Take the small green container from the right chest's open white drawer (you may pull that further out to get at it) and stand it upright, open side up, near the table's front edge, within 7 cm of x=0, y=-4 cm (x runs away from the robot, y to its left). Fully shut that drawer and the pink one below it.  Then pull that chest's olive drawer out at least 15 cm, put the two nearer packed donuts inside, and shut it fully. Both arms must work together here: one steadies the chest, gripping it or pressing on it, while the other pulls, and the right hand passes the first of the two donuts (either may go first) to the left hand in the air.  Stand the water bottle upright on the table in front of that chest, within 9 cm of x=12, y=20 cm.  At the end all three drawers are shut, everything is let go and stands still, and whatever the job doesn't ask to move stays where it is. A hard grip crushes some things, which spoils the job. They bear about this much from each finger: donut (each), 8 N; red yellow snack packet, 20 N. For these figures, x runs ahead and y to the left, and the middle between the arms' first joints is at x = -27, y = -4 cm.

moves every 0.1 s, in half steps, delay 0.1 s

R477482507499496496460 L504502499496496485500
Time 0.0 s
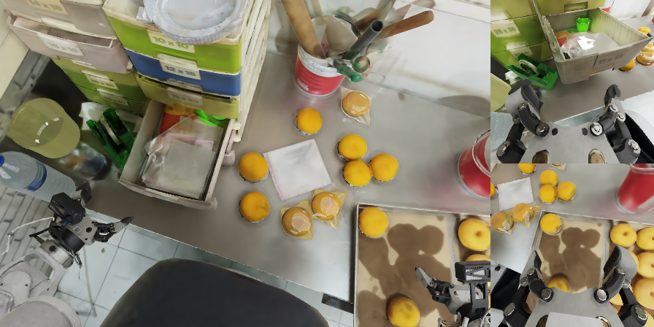C573 R617713253494559580600501507121e565695151 L422705290554528579582503443120e392662165

R454464515497490490460 L508506500491490469500
R442456521499486488460 L510510499488488464500
R441460519497486488460e522476475 L512510499488490464500
R438466522496488487460e526474474 L512510499488490466500
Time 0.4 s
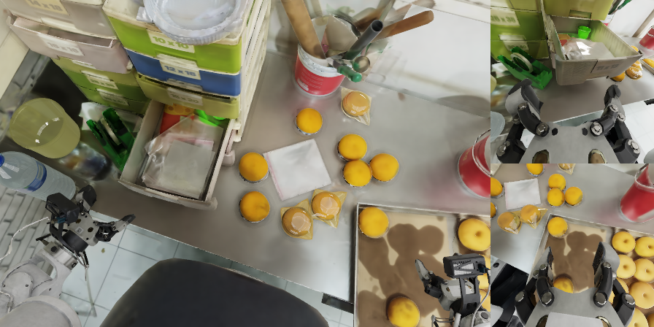C573 R609706256493561579599495512072e565694150 L424705291554522581584482449120e394663165

R434472525496486487468 L512510497488490466500
R431480528497486488483 L510510499488488464500
R434484531496486487494 L510510499488488464500
R433486536496486487500 L510510499490490463500
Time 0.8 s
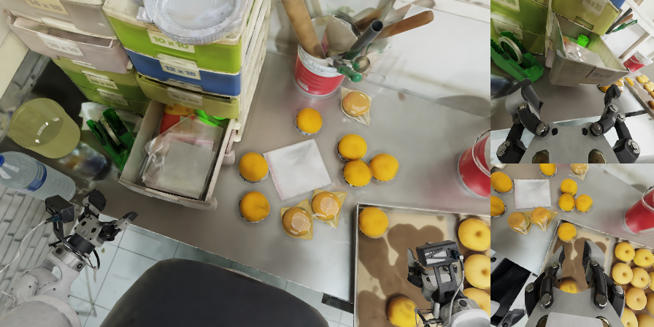C573 R596702261492564577597487521033e570690148 L426706290552515584580457458120e396665165

R433486536497486488500e533488513 L510510499490490463500
R431486536499486488500e539486514 L512512497488490464500
R433488534499486488500 L513512496488490464500
R431490534497486488500 L512512499488488464500
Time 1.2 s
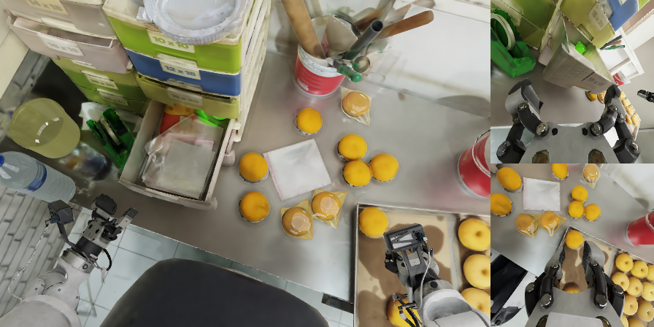C573 R583699268491566575593479529033e576689151 L428707290549508587568435467120e398666165

R433488536497486488500 L512510499488488464500
R433486536499486488500e556480544 L512510499488490466500
R434486538499486488500e560474549 L512510499488490466500
R433490536498484486500 L512510499488490464500
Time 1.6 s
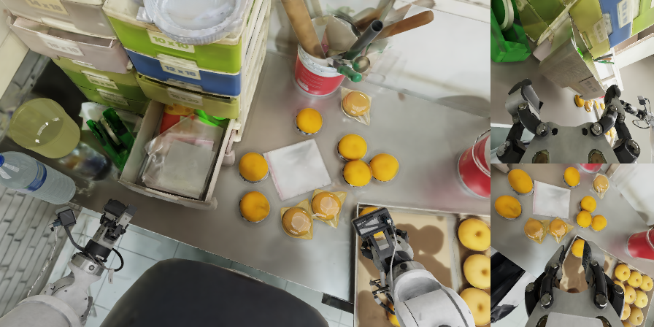C573 R569697276490569572588473538033e585687161 L430709290542503591549415480120e400667164

R433488536498486486500 L512510497488490464500
R433486536499486488500 L512512497488490464500
R432484538499486488500e533484586 L512512499488488464500
R434484538499488488500e528482592 L514510498490488463500
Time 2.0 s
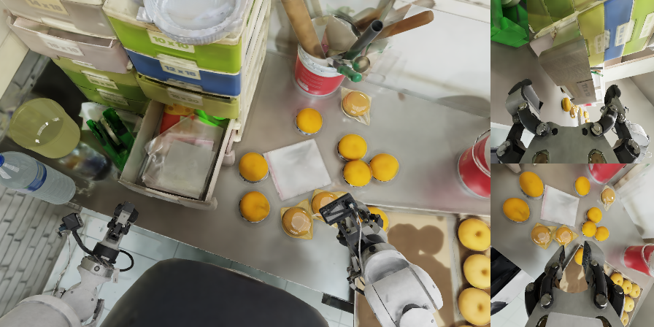C573 R555696283489571569582467547033e590686176 L431710290535500594526404491120e402668164

R440486536498486486500 L514508498490490463500
R436486537499486488500 L515510508489492468500
R434486538499488488500e492494596 L518508520490492472500
R432486538499488488500e501476598 L519504538495496483500
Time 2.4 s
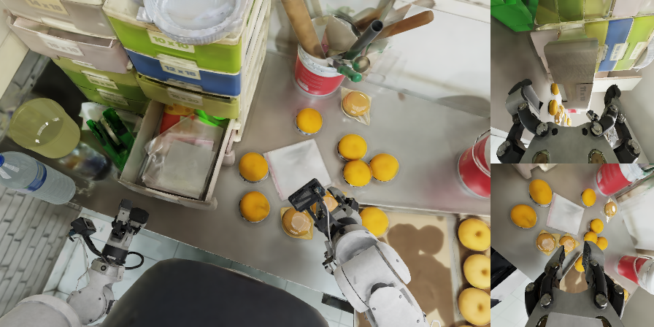C573 R543694289490574567574461554033e591684194 L434712292528500596503400499120e405671165

R436486539499486488500 L519502551498498494500
R436486539499486488500 L515498544
R436486537499488488500e513426596 L512496534
R438486537498488486500e505420596 L507500517500500500460
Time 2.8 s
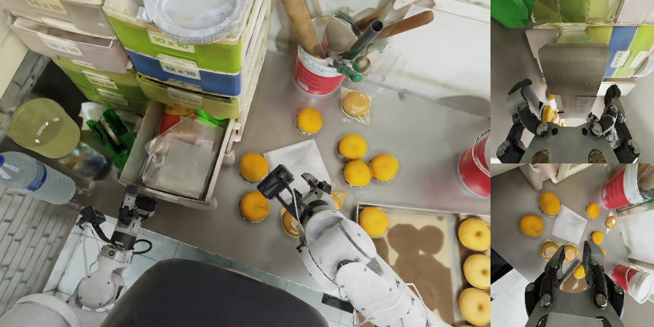C573 R530692296490576564567457561033e591676212 L436712300527500596501400500120e406676169

R440484538498486484500 L504500505502502499460
R440484538498488486500 L502502499500502500460
R438486537499488488500 L500508500498500501463
R438488537499488488500 L500508500498500501463
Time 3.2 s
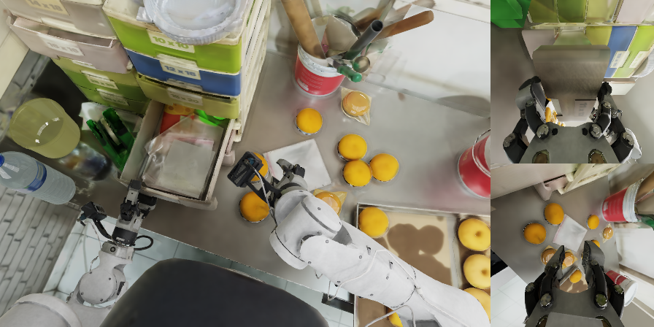C573 R519690303492578562558453566033e588665227 L437711301527499596500400498098e406677170

R438488537498488486500e457444567 L499506498498500501463
R438488537498488486500e452444564 L496506487
R438488539499488488500 L492506473
R437492535497488488500 L491506467
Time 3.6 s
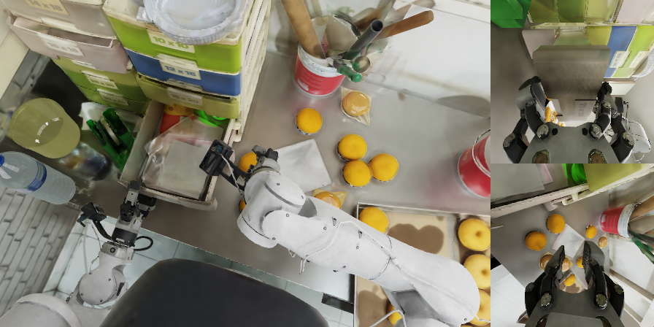C573 R506688310493579560548449572033e579656240 L436711300527499596500400498098e406677169

R435496533497488488500e439452547 L491508469
R435502533496488487500e439448542 L492506473
R440504536498488486500 L492506473
R438514532499488488500 L493506475
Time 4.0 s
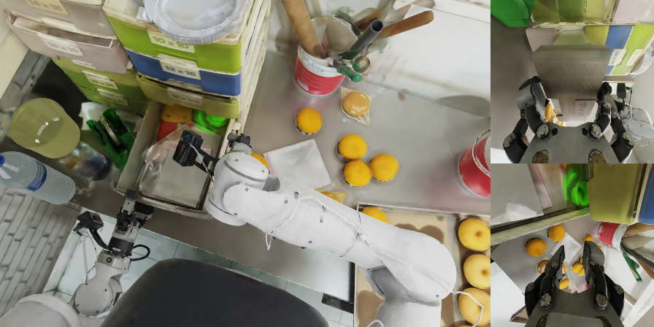C573 R493688316495581558537448577033e567648249 L435711295527498596500400498098e406673166

R437520528497490488500e431464526 L494506479
R463514515498494492500e459458516 L496506487
R474512520500496492500 L497506488
R474520524500496492500 L497506488
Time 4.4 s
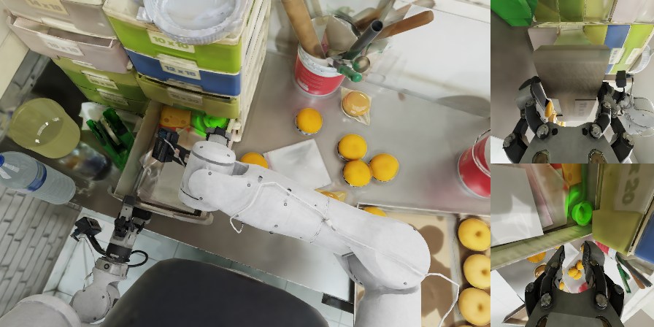C573 R483691321496583556528447580033e555642253 L434711292527499596500400498098e405670164

R466522520498494494500 L497506490
R482514509e476474505 L498506492
R495516510e488470503 L498506494
R502514516 L498506494
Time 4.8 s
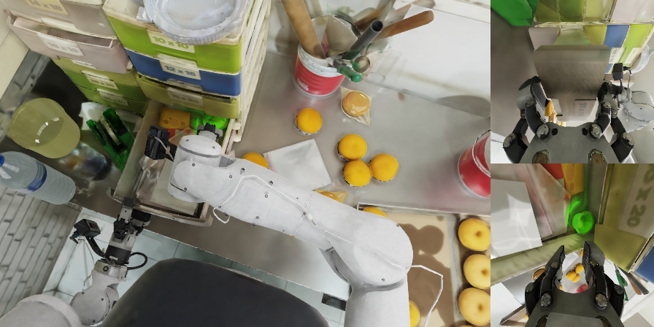C573 R478695324496584555524448582033e549640254 L434711291527499596500400498097e405669164

R502516514 L499506496
R499514511 L499506496
R498514509 L499506496
R498514507e490488501 L499506496
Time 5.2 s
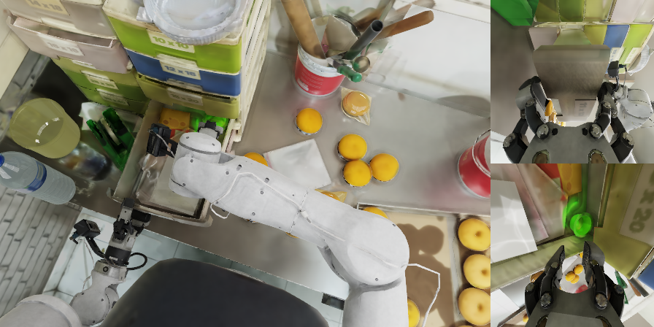C573 R478698327497583555524447581033e548639255 L434711290527499596500400498097e405669163

R498512507e490486501 L498506494
R503508510501500498500 L498506494
R502508508 L499506496
R499506502 L499506496
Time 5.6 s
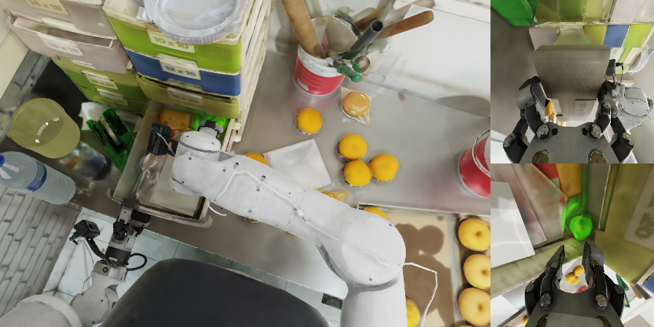C573 R478700328497583555524447581033e546638255 L434711290527499596500400498097e405669163

L499506496
L499506496
L499506498
L499506498
L499506498
L499506498
L499506498
R502520514 L499506496
R501540527 L499506496
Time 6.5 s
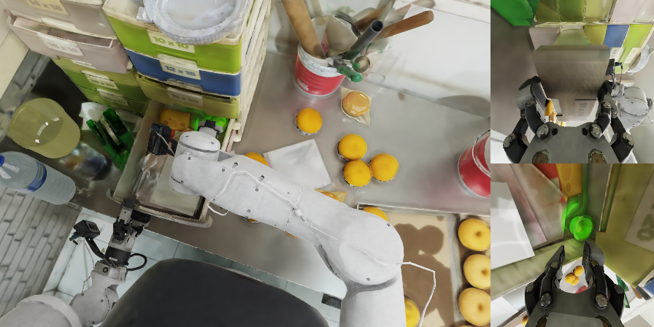C573 R477701329497583556524447581033e545638255 L434711290527499596500400498097e405669163

R503554530 L499506498
R501550527 L499506498
R501532516 L499506498
R502526514 L499506498
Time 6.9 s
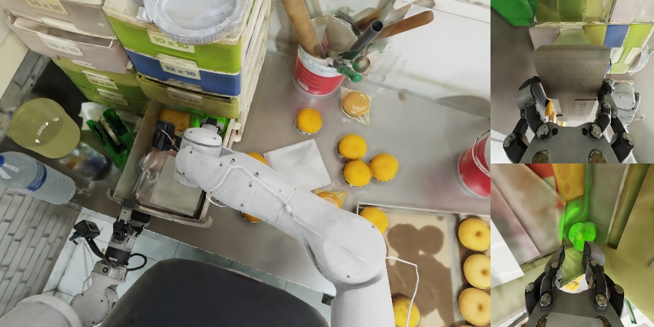C573 R478710335498583555524447581033e541643255 L434711290527499596500400498097e405669163

R500524515 L499506498
R502524514 L499506498
R499518513e484522496 L499506498
R500512508e489520497 L499506498
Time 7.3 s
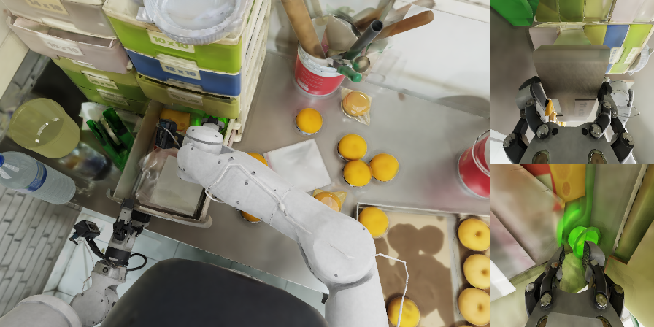C573 R478714337498583556524446581033e538645254 L434711290527499596500400498097e405669163

R498514499488502503500 L499506498
R495512495481500506500 L499506498
R498506499487502504500 L499506498
R498502494487502504500 L499506498
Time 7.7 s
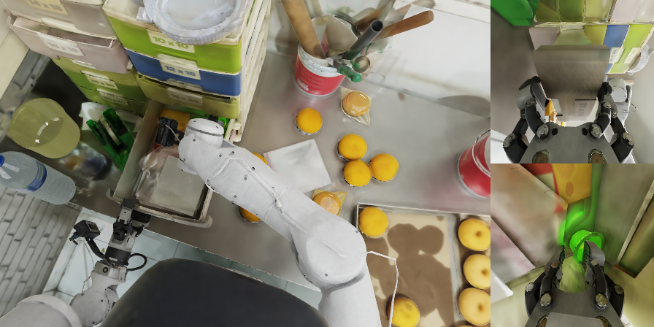C573 R477716338496587549524453585033e535647254 L434711290527499596500400498097e405669163

R496502487481500506500 L499506498
R496500485477500507500 L499506498
R497500488487502504500 L499506498
R496502495497502503467 L499506498498500501519
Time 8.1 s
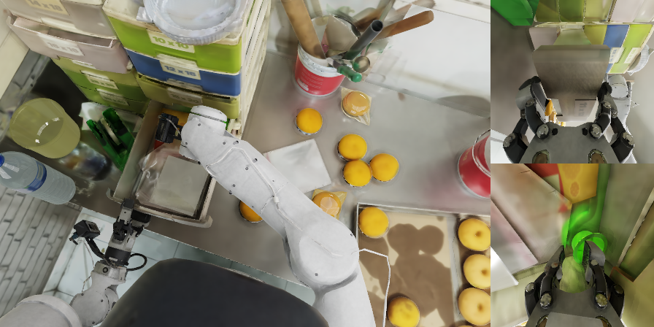C573 R477716336494592539526464590033e532646253 L434711290527499596500400498097e405669163

R497502497498500501467 L499506498498500501519
R498506494496500501479 L499504498498500501517
R498506494498500501483 L500494500
R498506494498500501483 L500494500
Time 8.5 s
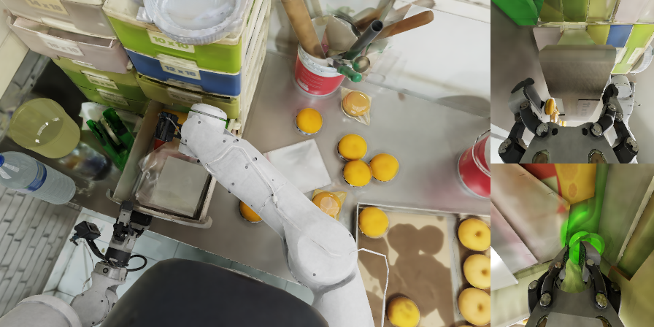C573 R477715336493592539526464590018e531646253 L434713289527501596501400500115e405669163

R498506494498500501483 L501494502
R498506494 L501496502
R498506494
R498506494
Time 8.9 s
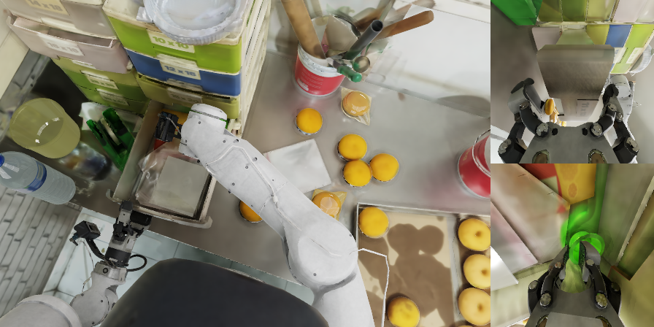C573 R477715336493592539526464590018e532646254 L434712290527500596501400500115e405669163

R498506494
R498506494
R498506494
R498506494
R498506494
R498506494
R495486483
R492466473500500500490
R486454458
R485456446
R487474462
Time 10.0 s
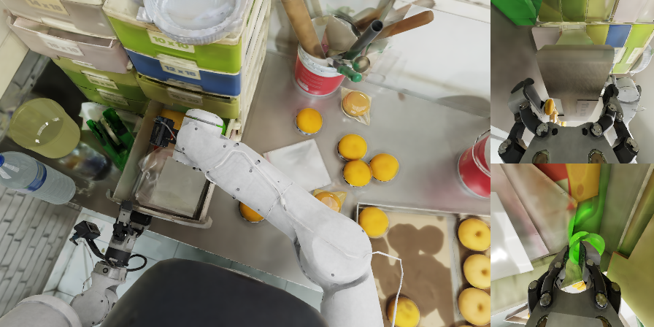C573 R475710329494592538527464589018e537644254 L434712290527500596501400500115e405669163

R495460476
R503440480
R498424480
R498448486
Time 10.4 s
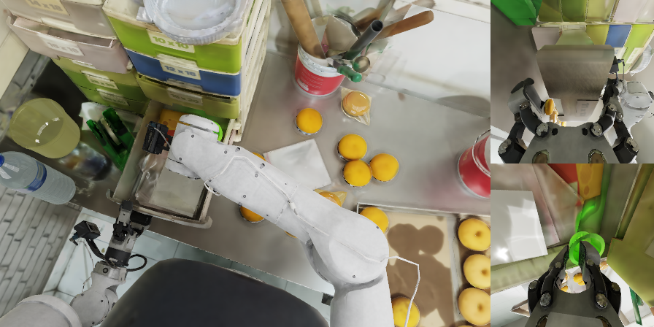C573 R474700323494592538526465590018e543640255 L434712290527500596501400500115e405669163

R508454479e527456501
R521450465500498500490e543446498
R523448473
R531468464500496500490 L492500473
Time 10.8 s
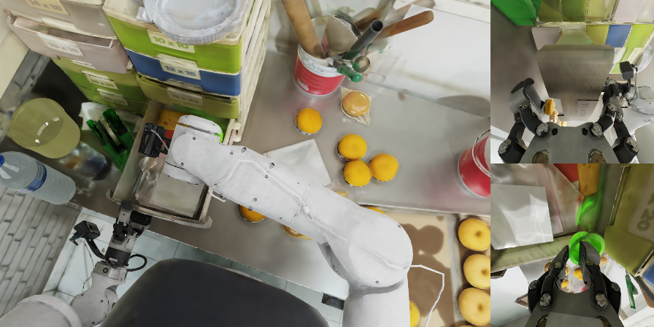C573 R477691317493592538525465590018e549633254 L434712290527500596501400500115e405668162

R538482452 L485500446
R547490447499496502490e570458482 L495526445498500499460
R547494445499492502490e569452478 L511546457498500499460
R557494450501494498490 L526554482498502499460
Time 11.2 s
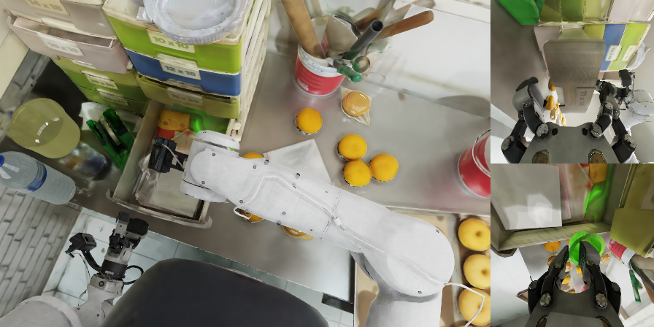C573 R483689308490593536523467591018e559629252 L432713282527499596500400498095e406665160

R552498448499496498490 L532552503498500499475
R549498446498494501490 L529530529500500500487
R551498446498494501490e561468466 L525512545500500500495
R549502444498494501490e558464463 L527500557
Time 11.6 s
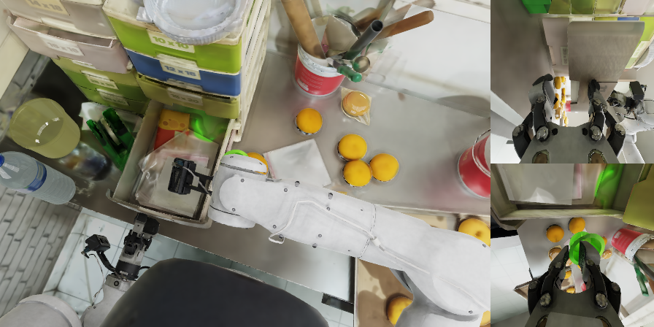C573 R493689298489593535520467592018e572625247 L438721284528499596501400499061e410671163

R549504446500494500490 L534500559
R542518444498494501490 L536498560
R536528444498494501490 L536500560
R524540445498494501490 L536500560
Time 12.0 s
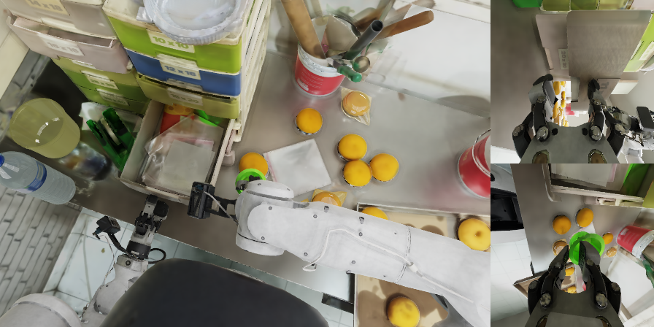C573 R503692286487593534515468594018e583622240 L444721297527499596501400499060e413680170

R514550448498494501490e524508483 L536500560
R505558453496494501490e514512492 L537500562
R502560458496494501490 L539500562
R497562461 L539498562
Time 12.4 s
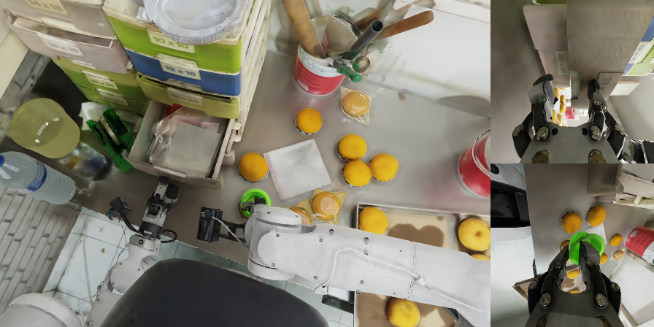C573 R504701278485593533512469594018e587625237 L450721308527499596501400499060e417687177

R495564460496494501490 L536498560
R494564458496492501490 L534500561
R495566460498494501490 L533500563e508532558
R494566458498496501490e501550502 L531500566e505530561
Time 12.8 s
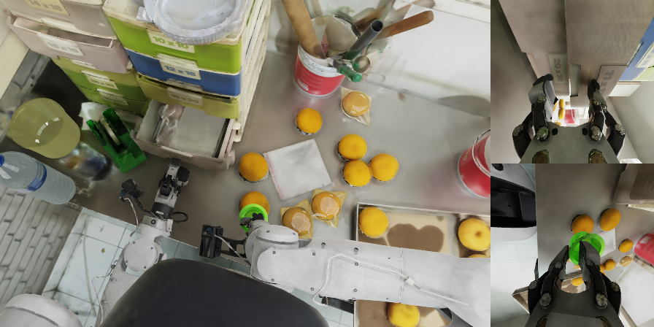C573 R503715270482593531508470595018e587632238 L457721322527499596501400499060e421694188

R494566458496494501490e500554500 L529500566
R494566456494494502490 L525500566
R495564460496496501490 L523500566
R497538474 L514500542
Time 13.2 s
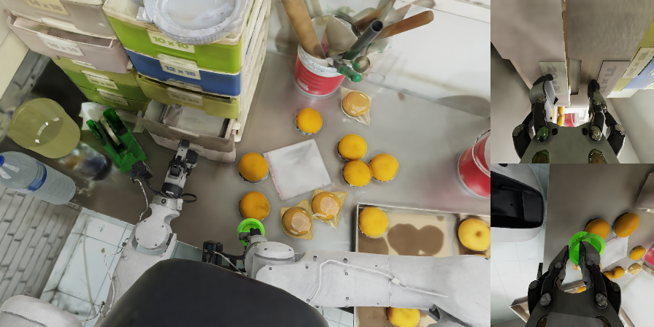C573 R502728263480593530505471596018e587640238 L463721334528499596500400499060e423699199

R499536484 L510500537
R497540490500498500490 L510504541
R500546485 L508504543
R500526492e501526496 L503502526
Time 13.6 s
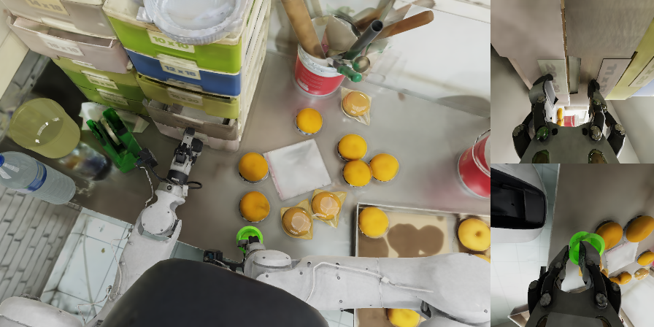C573 R501735260480594529503471596017e586644238 L465720342528499596500400499060e425701207

R501520496e502524493 L504502520
R499522498 L504502522
R500522500 L505502524
R500518500 L503502518
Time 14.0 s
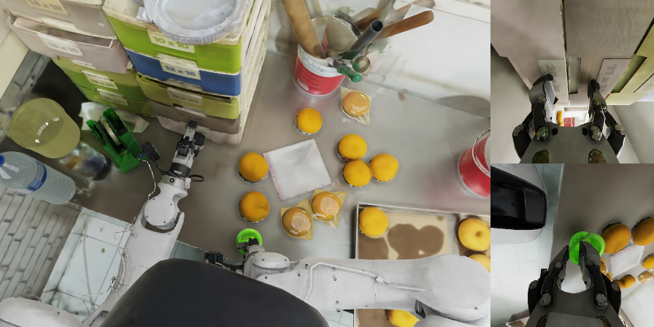C573 R501740260480594528503472596017e585648238 L466720346528499596500400499060e426701211

R500514500 L502504514
R500514500 L500504515
R500514500 L500504515
R500514500 L500502515
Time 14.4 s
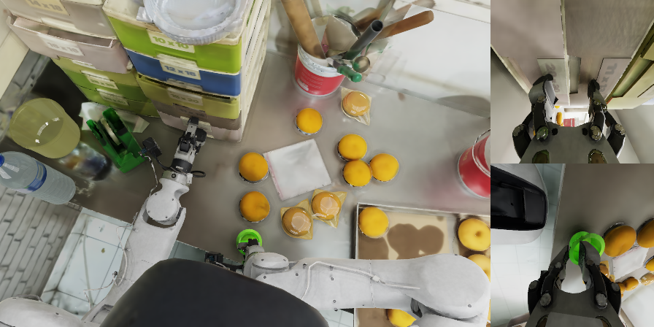C573 R501742260480594528503472596017e585650238 L467720348528499596500400499060e427702213

R502510499 L499502511
R500506500498500501518 L498504507
R500502500498500501518 L497504505
R502500499500500500515 L497502505
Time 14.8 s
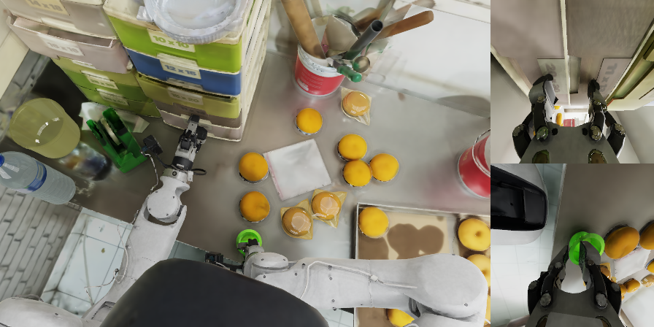C573 R501744260480594528503472596025e584650238 L467720349528499596500400499060e427702215

L497502503
L497502503
L497502503
L497502503
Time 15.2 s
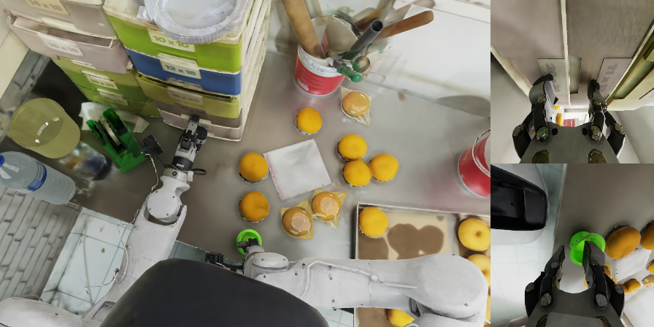C573 R501744260480594528503472596034e585650238 L467720349528499596500400499060e427702214

L497502503
L497502503
L497502503
L497502503
L497502503
L497502503
L497502503
L497502503
R506472492 L495502495
R512444484 L490500486
R509442487 L489500484
R506440507502502508540 L489504482
R508434521502504514540 L489504482
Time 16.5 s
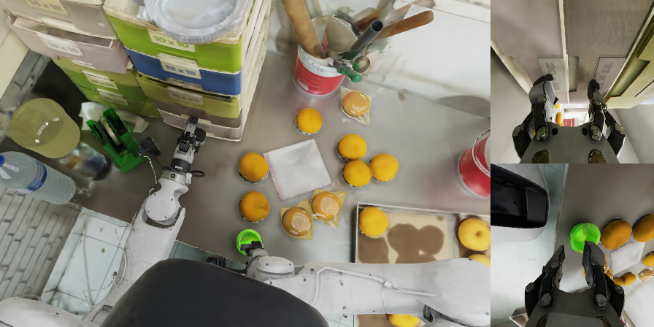C573 R503735258479594528504472596040e589646235 L466720347528499596500400498060e426701212

R508430529503504518540e549484453 L486504481
R506436536502506520533e546492449 L487500483498500501540
R503438541500506523521 L487498483498500501540
R505438546502506522509 L487496483498500501540
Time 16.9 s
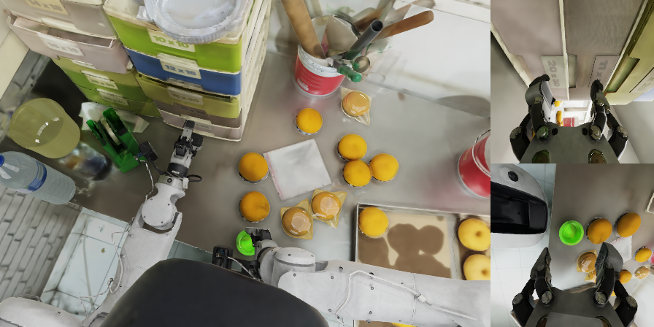C573 R504722263468590529509473596091e597642227 L464719344528499596500400499081e425701209

R507460533504506513500 L491500490498500501523
R506464536502506514500 L492494494500500500511
R502456543501504518500 L490488495
R508456550503506518500 L488488495
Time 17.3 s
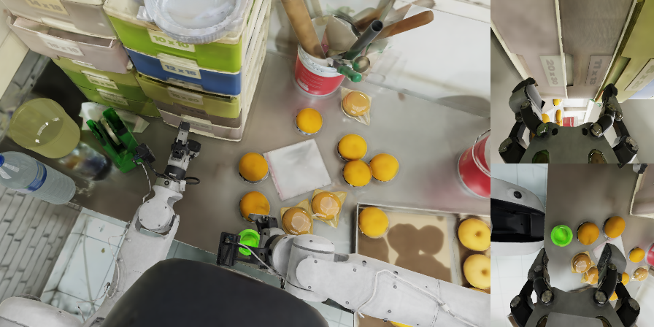C573 R505713270458585531516473595096e601640222 L463717342528499596500400499113e424701207

R508458550503506518500e512508478 L487484499
R505456555502506520500e509512481 L488480501
R505470540500506515500 L492486500
R505474538499506513500 L492486500
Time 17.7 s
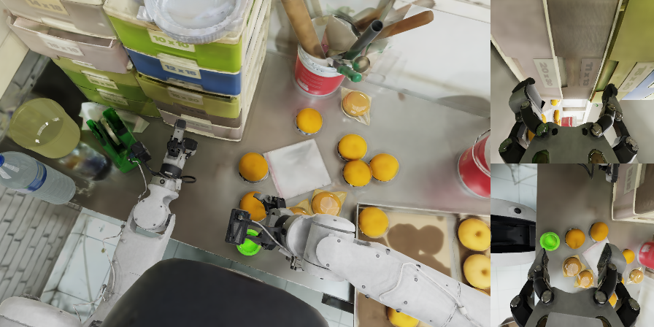C573 R506704281448578535523474594096e604640217 L461713342527499596500400498113e423700206

R503468545501504518500 L490482501
R507460560502506520500 L488474501
R509460560500508521500 L488474501
R505458561502508520500 L488474501
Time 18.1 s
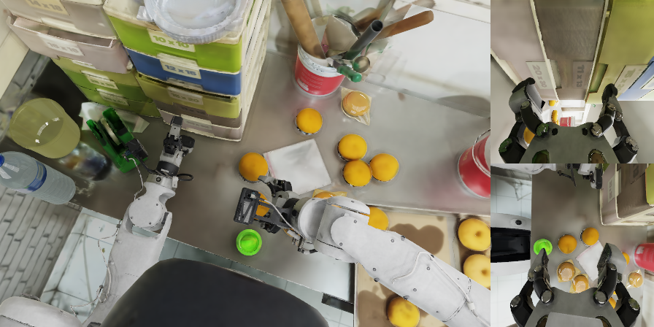C573 R507697289440572536528477593096e604640217 L460709342527499596500400499113e422700205

R504460559502506520500 L486474502
R504460559502504520500e494520508 L488476501
R505460561502506520500e493522510 L488476503
R503460560500506523500 L488474503
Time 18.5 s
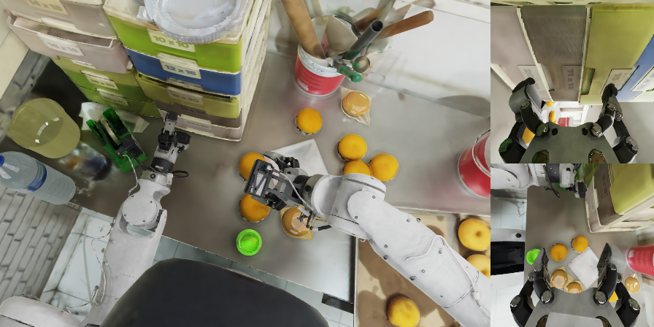C573 R508688302432561540536480591096e603642219 L458703343527499596500400499113e421700205

R504460557500506523500 L488472501
R507460560502506522500 L488472501
R504460559502506520500 L488474501
R504460559500506521500 L488476501
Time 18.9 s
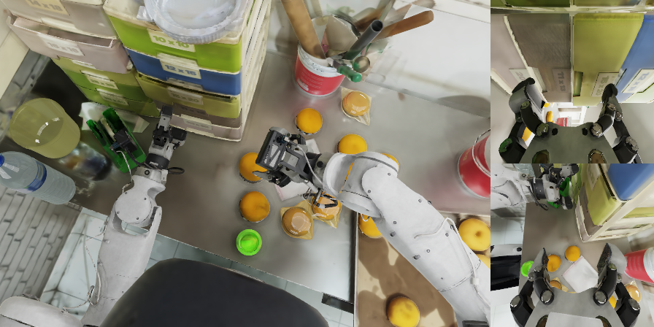C573 R509680314425549543542485590096e601644222 L455697344527499596500400499113e420700205

R502458558500506523500 L488474503
R505460561502506522500e479522523 L488474503
R504462559502506520500e478524525 L488472503
R504460559500506521500 L490472503
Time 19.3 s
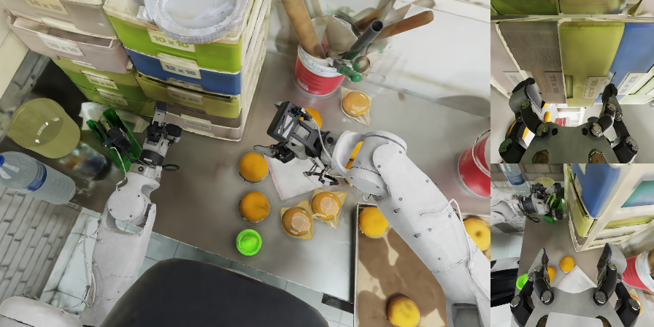C573 R510671326420537547547491588096e597646227 L453692344527499596500400499113e420700206

R504458557500506523500 L491472505
R501462560502506522500 L493476512
R495466562502504520500 L497480518
R475480557500504515500 L502488520
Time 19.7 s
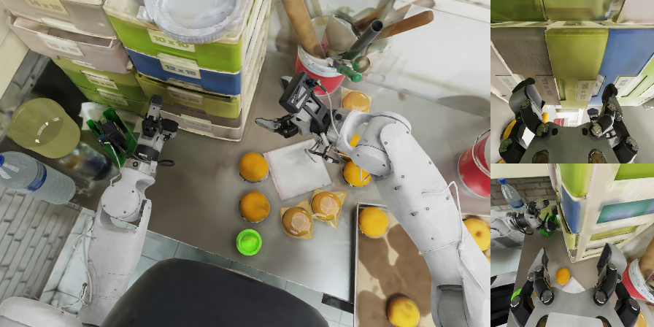C573 R510664337417525550551497586096e591647233 L452687346527499596500400499113e419701208

R462490555499504511500 L504496522
R451502541500500506500 L504502522
R455506532e454518530 L504504520
R463510523e461518524 L502504516
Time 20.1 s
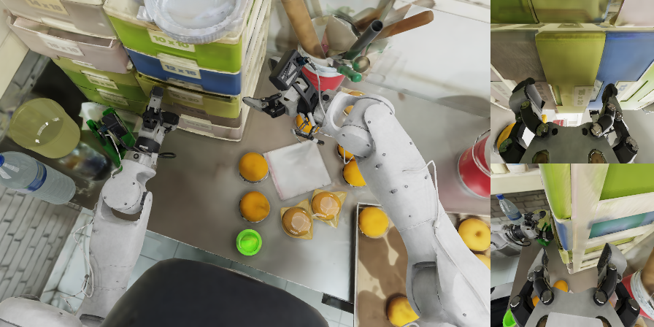C573 R503663346417521551552499585096e584648239 L453686350527499596500400499113e420701212

R477504513 L502506508
R484504511 L502504508
R482504511 L502506508
R480506510 L500504508
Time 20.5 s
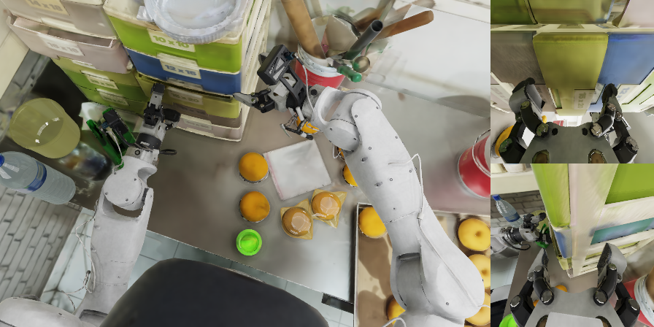C573 R498664349417521551552499585096e578650242 L454686352527499596500400499113e420701214

R484506509 L502504506
R488506508 L502504506
R487504506 L501506504
R487504506 L501506504
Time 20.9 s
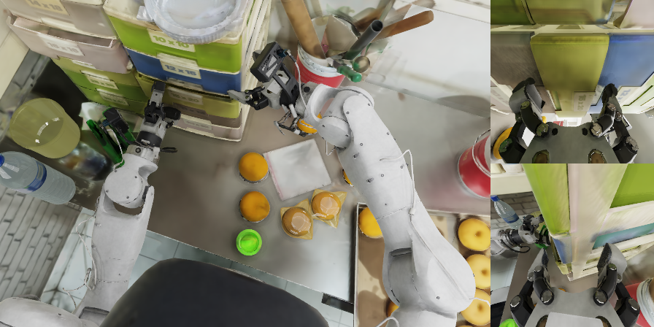C573 R495664350417521551552499585096e575650244 L454686353527499596500400499113e421702215

R488504508 L502506506
R491504505 L501504504
R494504502498500501469 L501504502498500501460
R498502501500500500469 L501504502498500501460
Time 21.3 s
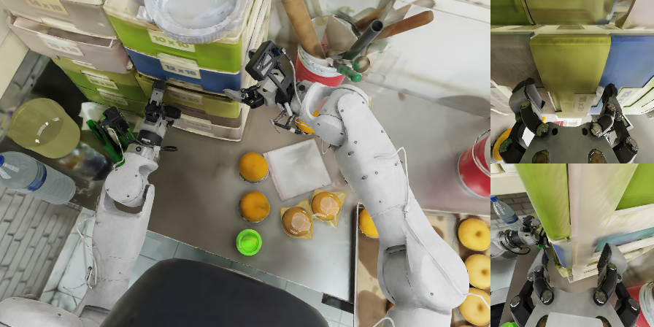C573 R493665351417521551552499585087e574650245 L454686353527499596500400499102e421702216

R498500501501500502478 L500504500498502501460
R495500495501498502494 L500502500500502500468
R495500495500498500494 L500502500500500500468
R495500497500498500494 L502502499500500500468
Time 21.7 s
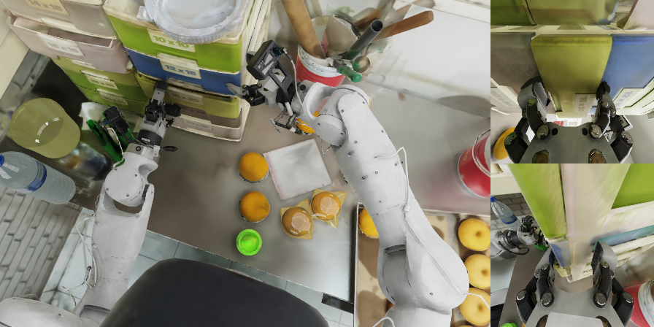C573 R494665352417521552553499585072e574650245 L454686354528499596500400499093e421702216

R495500497500498500504
R495500497
R495500497
R495500497
R495500497
R495500497
R495500497
R495500497
R495500497 L498502492
R495500497 L496502485
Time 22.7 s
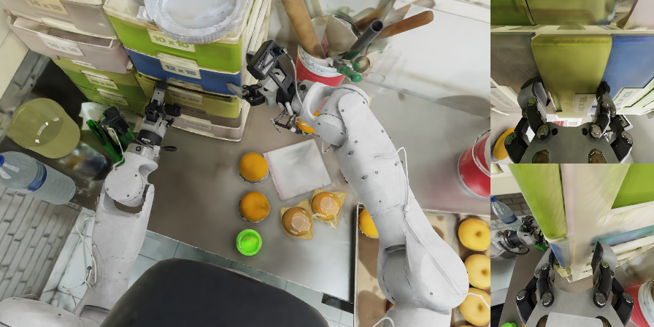C573 R494665352417521552553499585072e574650245 L454686353528499596500400499093e420702215

R495500497 L492502473
R495500497 L490502465
R495500497 L487502454
R495500497 L483502447
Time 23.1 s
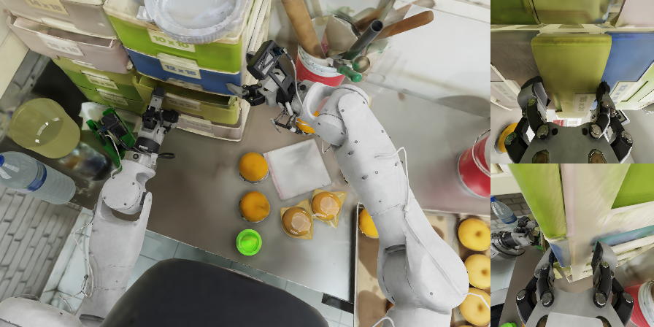C573 R494665352417521552553499585072e574650245 L452686347527499596500400499092e419700208

R495500497 L480502439
R495500497 L479502435
R495500497 L479502433
R495500497 L479502433
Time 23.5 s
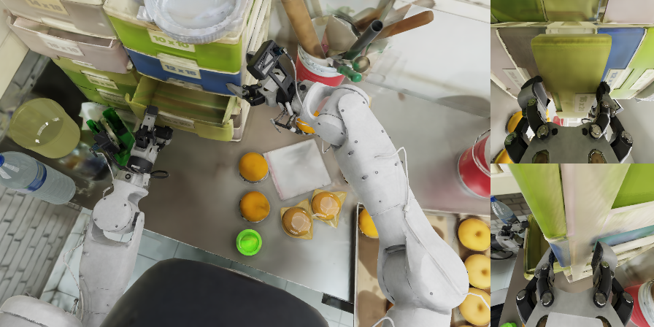C573 R494665352417521552553499585072e574650245 L449686336528499596500400499092e417698198

R495500497 L478502431
R495500497 L479502433
R495500497 L484502459
R495500497 L486502465
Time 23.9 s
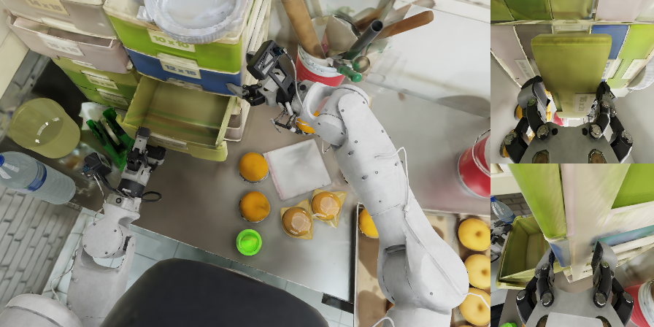C573 R494665352417521552553499585072e574650245 L446686324528499596500400499092e415691185

R495500497 L485502463
R495500497 L485502461
R495500497 L489502476
R495500497 L490502480
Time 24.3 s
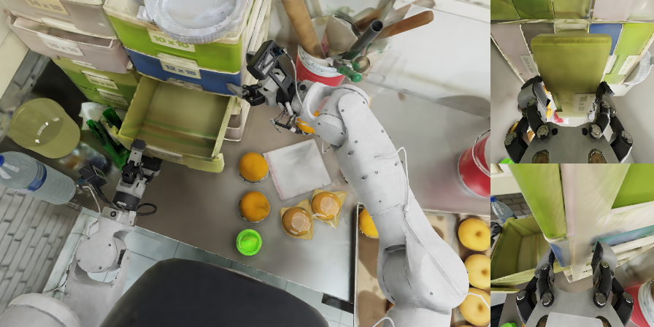C573 R494665352417521552553499585072e574650245 L444687317528499596500400499092e414687178

R495500497 L490500480
R495500497 L488500481
R495500497 L489500484
R495500497 L490500488
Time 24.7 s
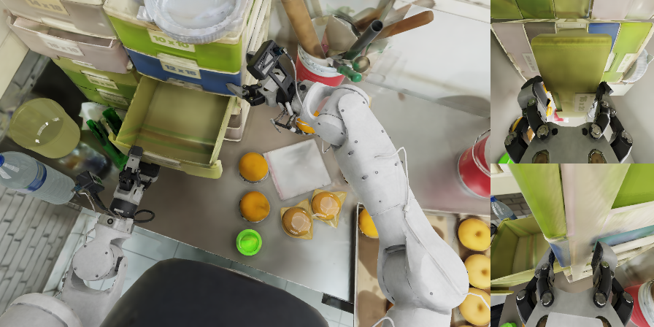C573 R494665352417521552553499585072e574650245 L443687313528499596500400499092e413684174

R495500497 L490500488
R495500497 L490500488
R495500497 L490500488
R495500497 L491500492
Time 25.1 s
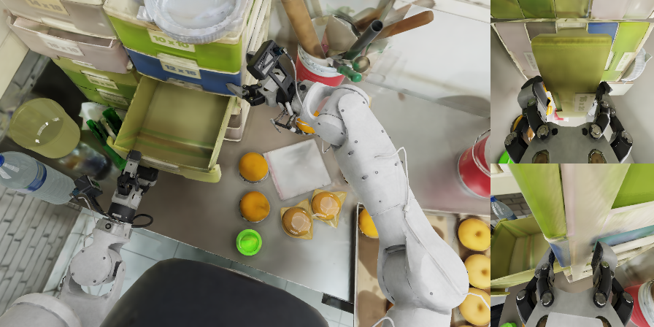C573 R494665352417521552553499585072e573650245 L442687311528499596500400499092e413682172

R495500497500500500529 L493500498498498501523
R495500497500500500529 L494500500498498501523
R498500501500500500520 L496500499500500500520
R505500505500502500505 L496496501502500499505
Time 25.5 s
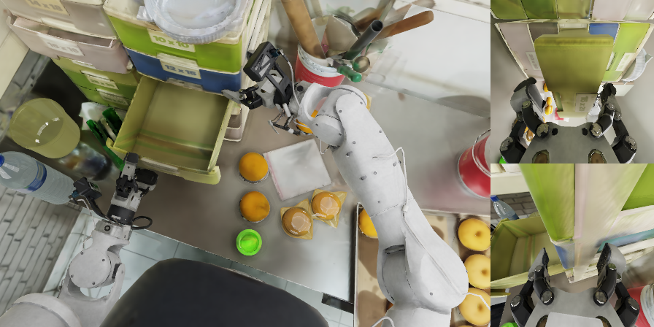C573 R492665351416521550552499586097e573650245 L442687310528500596500400500111e413681171

R505500505 L496498501
R505500503
hold
hold
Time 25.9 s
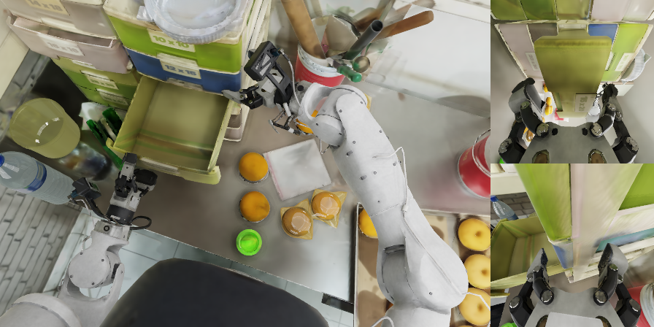C573 R493665351417521551552499585100e574650245 L442687310528499596500400499113e413680171

hold
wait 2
R525494485 L495498476
R549488469 L488496451
R559498460498498494500 L502486448507508502489
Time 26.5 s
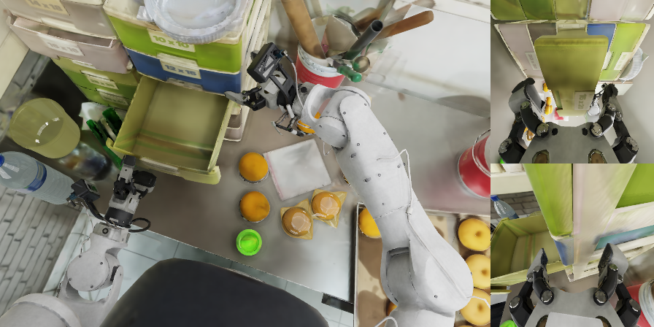C573 R496664349417521551552499585100e576650244 L441686307528499596500400498113e412678169

R551512452497494488500 L516474456514516504489
R539526447494492481500 L529464465520520505492
R535536448493490475500 L535460469523522506500
R528540446492490473500 L538458474523522506500
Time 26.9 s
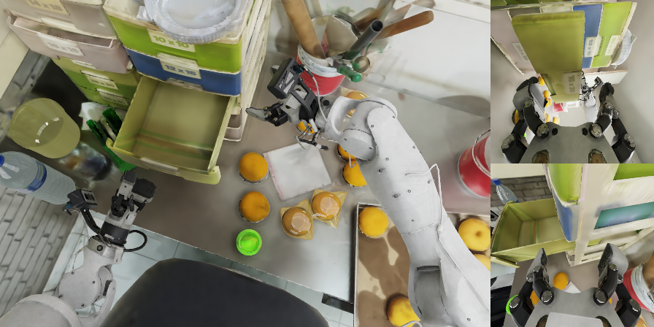C573 R507669339418534546548496588100e587649236 L446679298541486590502401484103e408672164

R529542448494490473500e526498476 L538458474523522506500
R528542446494490473500e523500477 L540456474523524508500
R529540448493490475500 L541456476525524507500
R529540448493488475500 L539452476524524505500
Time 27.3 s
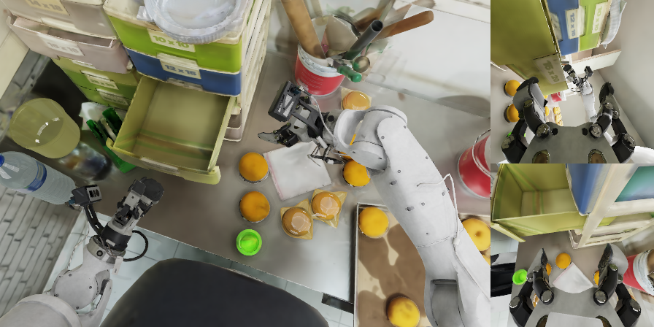C573 R512677329422549539541492591100e592648232 L453671293554476581502405470103e403672166

R529542448493490475500 L539454476524524505500
R529542448494490473500 L541454476525524507500
R528542446494490473500 L541454476525524507500
R529540448494490473500 L540456478525524507500
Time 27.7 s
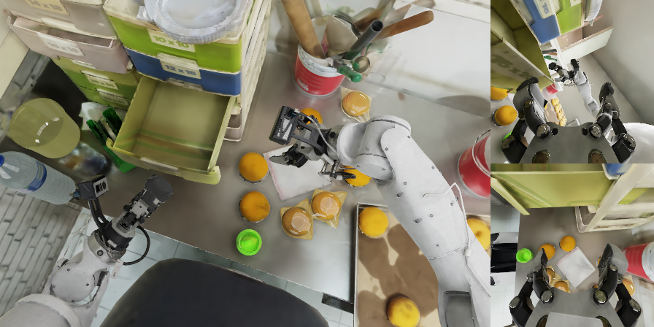C573 R518686319431565531533490594100e596645228 L461663288568466565500411454103e397675172

R531542447492488473500 L541458482523524508500
R531542447492488473500 L542464488522524510500
R531542449492490473500 L543470490521524515500
R531542447494490473500 L543476496520524517500
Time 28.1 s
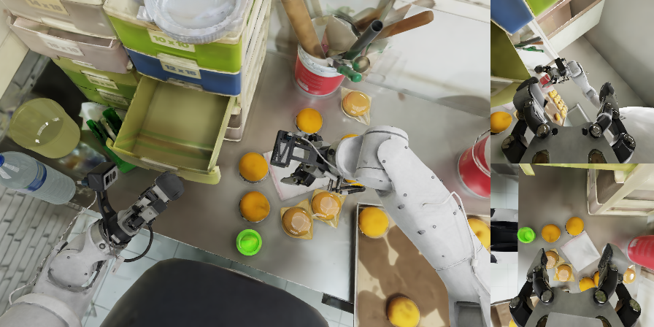C573 R526696307445580522523490597100e599643225 L470655284582463544497420440103e389680184

R529542448494490473500 L540480501518524518500
R530542446492490473500 L540484503518524518500
R531542447492488473500 L540488503518524520500
R531544447494488473500 L540490503516524520500
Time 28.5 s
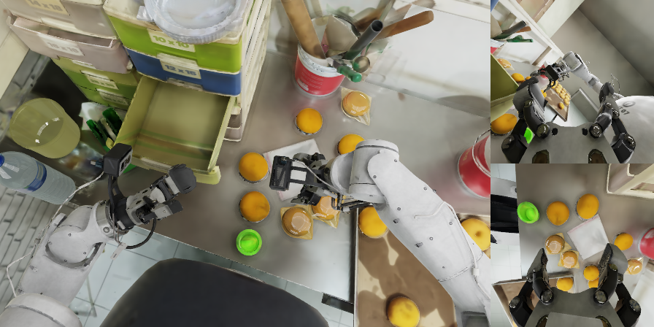C573 R532704296460591514514491599100e600641223 L479652284592471525496428431103e383684201

R527544451494490473500 L541488505516524520500
R524550454492490473500 L543488504516524520500
R521556458492488471500 L543488504516524520500
R512558468492488473500 L538490504516522518500
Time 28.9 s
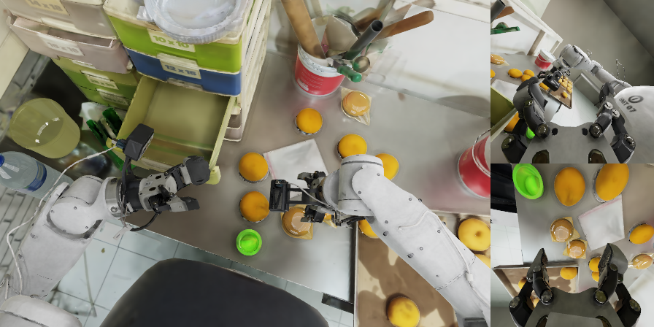C573 R537713288476597508507493600100e600641223 L486650285598481509494434425103e379685218

R502552477494490479500 L532490503513518515500
R499544482495494483500 L526492503510516514500e498484571
R501526489497496490500 L515496502507508509500
R500522494496496493500 L513498502504506507500
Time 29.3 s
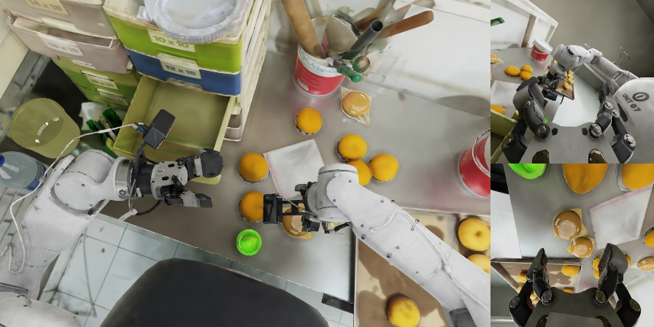C573 R538722284489599504500496600100e597643227 L491649286600491495491439421103e378683235

R501524496497496490500 L515500500504508507500
R500526492497496490500 L513498501504508505500
R500520494498498494500e490486515 L511498501504506505500
R501516496498498494500e490480515 L511500501504504505500
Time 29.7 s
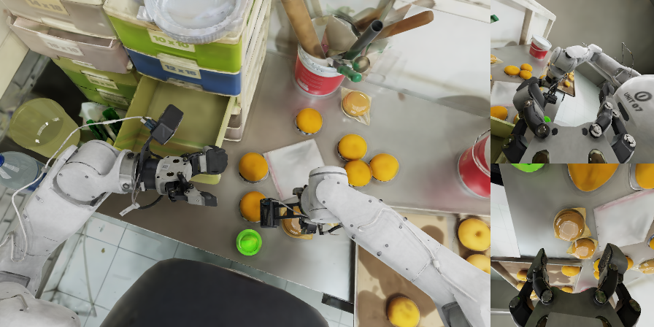C573 R538726283494600502498498600100e595643229 L494648286599496491490441420103e379681240

R504510499498498492500 L508500500503504503500
R502512499498498494500 L508500500501504504500
R502512499499498496500 L508500500501504504500
R501512498499498496500 L508500500503504503500
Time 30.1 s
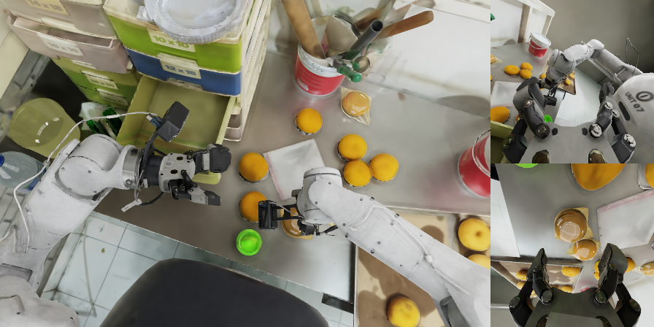C573 R538729283498600501497499600100e594642231 L495648286599498488489443419103e380681244

R499508498 L504502499
R499504498e495490505
Re497488505
hold
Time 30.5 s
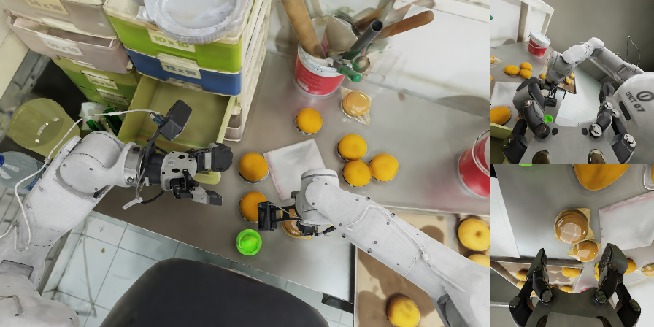C573 R539730282499600500496500600100e593641232 L496648286599499487489443418103e380680245

hold
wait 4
R499526496
R498552492
R501542489
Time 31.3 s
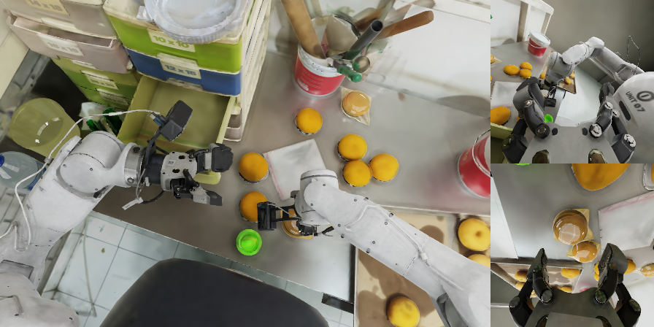C573 R538733282499600501496499600100e593642233 L496648286599500487489443418103e380680245

R500536492
R500538500
R501542496
R501526496
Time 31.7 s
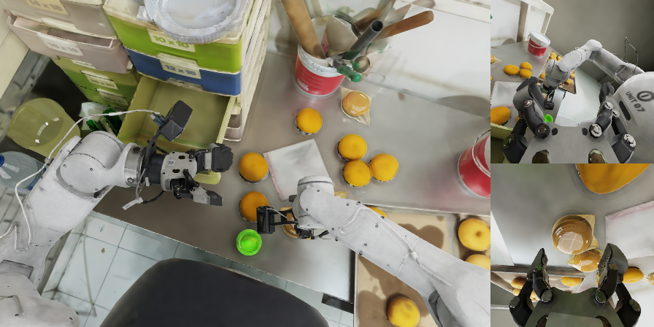C573 R538741281499600501496499600100e591646233 L496648286599500487489443418103e380680245

R501520498
R500522500
R501522498
R499518498
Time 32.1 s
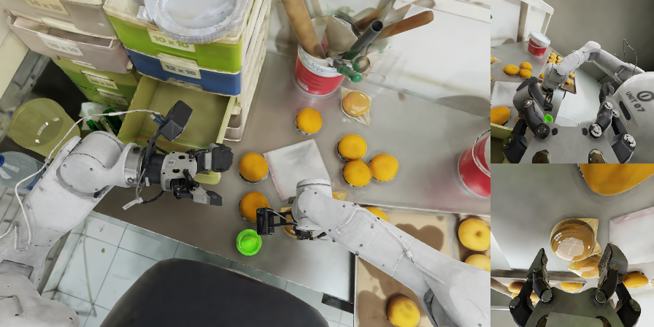C573 R538745281499600500496500600100e591649233 L496648286599500487489443418103e380680245

R500516500
R500516500
R502516499
R502516499
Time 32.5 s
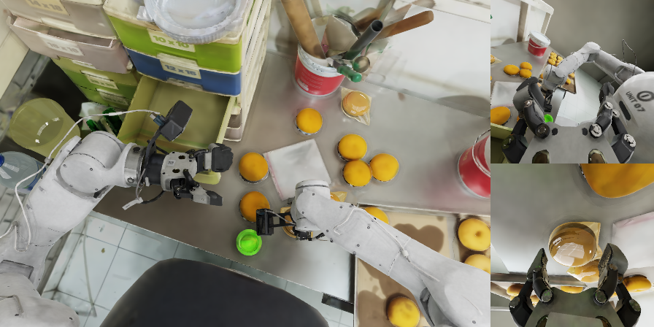C573 R538748281499600500496500600100e590650233 L496648286599500487489443418103e380680245

R502510499
R501506498500500500476
R500502500500500500476
R500502500500500500484
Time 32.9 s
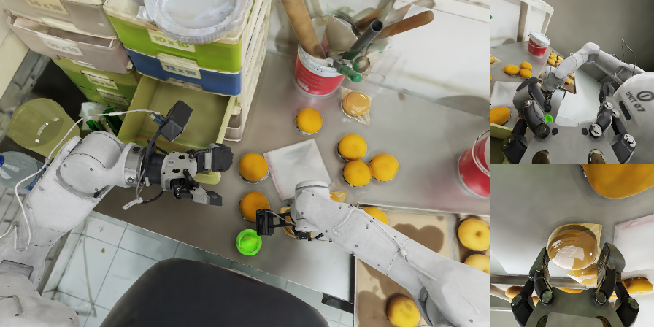C573 R538749281499600500496500600087e590651234 L496648286599500487489443418103e380680245

R502502499500500500495
hold
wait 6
R499484498
R499468498
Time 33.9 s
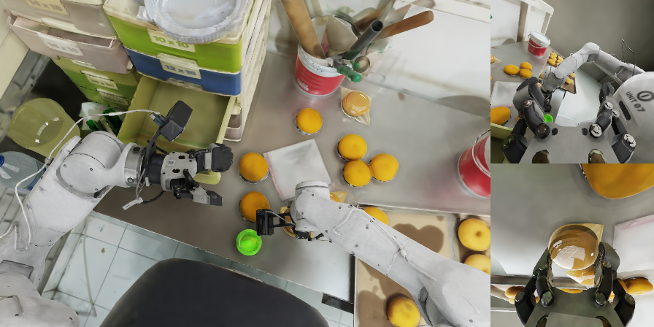C573 R538749281499600500496500600079e590649233 L496648286599500487489443418103e380680245

R499434502
R500410506
R495396510509494510500
R488394510514490519500
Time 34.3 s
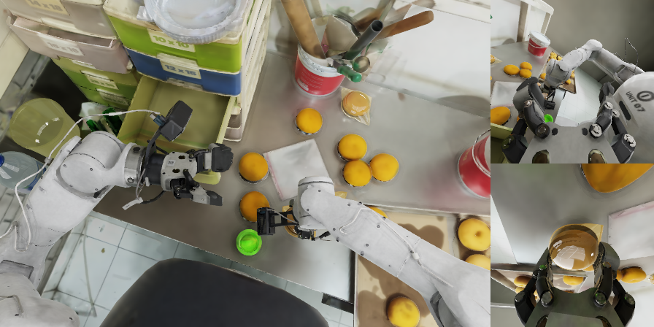C573 R538736280498600500496500600079e593645231 L496648286599500487489443418103e380680245

R485404506518490526500e549482440
R481416507521488531500e548496434
R480426504520486534500
R482426501520486532500
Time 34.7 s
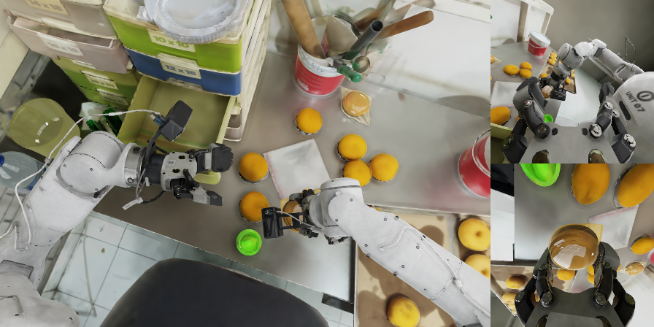C573 R535719281478597511488486598079e602641220 L496648286599500487489443418103e380680245

R484424502520486532500
R484426502520486534500
R484426502520488534500
R484426501520488532500
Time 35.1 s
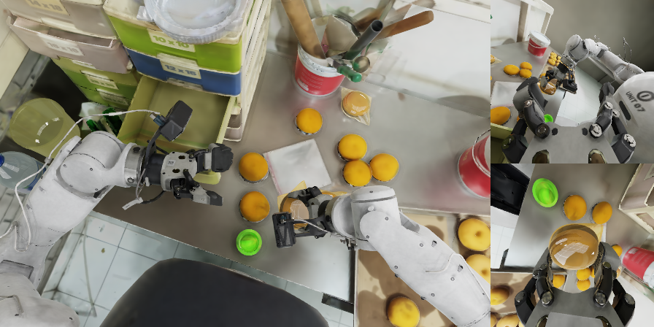C573 R531704282454587520483469594079e608641208 L496648286599500487489443418103e380680245

R482426503520486532500
R482428503520486532500
R484428502520488532500e509492466
R486428502520488532500e507490473
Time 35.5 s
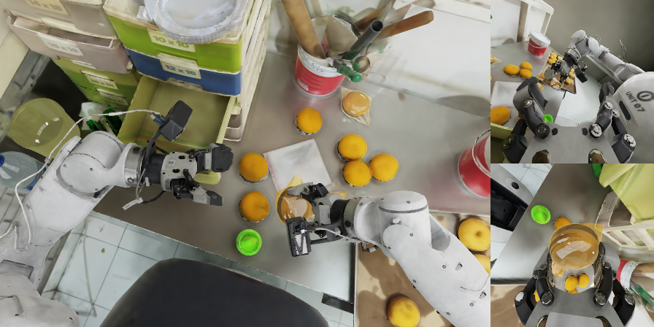C573 R526689282433570525483453586079e610643200 L496648286599500487489443418103e380680245

R488426503519486530500
R487426506520486532500
R487426504520488532500
R486428502518488532500
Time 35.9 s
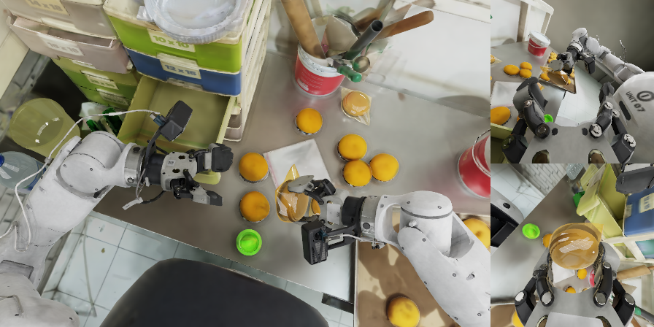C573 R523674282416549525487438577079e611642196 L496648286599500487489443418103e380680245

R485428504520488532500
R485430504520488532500
R472436504520486532500
R462444507520486532500
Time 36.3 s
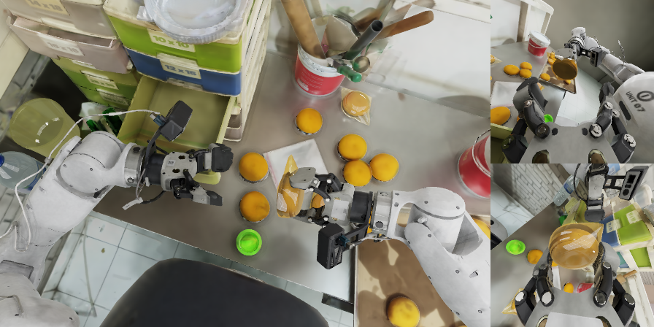C573 R519660282405524522497426567079e611644196 L496648286599500487489443418103e380680245

R450454506518484532500
R441458506518484532500
R462476505511492518500
R487494499
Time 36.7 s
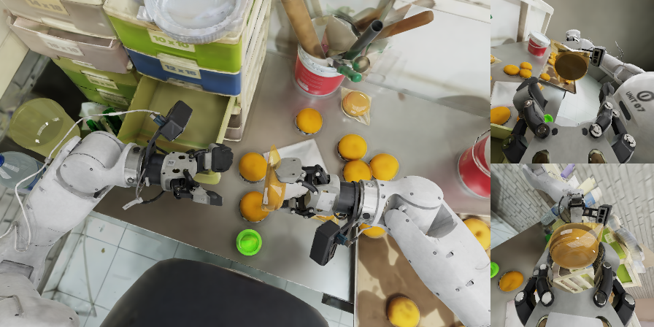C573 R510651284401501514508419558079e609647203 L496648286599500487489443418103e380680245

hold
hold
R500496500
R500496500
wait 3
L527504494
L556508486
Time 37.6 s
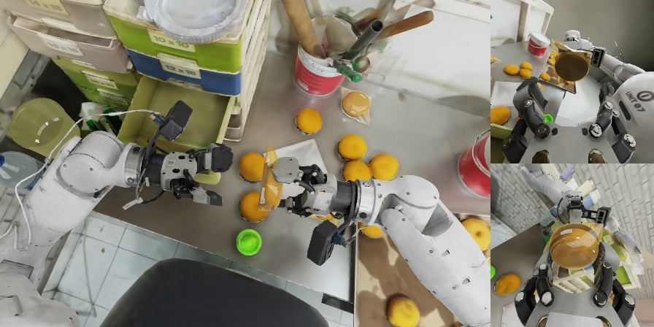C573 R509651284401500514508418557079e608648204 L497648286599500487489443418103e381681246

L565502481
L556500484
L545498489
L526498495
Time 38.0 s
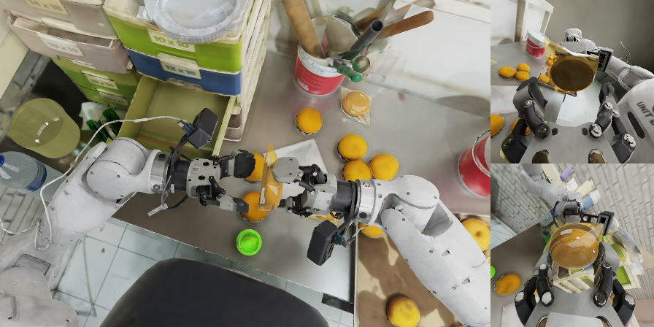C573 R509651284401500514508418557079e608648204 L508650283599500487489444418103e388684249

L520498496
L521498500
L522498498
L518498499
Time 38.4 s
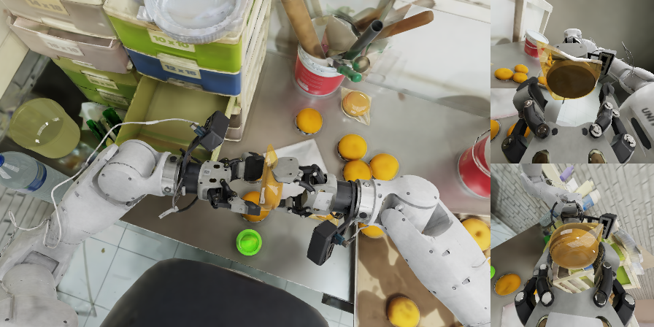C573 R509651284401500514508418557079e608648204 L512650282599500486489444418103e391685251

L516498499
L515496502
L513496501
L513498501
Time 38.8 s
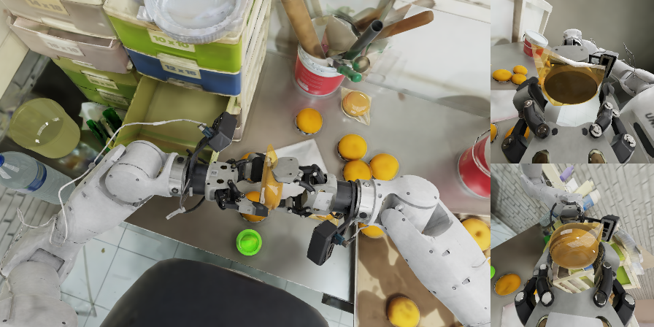C573 R509651284401500514508418557079e608648204 L515650282599500486489444418103e394686252

L513498501
L507498502498500501475
L502498501498500501475
L501498502500500500484
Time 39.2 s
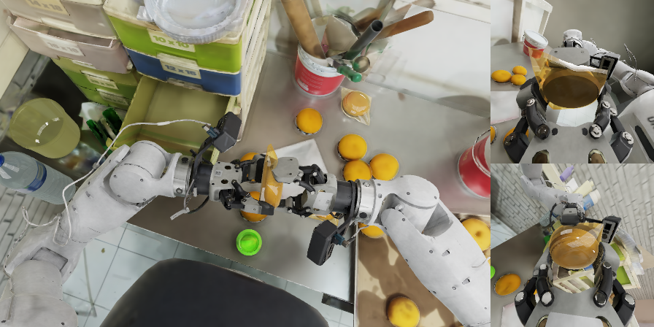C573 R509650284401499514508418557079e608648204 L517650282599500486489443418083e395686253

L500498500500500500495
hold
hold
L502498499499500498506
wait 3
R498500501500500500524
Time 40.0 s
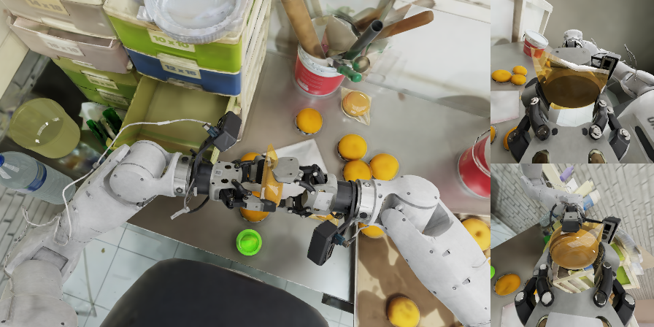C573 R509650284401499514508418557079e608648204 L517650282599500486489443419082e395686253

R498500501500500500524
R499500498498498501516
hold
hold
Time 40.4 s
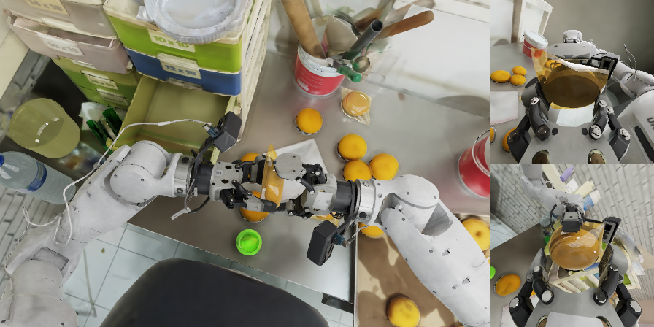C573 R509650284401500514508418557101e608648204 L517650282599500486489443419082e395687253

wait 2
R522500498
R545500496
R558512500498506494500 L471500506
R556520500495508491500 L445502510501502502500
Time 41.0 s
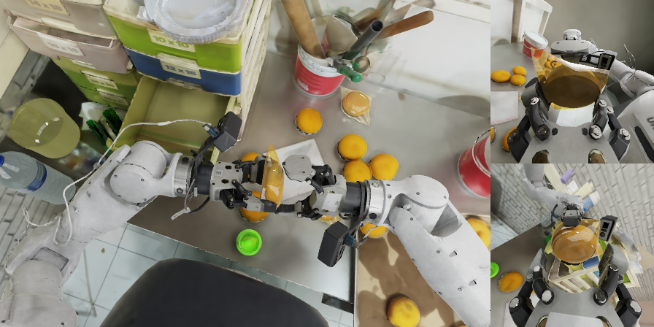C573 R514651283401500513508419557101e609647202 L516650282599499486488443419082e394686253

R551532502489508484500 L434508525507502510500
R546540508486510479500 L438512532513504517500
R541546511485514477500 L442512544516504520500
R537550512485516475500 L445512549517506524500
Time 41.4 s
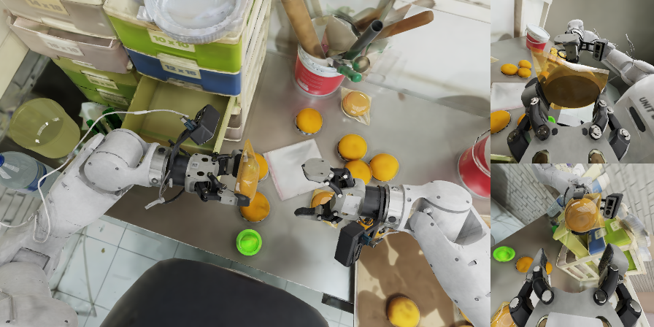C573 R524657284403513519503423564101e611645197 L504652286598508483490447416082e386681253

R534552509482514474500 L446512551517506524500
R533550507482514474500 L446512551519506524500
R532550510483514476500 L446512551519508524500
R532550510483514476500 L448510550519508524500
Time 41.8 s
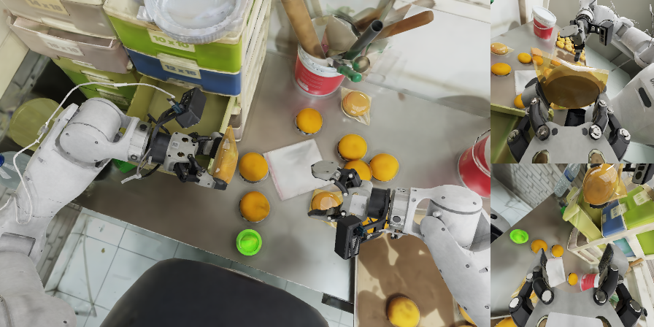C573 R532670286411536527496433574101e611643194 L492656296593530479493458410082e382671260

R532552510482514474500 L447512548517506524500
R534550509484514473500 L447512546517506524500e477438527
R531550508483514476500 L447512548517508524500e476432526
R529550508483514476500 L445514549518508526500
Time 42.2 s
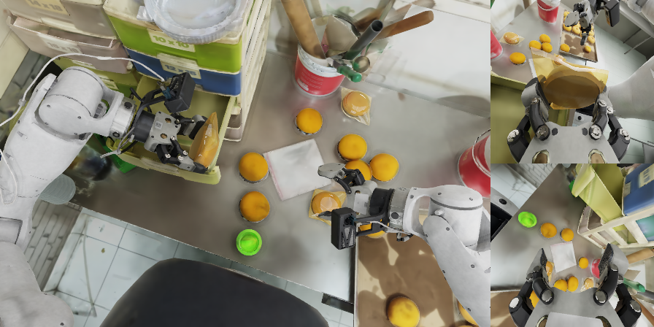C573 R539681288422555530493445583101e612642194 L481659304585548478494468405082e380662266

R530552510483512476500 L447514548517506524500
R532550510482512474500 L447512548519506522500
R532550510482514474500e496478524 L447512546519508524500e488444516
R532550510482514474500 L447510546517508524500e479422514
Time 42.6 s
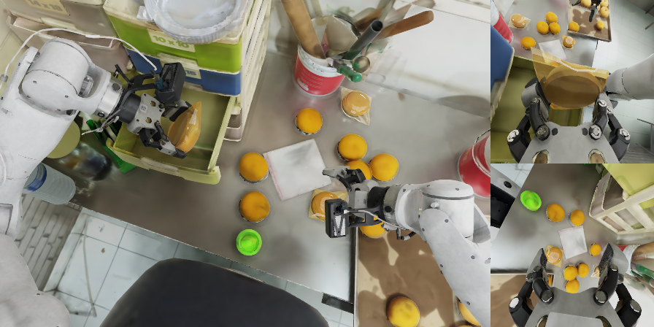C573 R545690290435570529492456590101e611641197 L472662312576562480492479403082e379654269

R534552511482514474500 L443510550518506526500
R534550511482514474500 L443512548517506524500
R534552509482514474500 L445516547518506526500
R532552510483512476500 L445520547518506528500
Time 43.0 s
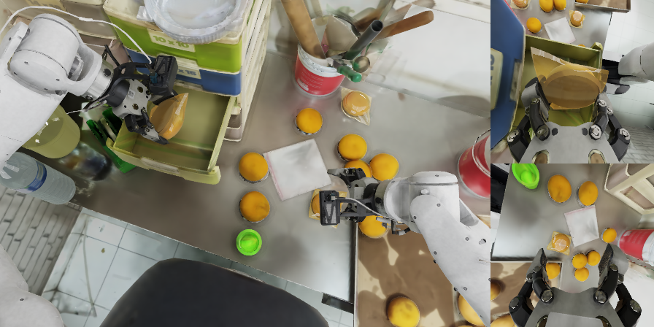C573 R553702292455586524496471596101e609636205 L460666322561578486489491401082e377640272

R527552509483512476500e482470547 L455532540517508530500
R525554507482514474500e479468552 L462546534515510531500
R524554505482514472500 L479558521511510530500
R518556505482514474500 L491564511508510529500
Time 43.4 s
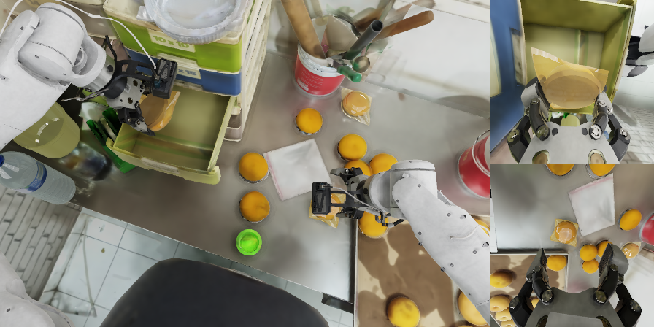C573 R558713294473595516502484599101e605632215 L452676329542590492483499401082e378633274

R511554501483512476500 L499562504506508521500
R506548498486510479500 L500552500504506513500
R502540499489508484500 L499544498501504510500e505490505
R499524498493504491500 L499526498500502506500e502478501
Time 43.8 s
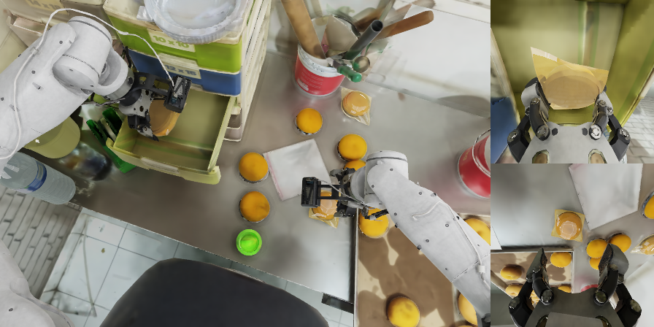C573 R560722294488599509508492599101e600631223 L452686330531595493479500402082e380634276

R499520498494502493500e482490524 L498516501
R502520499493504491500e480490524 L497516503
R504518499495504491500 L498522501
R502516501496504493500 L498518499
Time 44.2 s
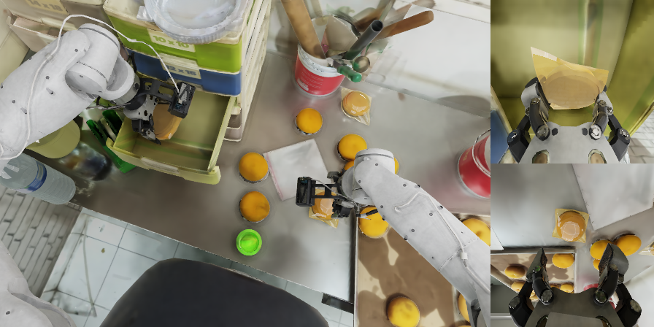C573 R560726294493600504510496599101e597630228 L452690330529595493479500402082e381632277

R499516498495504495500 L498514501e498482499
R499514498496502495500 L500510500502500501500e500478500
R501514498496502495500 L492510502
R499514498496502495500 L498510501
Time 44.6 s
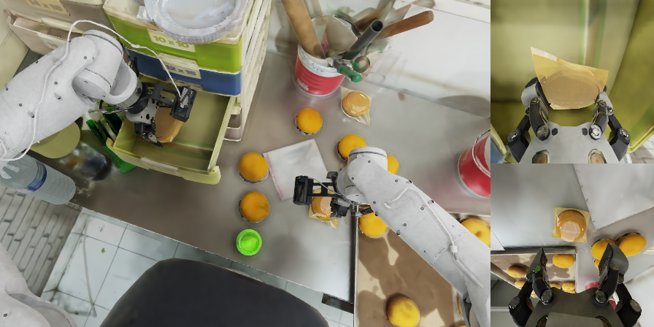C573 R560729294498600502512499599101e594631231 L452693330529596494478500402082e381631277

R499512498 L498510501
R499506498e490492509 L498506501498500501519
Re493492506 L498502501500500500519
L498500501500500500513
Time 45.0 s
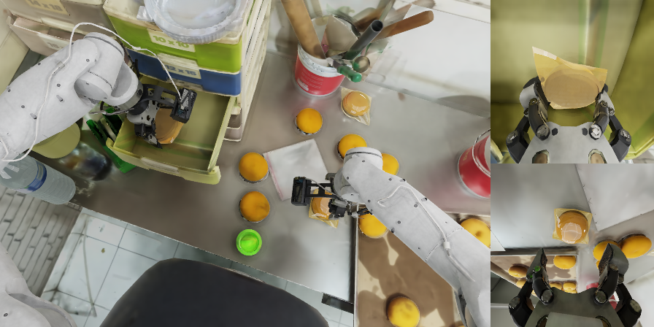C573 R560730293499600501513500599101e593631232 L452695330529596493478500402092e381631277

Le500490500
hold
L497498503
hold
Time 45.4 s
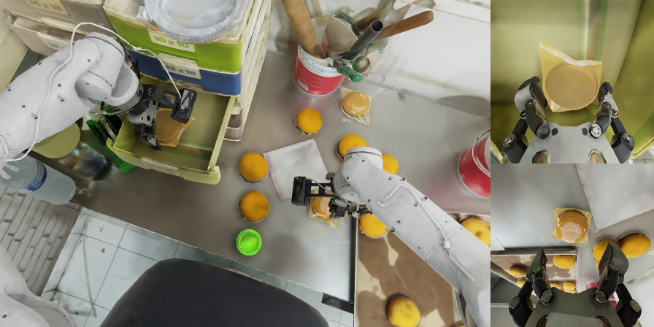C573 R560730294499600501513499599101e593630232 L452695330529596493478500402099e381630277

hold
hold
hold
hold
R499526496
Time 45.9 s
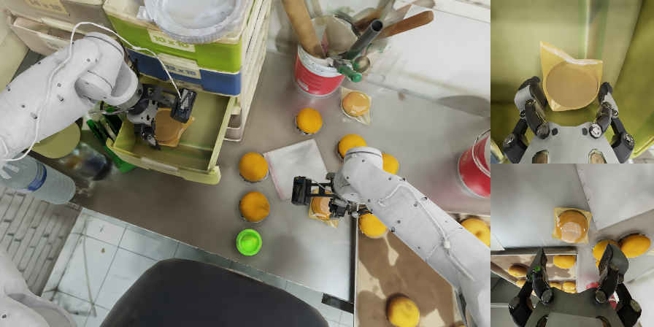C573 R560730294499600501513499599101e593631233 L452694330529596493478500402099e381630277

R498552494
R499562488
R497554490
R498542494
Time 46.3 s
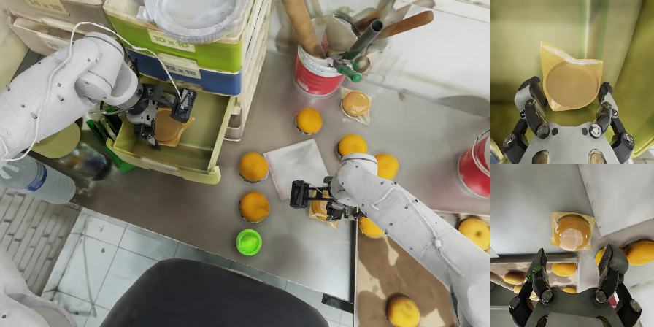C573 R560739293499600501513499599101e592635233 L452694330529596493478500402099e381630277

R499524496
R499520498
R500522500
R499522498
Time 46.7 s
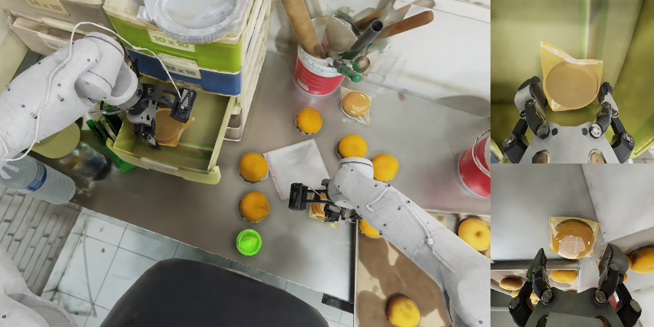C573 R560744293499600501513499599101e591638234 L452694330529596493478500402099e381630277

R499518498
R499516498
R499516498
R499514498
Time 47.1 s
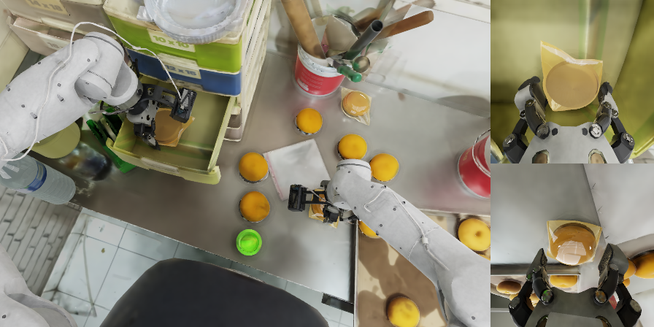C573 R560747293499600501513499599101e590640235 L452694330529596493478500402099e381630277

R499514498
R499510498
R499506498498500499473
R500502500498500499473
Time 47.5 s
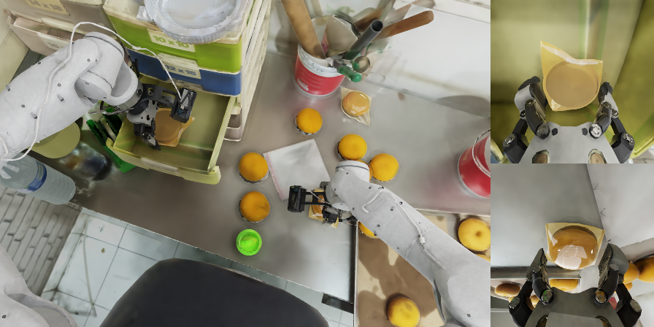C573 R560749293500600501513499599093e590641235 L452694330529596493478500402099e381630277

R499502498500500500482
R499502498500500500495
hold
hold
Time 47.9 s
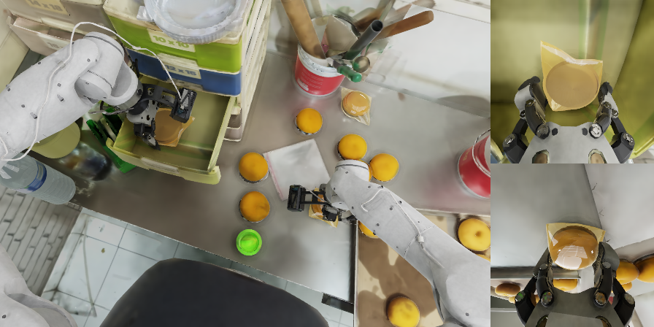C573 R560749293500600500513500599077e590641235 L452694330529596493478500402099e380629276

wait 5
R499490498 L500470500499496496500
R499482498 L500440500499494490500
R501474502 L499422504501492487500
R502478508 L501450502500496492500
R502454508 L501432502501494489500
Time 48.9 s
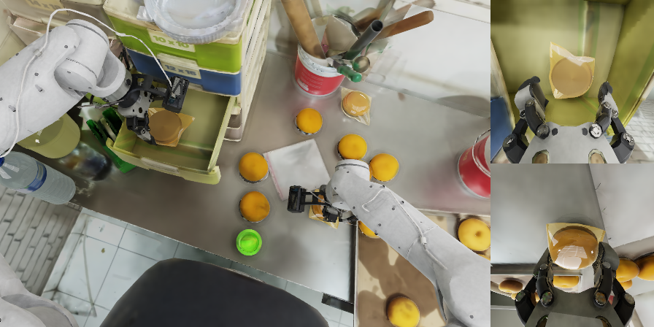C573 R560747292500600499513501599077e590639235 L452684330535594493482500402099e378626275

R500426506 L499404498498490484500
R488404516 L487398491502480477521
R474402520505502503500 L476414482505476474521
R463414523507502502500 L466452468504476478514
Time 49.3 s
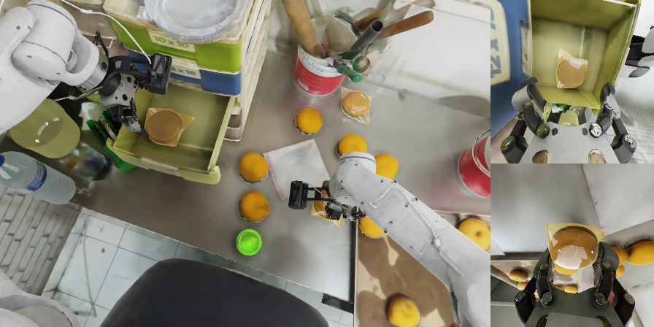C573 R557731292499600499514501599077e592632234 L449666328549587499495501400117e372623267

R461426524507502502500 L469480463505478482500
R462440519e495482504 L471498465504482486500
R460442522505500503500e493486504 L469500463504482484500
R452442522505502505500 L468498461504478484500
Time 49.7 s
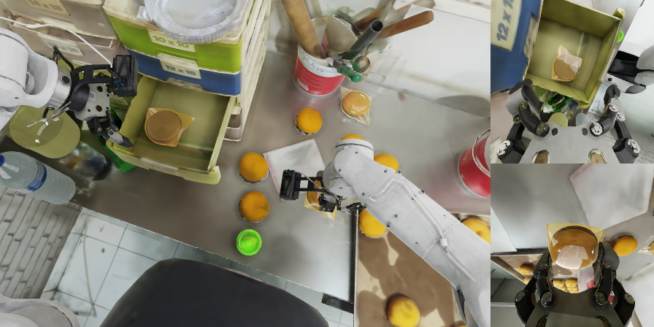C573 R551721295498600501516499599077e591626234 L444663323558581508509504400119e362625254

R456446521507500502500 L469500465502480487500
R458444520507500502500 L471500465502482487500
R456442521505502503500 L468502461504480484500
R458446520505502503500 L469504465502480487500
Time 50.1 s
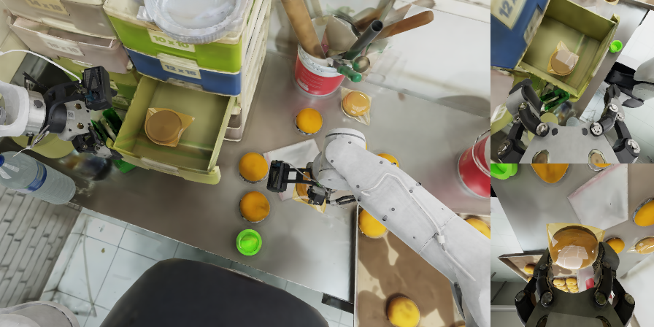C573 R542711298496600503517498599077e588623236 L437662316565574520524505403119e356627238

R459444522507502502500 L469504463502480487500
R457440523505502503500 L468502461504478484500
R459444522505500503500 L469502465502480487500
R460446522507502502500 L472504467502482487500
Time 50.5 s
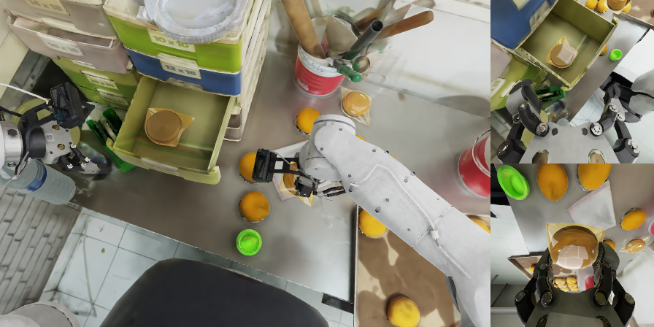C573 R533701301494600505518496598077e584618238 L430662310568566532539504408119e353630219

R458442520507502502500 L469506465504480486500
R458444520505502503500 L468508468505480488500
R458444520505502503500 L470510469505482488500
R456442521505502503500 L468514468505480488500e529508413
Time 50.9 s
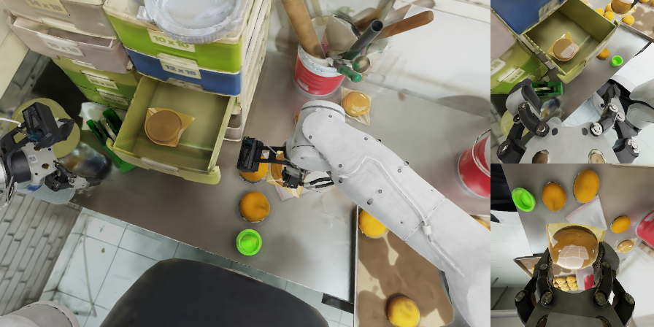C573 R525692304492599507520495598077e579614240 L424663304569558544552503414119e356633202

R458444520507502502500 L471516471504482491500e530504423
R458444520507502502500 L470522469504484493500
R456442521505502503500e459460503 L468524470506484492500
R460448520505502503500e461458501 L472520475504484491500
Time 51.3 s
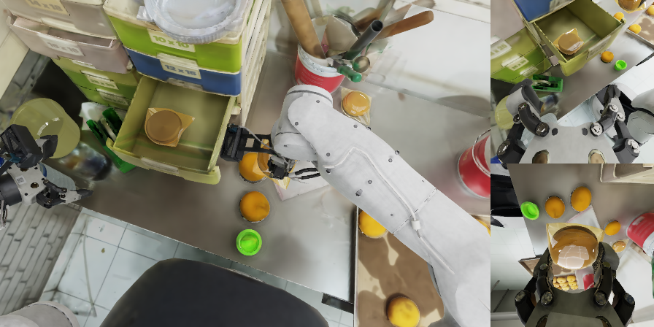C573 R515681307489599509521493597077e572609242 L416667298565551556564504423119e364637185

R462450521507502502500 L470524475506484492500
R454450521505502503500 L463530471508482491500
R463462517 L476522480504486493500e539506454
R461468515505502503500 L476524480507486494500e540502457
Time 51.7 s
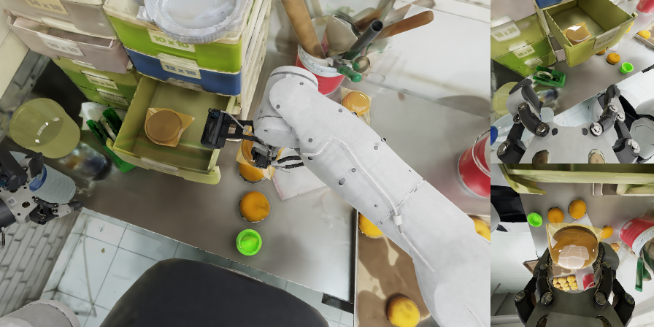C573 R508673310488599511522491597077e565604243 L409672293561546565571503430119e372642173

R453468518505502503500e455476503 L465534473507482494500
R438468522505502503500e441476506 L455540467507476490500
R441474525506502500500 L454538470510476491500
R438484524507502502500 L452538470510476491500e564516461
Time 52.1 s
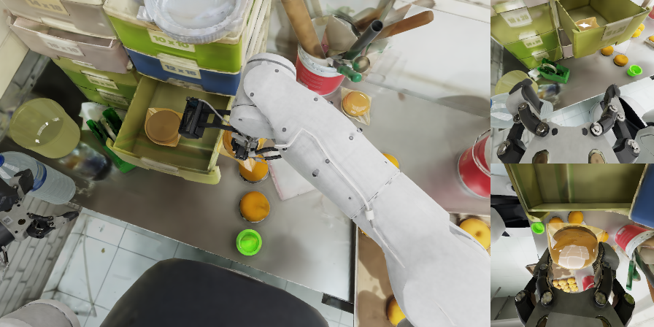C573 R498669313487598514524490597077e556602245 L402679288554540575580504440119e383645164

R435488521505502503500 L452538470510476491500e553500468
R433496519503502503500 L451544466506478492500
R433498521503502503500 L449542469507476490500
R438506522503502503500 L449540475510474491500
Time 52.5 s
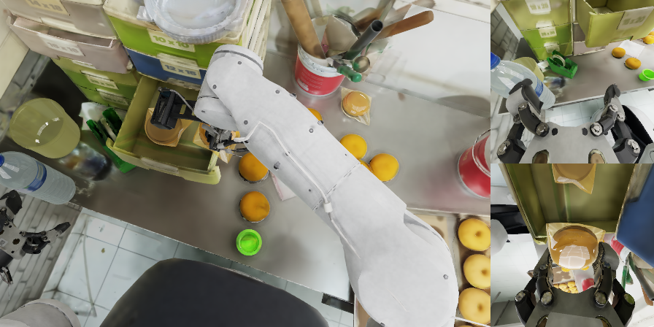C573 R485668317485598516525488596077e545604248 L392686282543531585589503454119e395649158

R440514521503502503500 L450542479510474493500e528500490
R449532519 L450544485512474492500e511494495
R459544518502502501500 L450554485509474493500
R473556516 L448552498513470494500
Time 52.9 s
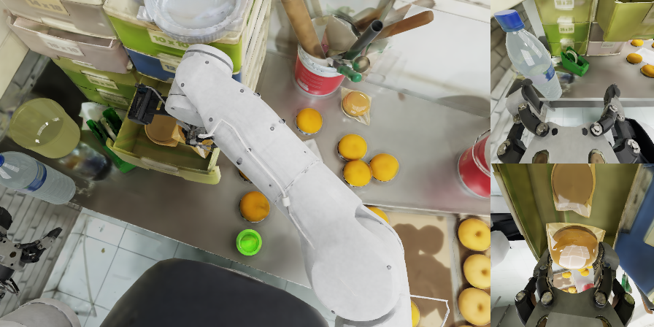C573 R473674321484597518527487596077e534610250 L380696278525521594596502474119e403654156

R482560516 L448548507515468496500
R492538509 L471528506510482497500e506520507
R495532505 L477524507508484498500e496514507
R496534509 L472526510508484498500
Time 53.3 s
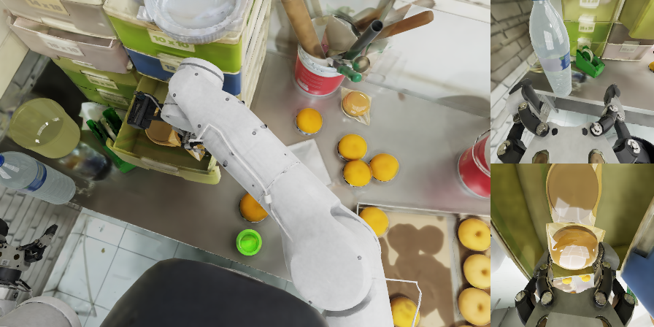C573 R471682323484597518527487595077e530615251 L373702279511513598599502489119e407661158

R496538507 L472532510507484496500
R497522505e504524507 L483518507504490499500
R499516502e510520505 L491510511
R496516499 L490506517502496499500
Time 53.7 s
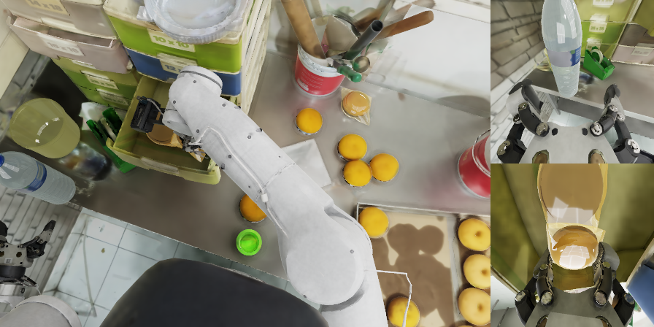C573 R470689324484597518527486595077e529620252 L368707281502510599600501498119e408665160

R498518501 L491506519
R501514502 L492506517
R501512504 L494504514
R501510504 L493504512
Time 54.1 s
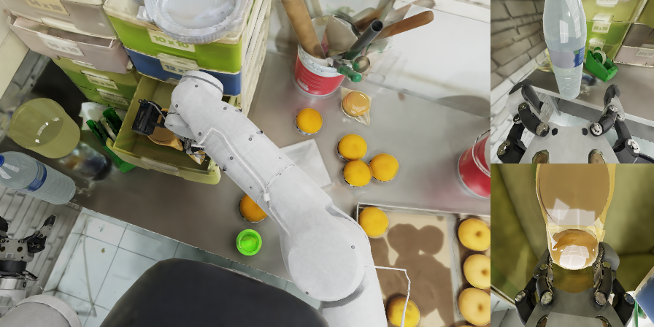C573 R470692324484597518527487595077e530622253 L367708284501509600600501499119e407667162

R501510504e509514504 L493504512
R501508502e509514504 L493504512
R498506501 L495502510500498500500
R501502502502500501520 L495500505
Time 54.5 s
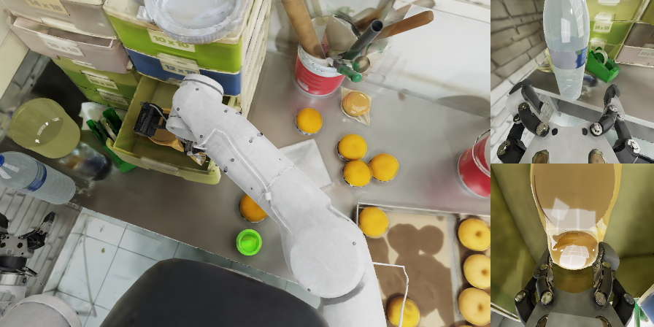C573 R470695324484597518527487595077e530624253 L366709286501509600600501499119e405669163

R501498502502500501520
R501496502502500499514
R501494504
R501494504
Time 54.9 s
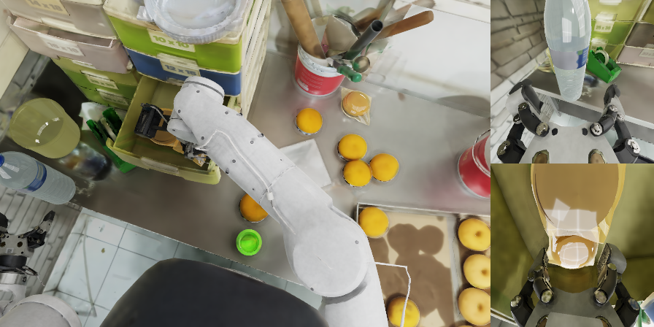C573 R470695324483597518527487595096e531625254 L366709286500509600600501500119e405669163

R501494504
R501496502
hold
hold
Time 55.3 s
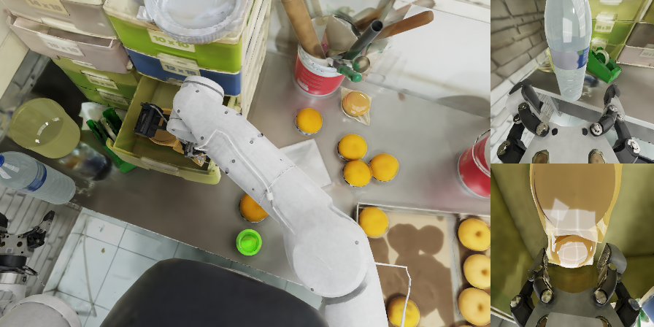C573 R470695324484597519527486595096e531624253 L366709286500509600600501500119e405669164

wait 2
R505470496 L499502511
R510442491 L499502519500498500500
R511426488 L498502523
R508448491 L501502516
R505448488501500502460 L501502516
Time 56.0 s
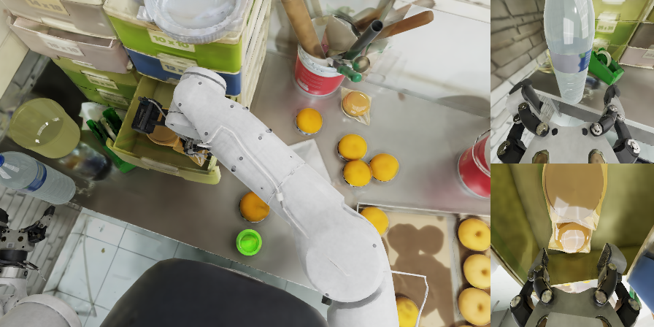C573 R472685322484597519527486595096e535618253 L365709290499509600600501501119e404671165

R505440482503500503460 L499504517500498500500
R507426481505498503460 L498504521
R506450486502498501460 L500504515
R491470469513498511460 L499504519
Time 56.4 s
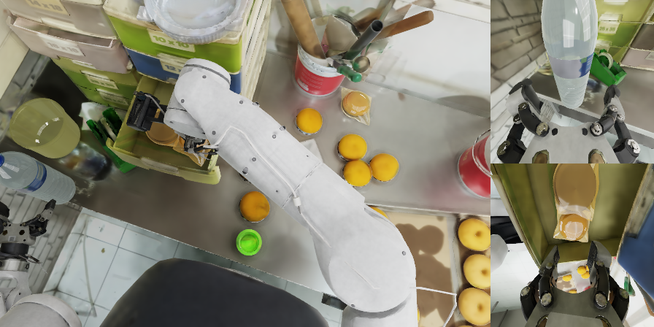C573 R473673319483596521527484595048e541611251 L365709293499509600600501501119e403673167

R478482446526496518460 L499506525
R473486429530490518475 L501504531
R471494427531490520492 L502504529
R471498429531492520500e569508486 L501504527
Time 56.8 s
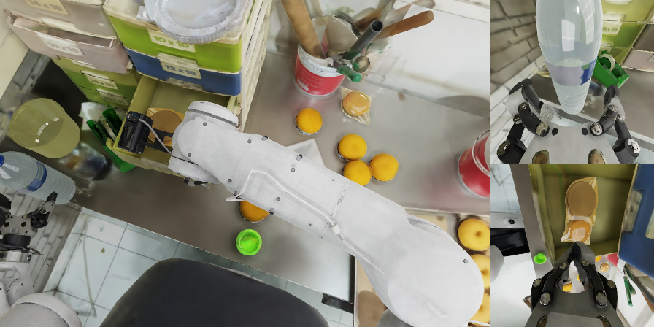C573 R469669310470588538528470591000e554606247 L365710299498509600600501501119e401676170

R471500427531492520500e558518492 L501504525
R464504425529490523500 L500504523
R468506424531490520500 L500504521
R473532441523494514500 L499504519
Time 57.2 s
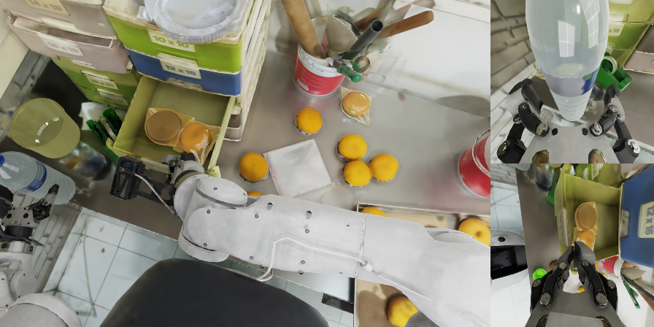C573 R462667298456570556531453583000e564608245 L365710303498509600600501501119e400678173

R475556455515494510500 L499504517
R481574478505496505500e486550525 L500504515
R486580487e482554524 L501504512
R491578507 L500504508
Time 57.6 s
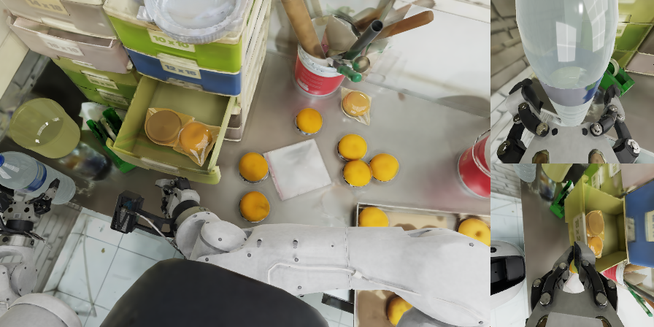C573 R458677291450560562532446578000e564613248 L365710307498509600600501501119e399680176

R492572517 L500504506
R504548536 L501504502500500500460
R512526549 L500504500500500500460
R517506560 L499504498500500500460e493494498
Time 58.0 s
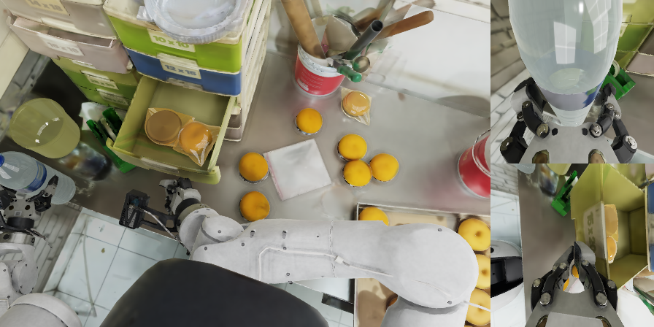C573 R457688296449561561531447579000e562620250 L365711308498508600600501501100e398680177

R520504561501504502500e513526501 L499504498500500500470
R522502569501508504500e513534502 L501504498500500500471
R523502573500512506500 L499504498500500500471
R523502574502512508500 L499502498500500500471
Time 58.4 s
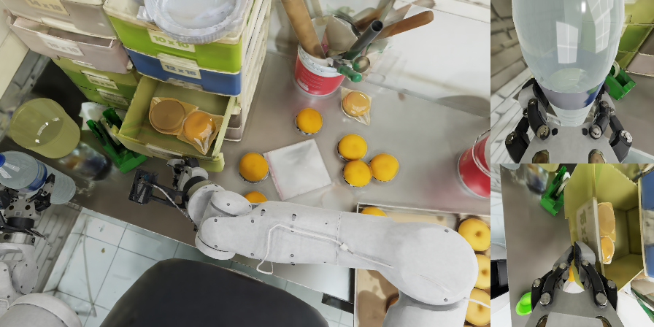C573 R461689309450560563535448578000e564625250 L365711308498508600600501501090e397680177

R523502574502510508500
R523502574502510508500
R524502576502510508500
R523502574502510508500e499536502
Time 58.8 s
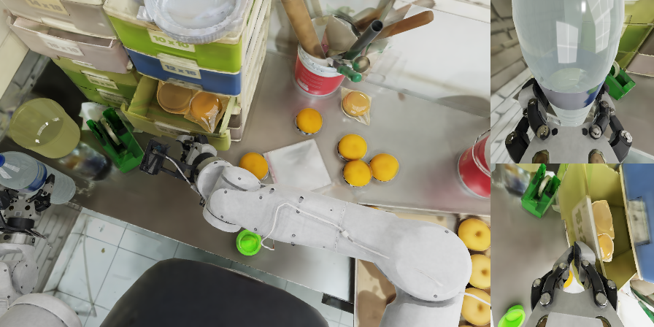C573 R465688324451556567542448574000e564629251 L365711308499508600600501501090e397680176

R523502574502510508500e495538504
R515504544500508506500
R514502540501508504500
R510502541501506504500
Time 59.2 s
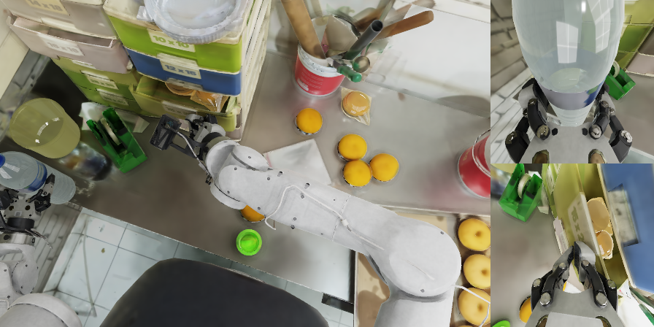C573 R468688334452553570548449572000e564633251 L365711308499508600600501501090e397680176

R515502546501506504500
R510502528
R509502523501504502500
R504502522
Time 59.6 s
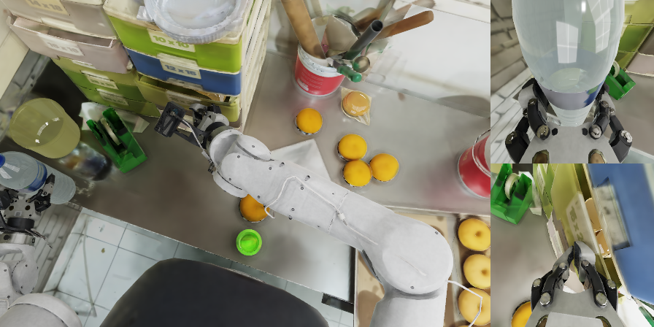C573 R470688341453551572551449570000e562635252 L365711308499508600600501501090e397680176

R507502523499502504500
R506500519e498516501
R504502515501504502500
R506502515
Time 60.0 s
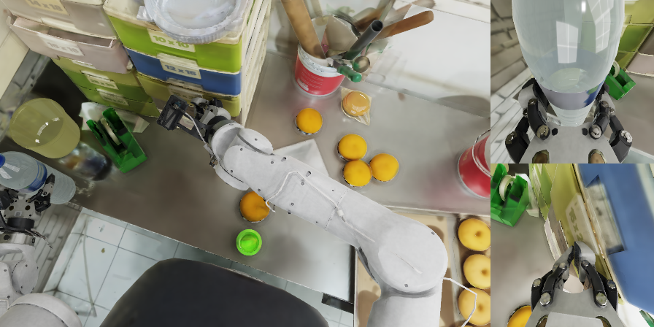C573 R471688345453550573553450569000e561637252 L365711308499508600600501501090e397680176

R506502513
R504502513501502502500
R504502513
R502502508
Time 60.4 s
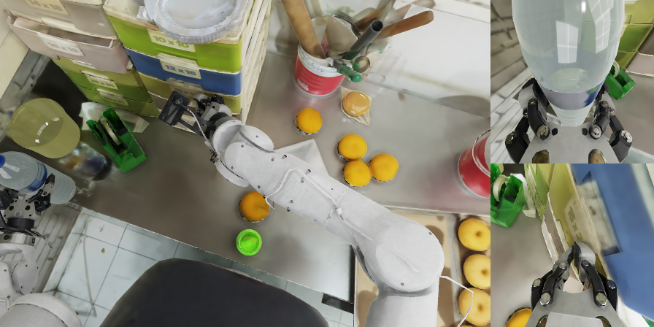C573 R472688347454550573554450568000e560638252 L365711308499508600600501501090e397680176

R501502504
R503500503
R503500503
R503500503
R503500503
R503500503
R503500503
R505500488 L505478496
R505500476 L512454492
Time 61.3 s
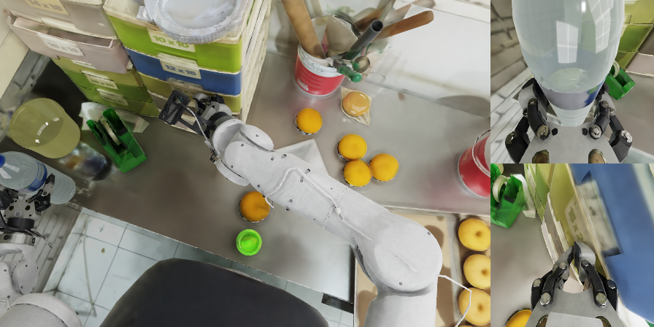C573 R472689347454550573554450568000e561638252 L365711308499508600600501501090e398679176

R504502463 L538456493502506499490
R499502459 L560468499504512501490
R508500464500498500540 L575484499502514501490
R516500468500498500540 L577484501504512499490
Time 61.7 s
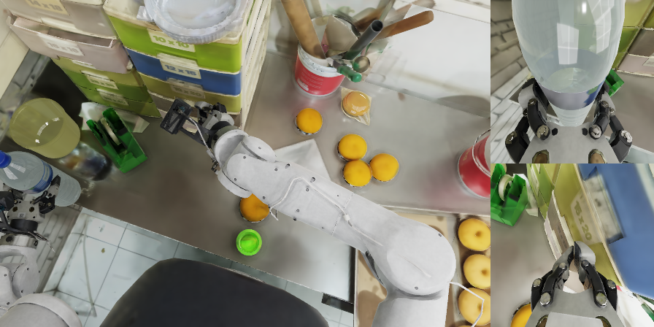C573 R473688340454549574554450568008e566637250 L375707306504511599600501496090e399677172

R525500470499500498540 L577482501504512499490
R522500469498500499532 L575482501504512499490e499486488
R523498473500498500519e533506484 L575484499504512499490e495486489
R526498476500498500509e534508482 L577484499504514501490
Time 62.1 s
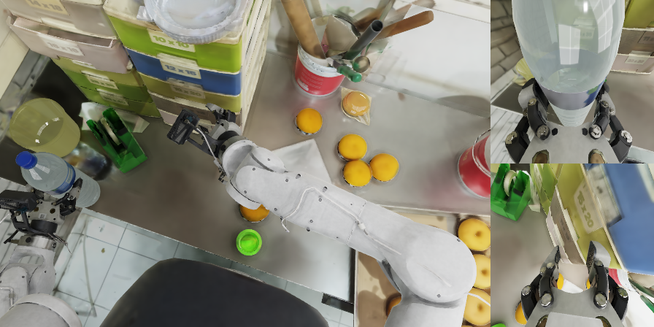C573 R478688335454549574554450567054e571636248 L387706305510511599599501489090e401675170

R528500475 L577484501504514501490
R526500476 L575484499504512499490
R529498477 L575484499506512498490
R529498477 L574484497504512499490
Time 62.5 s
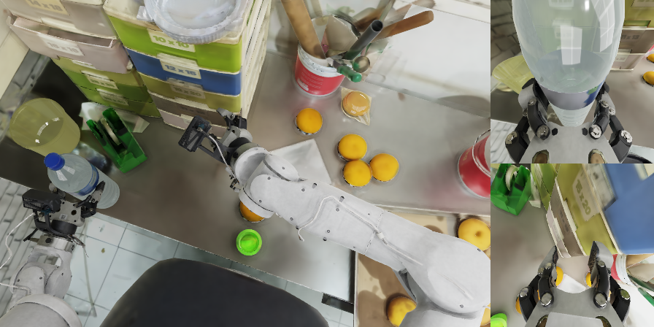C573 R484687331454550573554450568059e579637244 L404706304520511597598501479090e402674168

R528498475 L574484497504512499490e497494497
R526498476 L576484497504512499490e493494498
R527498478 L577484499504512499490
R529498477 L578484503505512496490
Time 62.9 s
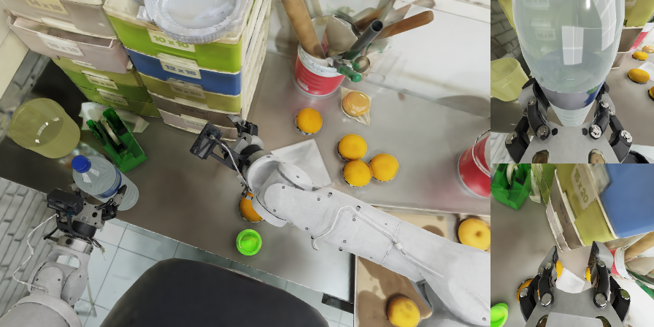C573 R490687327454550573554450568059e584636241 L417706303527511596596501473090e402673168

R529498477e530508475 L576484510505512496490
R528498475e530510475 L575484516504512499490
R526500476 L573482523504512499490e489524526
R526500476 L572480527506514498490e487528533
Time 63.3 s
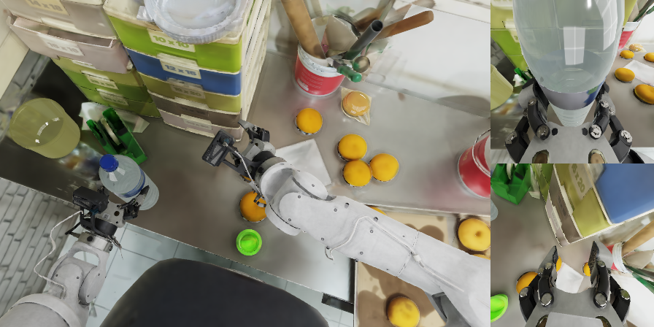C573 R496686323454549574554450567059e590636236 L431707304534512593594501466090e403676170

R526498476 L573482529506514498490
R527498478 L568484533506512498490
R516500485 L542484523506508498490
R513500486 L535486521504506499490
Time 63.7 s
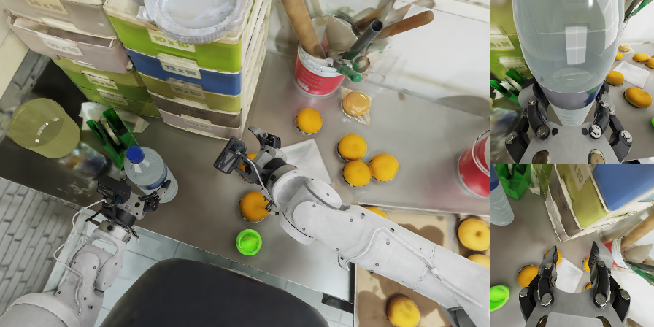C573 R501685320454550574555450568059e594636231 L444707309542511590591501458090e402681176

R512500484 L537492521504506499490
R515500485 L539488520505506496490
R509500489 L525488516504504499490
R507500490 L513496511
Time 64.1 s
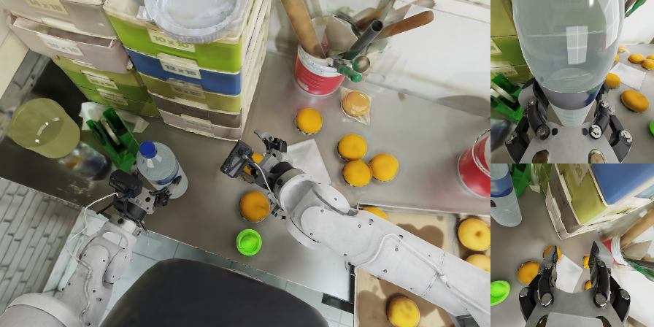C573 R504685318454550574555450568059e597636228 L450707312545510589589501455090e402685180

R507500488e509510487 L507502509
R507500490e509510487 L506504507
R505502490 L504500507e493504510
R504502491 L504498507503502497490e491504511
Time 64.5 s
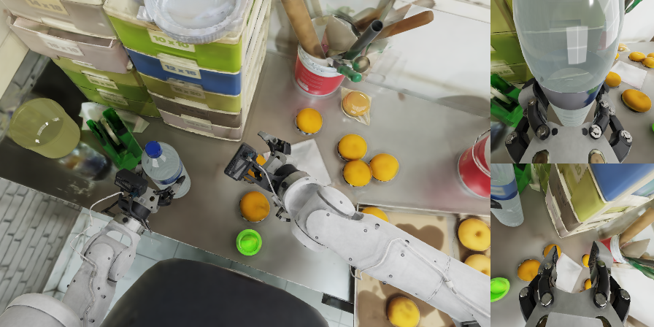C573 R507685316454549574554450567059e599637226 L452711312545511588589501454090e402686181

R504502491 L504498505
R502502491 L504502505
R502500493 L503504503
R500502494 L503502503502502499531
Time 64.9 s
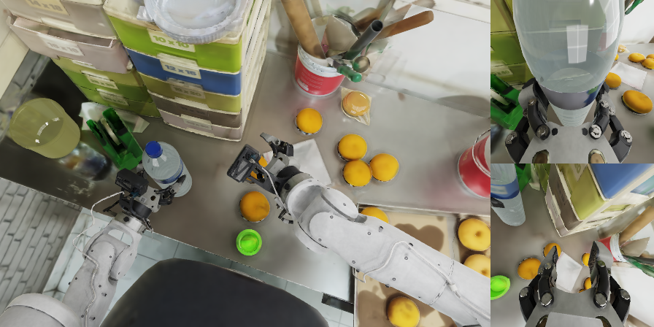C573 R508685315454550574554450568059e600637225 L452711313546509588589500454090e402687183

R499502496 L502502501501502502531
R497502497 L502500501501500502526
R497502497 L501492502502500499508
R497502497 L501490502
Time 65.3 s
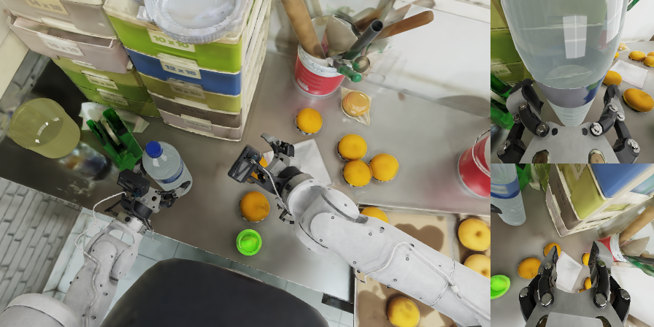C573 R508685315454550574554450568059e600637224 L453712313546510588588501453119e402687183

R497500497 L501490502
L501492502
L499494502
L499496502
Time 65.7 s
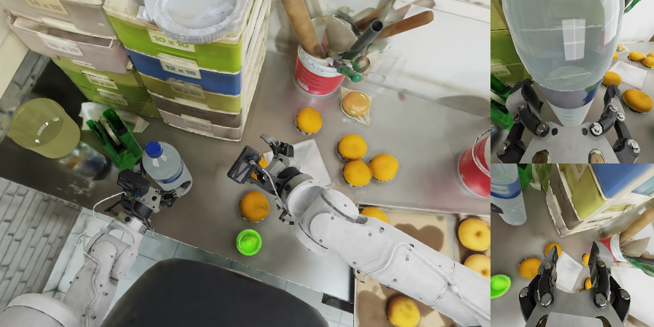C573 R508685315454550573554450568059e600637224 L453712313547509588588501453119e402687183

hold
hold
hold
L490498480
L478496460
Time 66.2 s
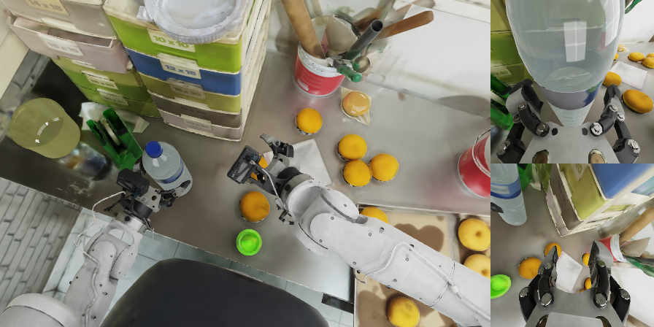C573 R507685315454550573554450568059e600637224 L452710312547508588588501453119e401685181

L472500448
L472500446
L474500451
L478502459
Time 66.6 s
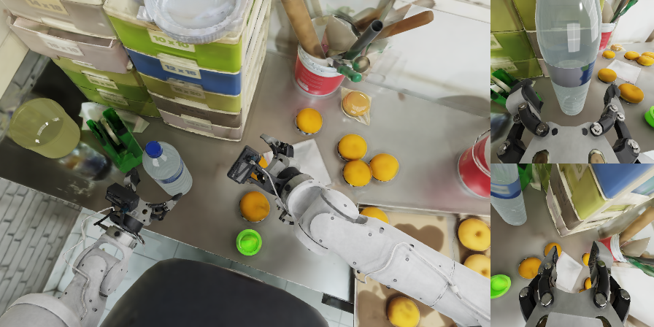C573 R507685315454550573554450568059e600637224 L447710302547508588588501453119e399679174

L482502466
L490502480
L491502484
L491500484
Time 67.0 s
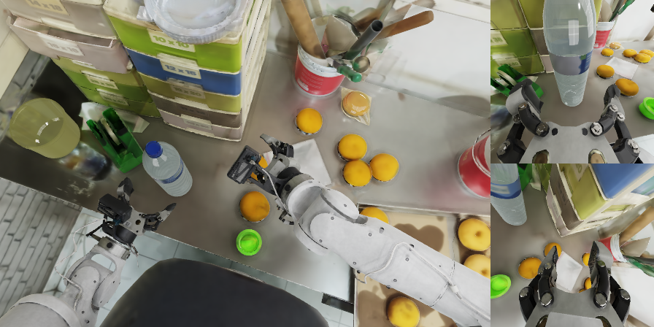C573 R507685315454550573554450568059e600637224 L445709298547508588588501453119e398674170

L491502482
L492500486
L492500488
L494500487
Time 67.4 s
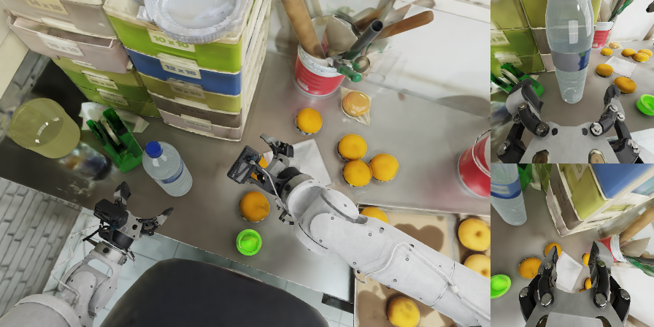C573 R507685315454550573554450568059e600637224 L443709295547509588588501453119e397671168

L494502487
L495502489
L496502493
hold
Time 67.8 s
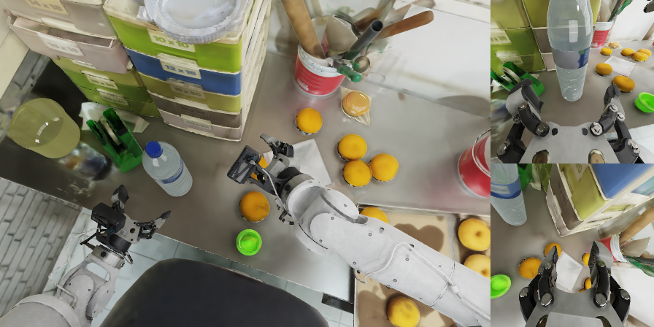C573 R507685315454550573554450568059e600637224 L442709293547509588588501453119e397670167

hold
hold
hold
hold
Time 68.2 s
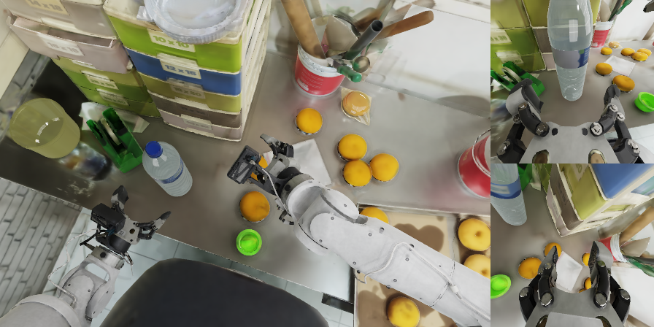C573 R507685315454550573554450568059e600637224 L442709293547509588588501453119e397669167

hold
hold
hold
hold
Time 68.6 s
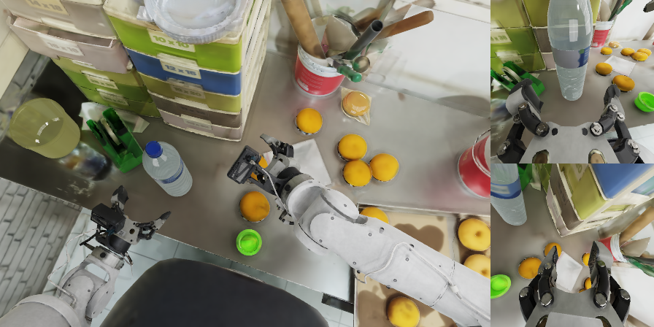C573 R507685315454550573554450568059e600637224 L442709293547509588588501453119e397669167

hold
hold
hold
hold
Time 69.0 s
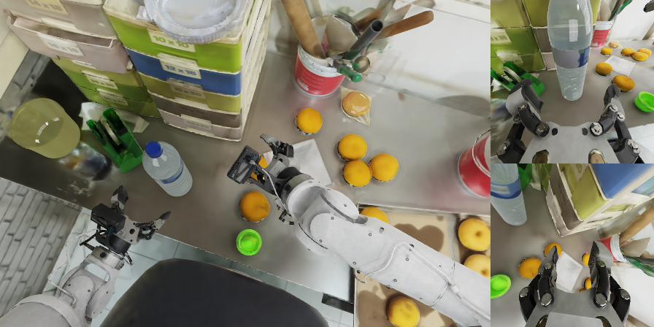C573 R507685315454550573554450568059e600637224 L442709293547509588588501453119e397669167

done
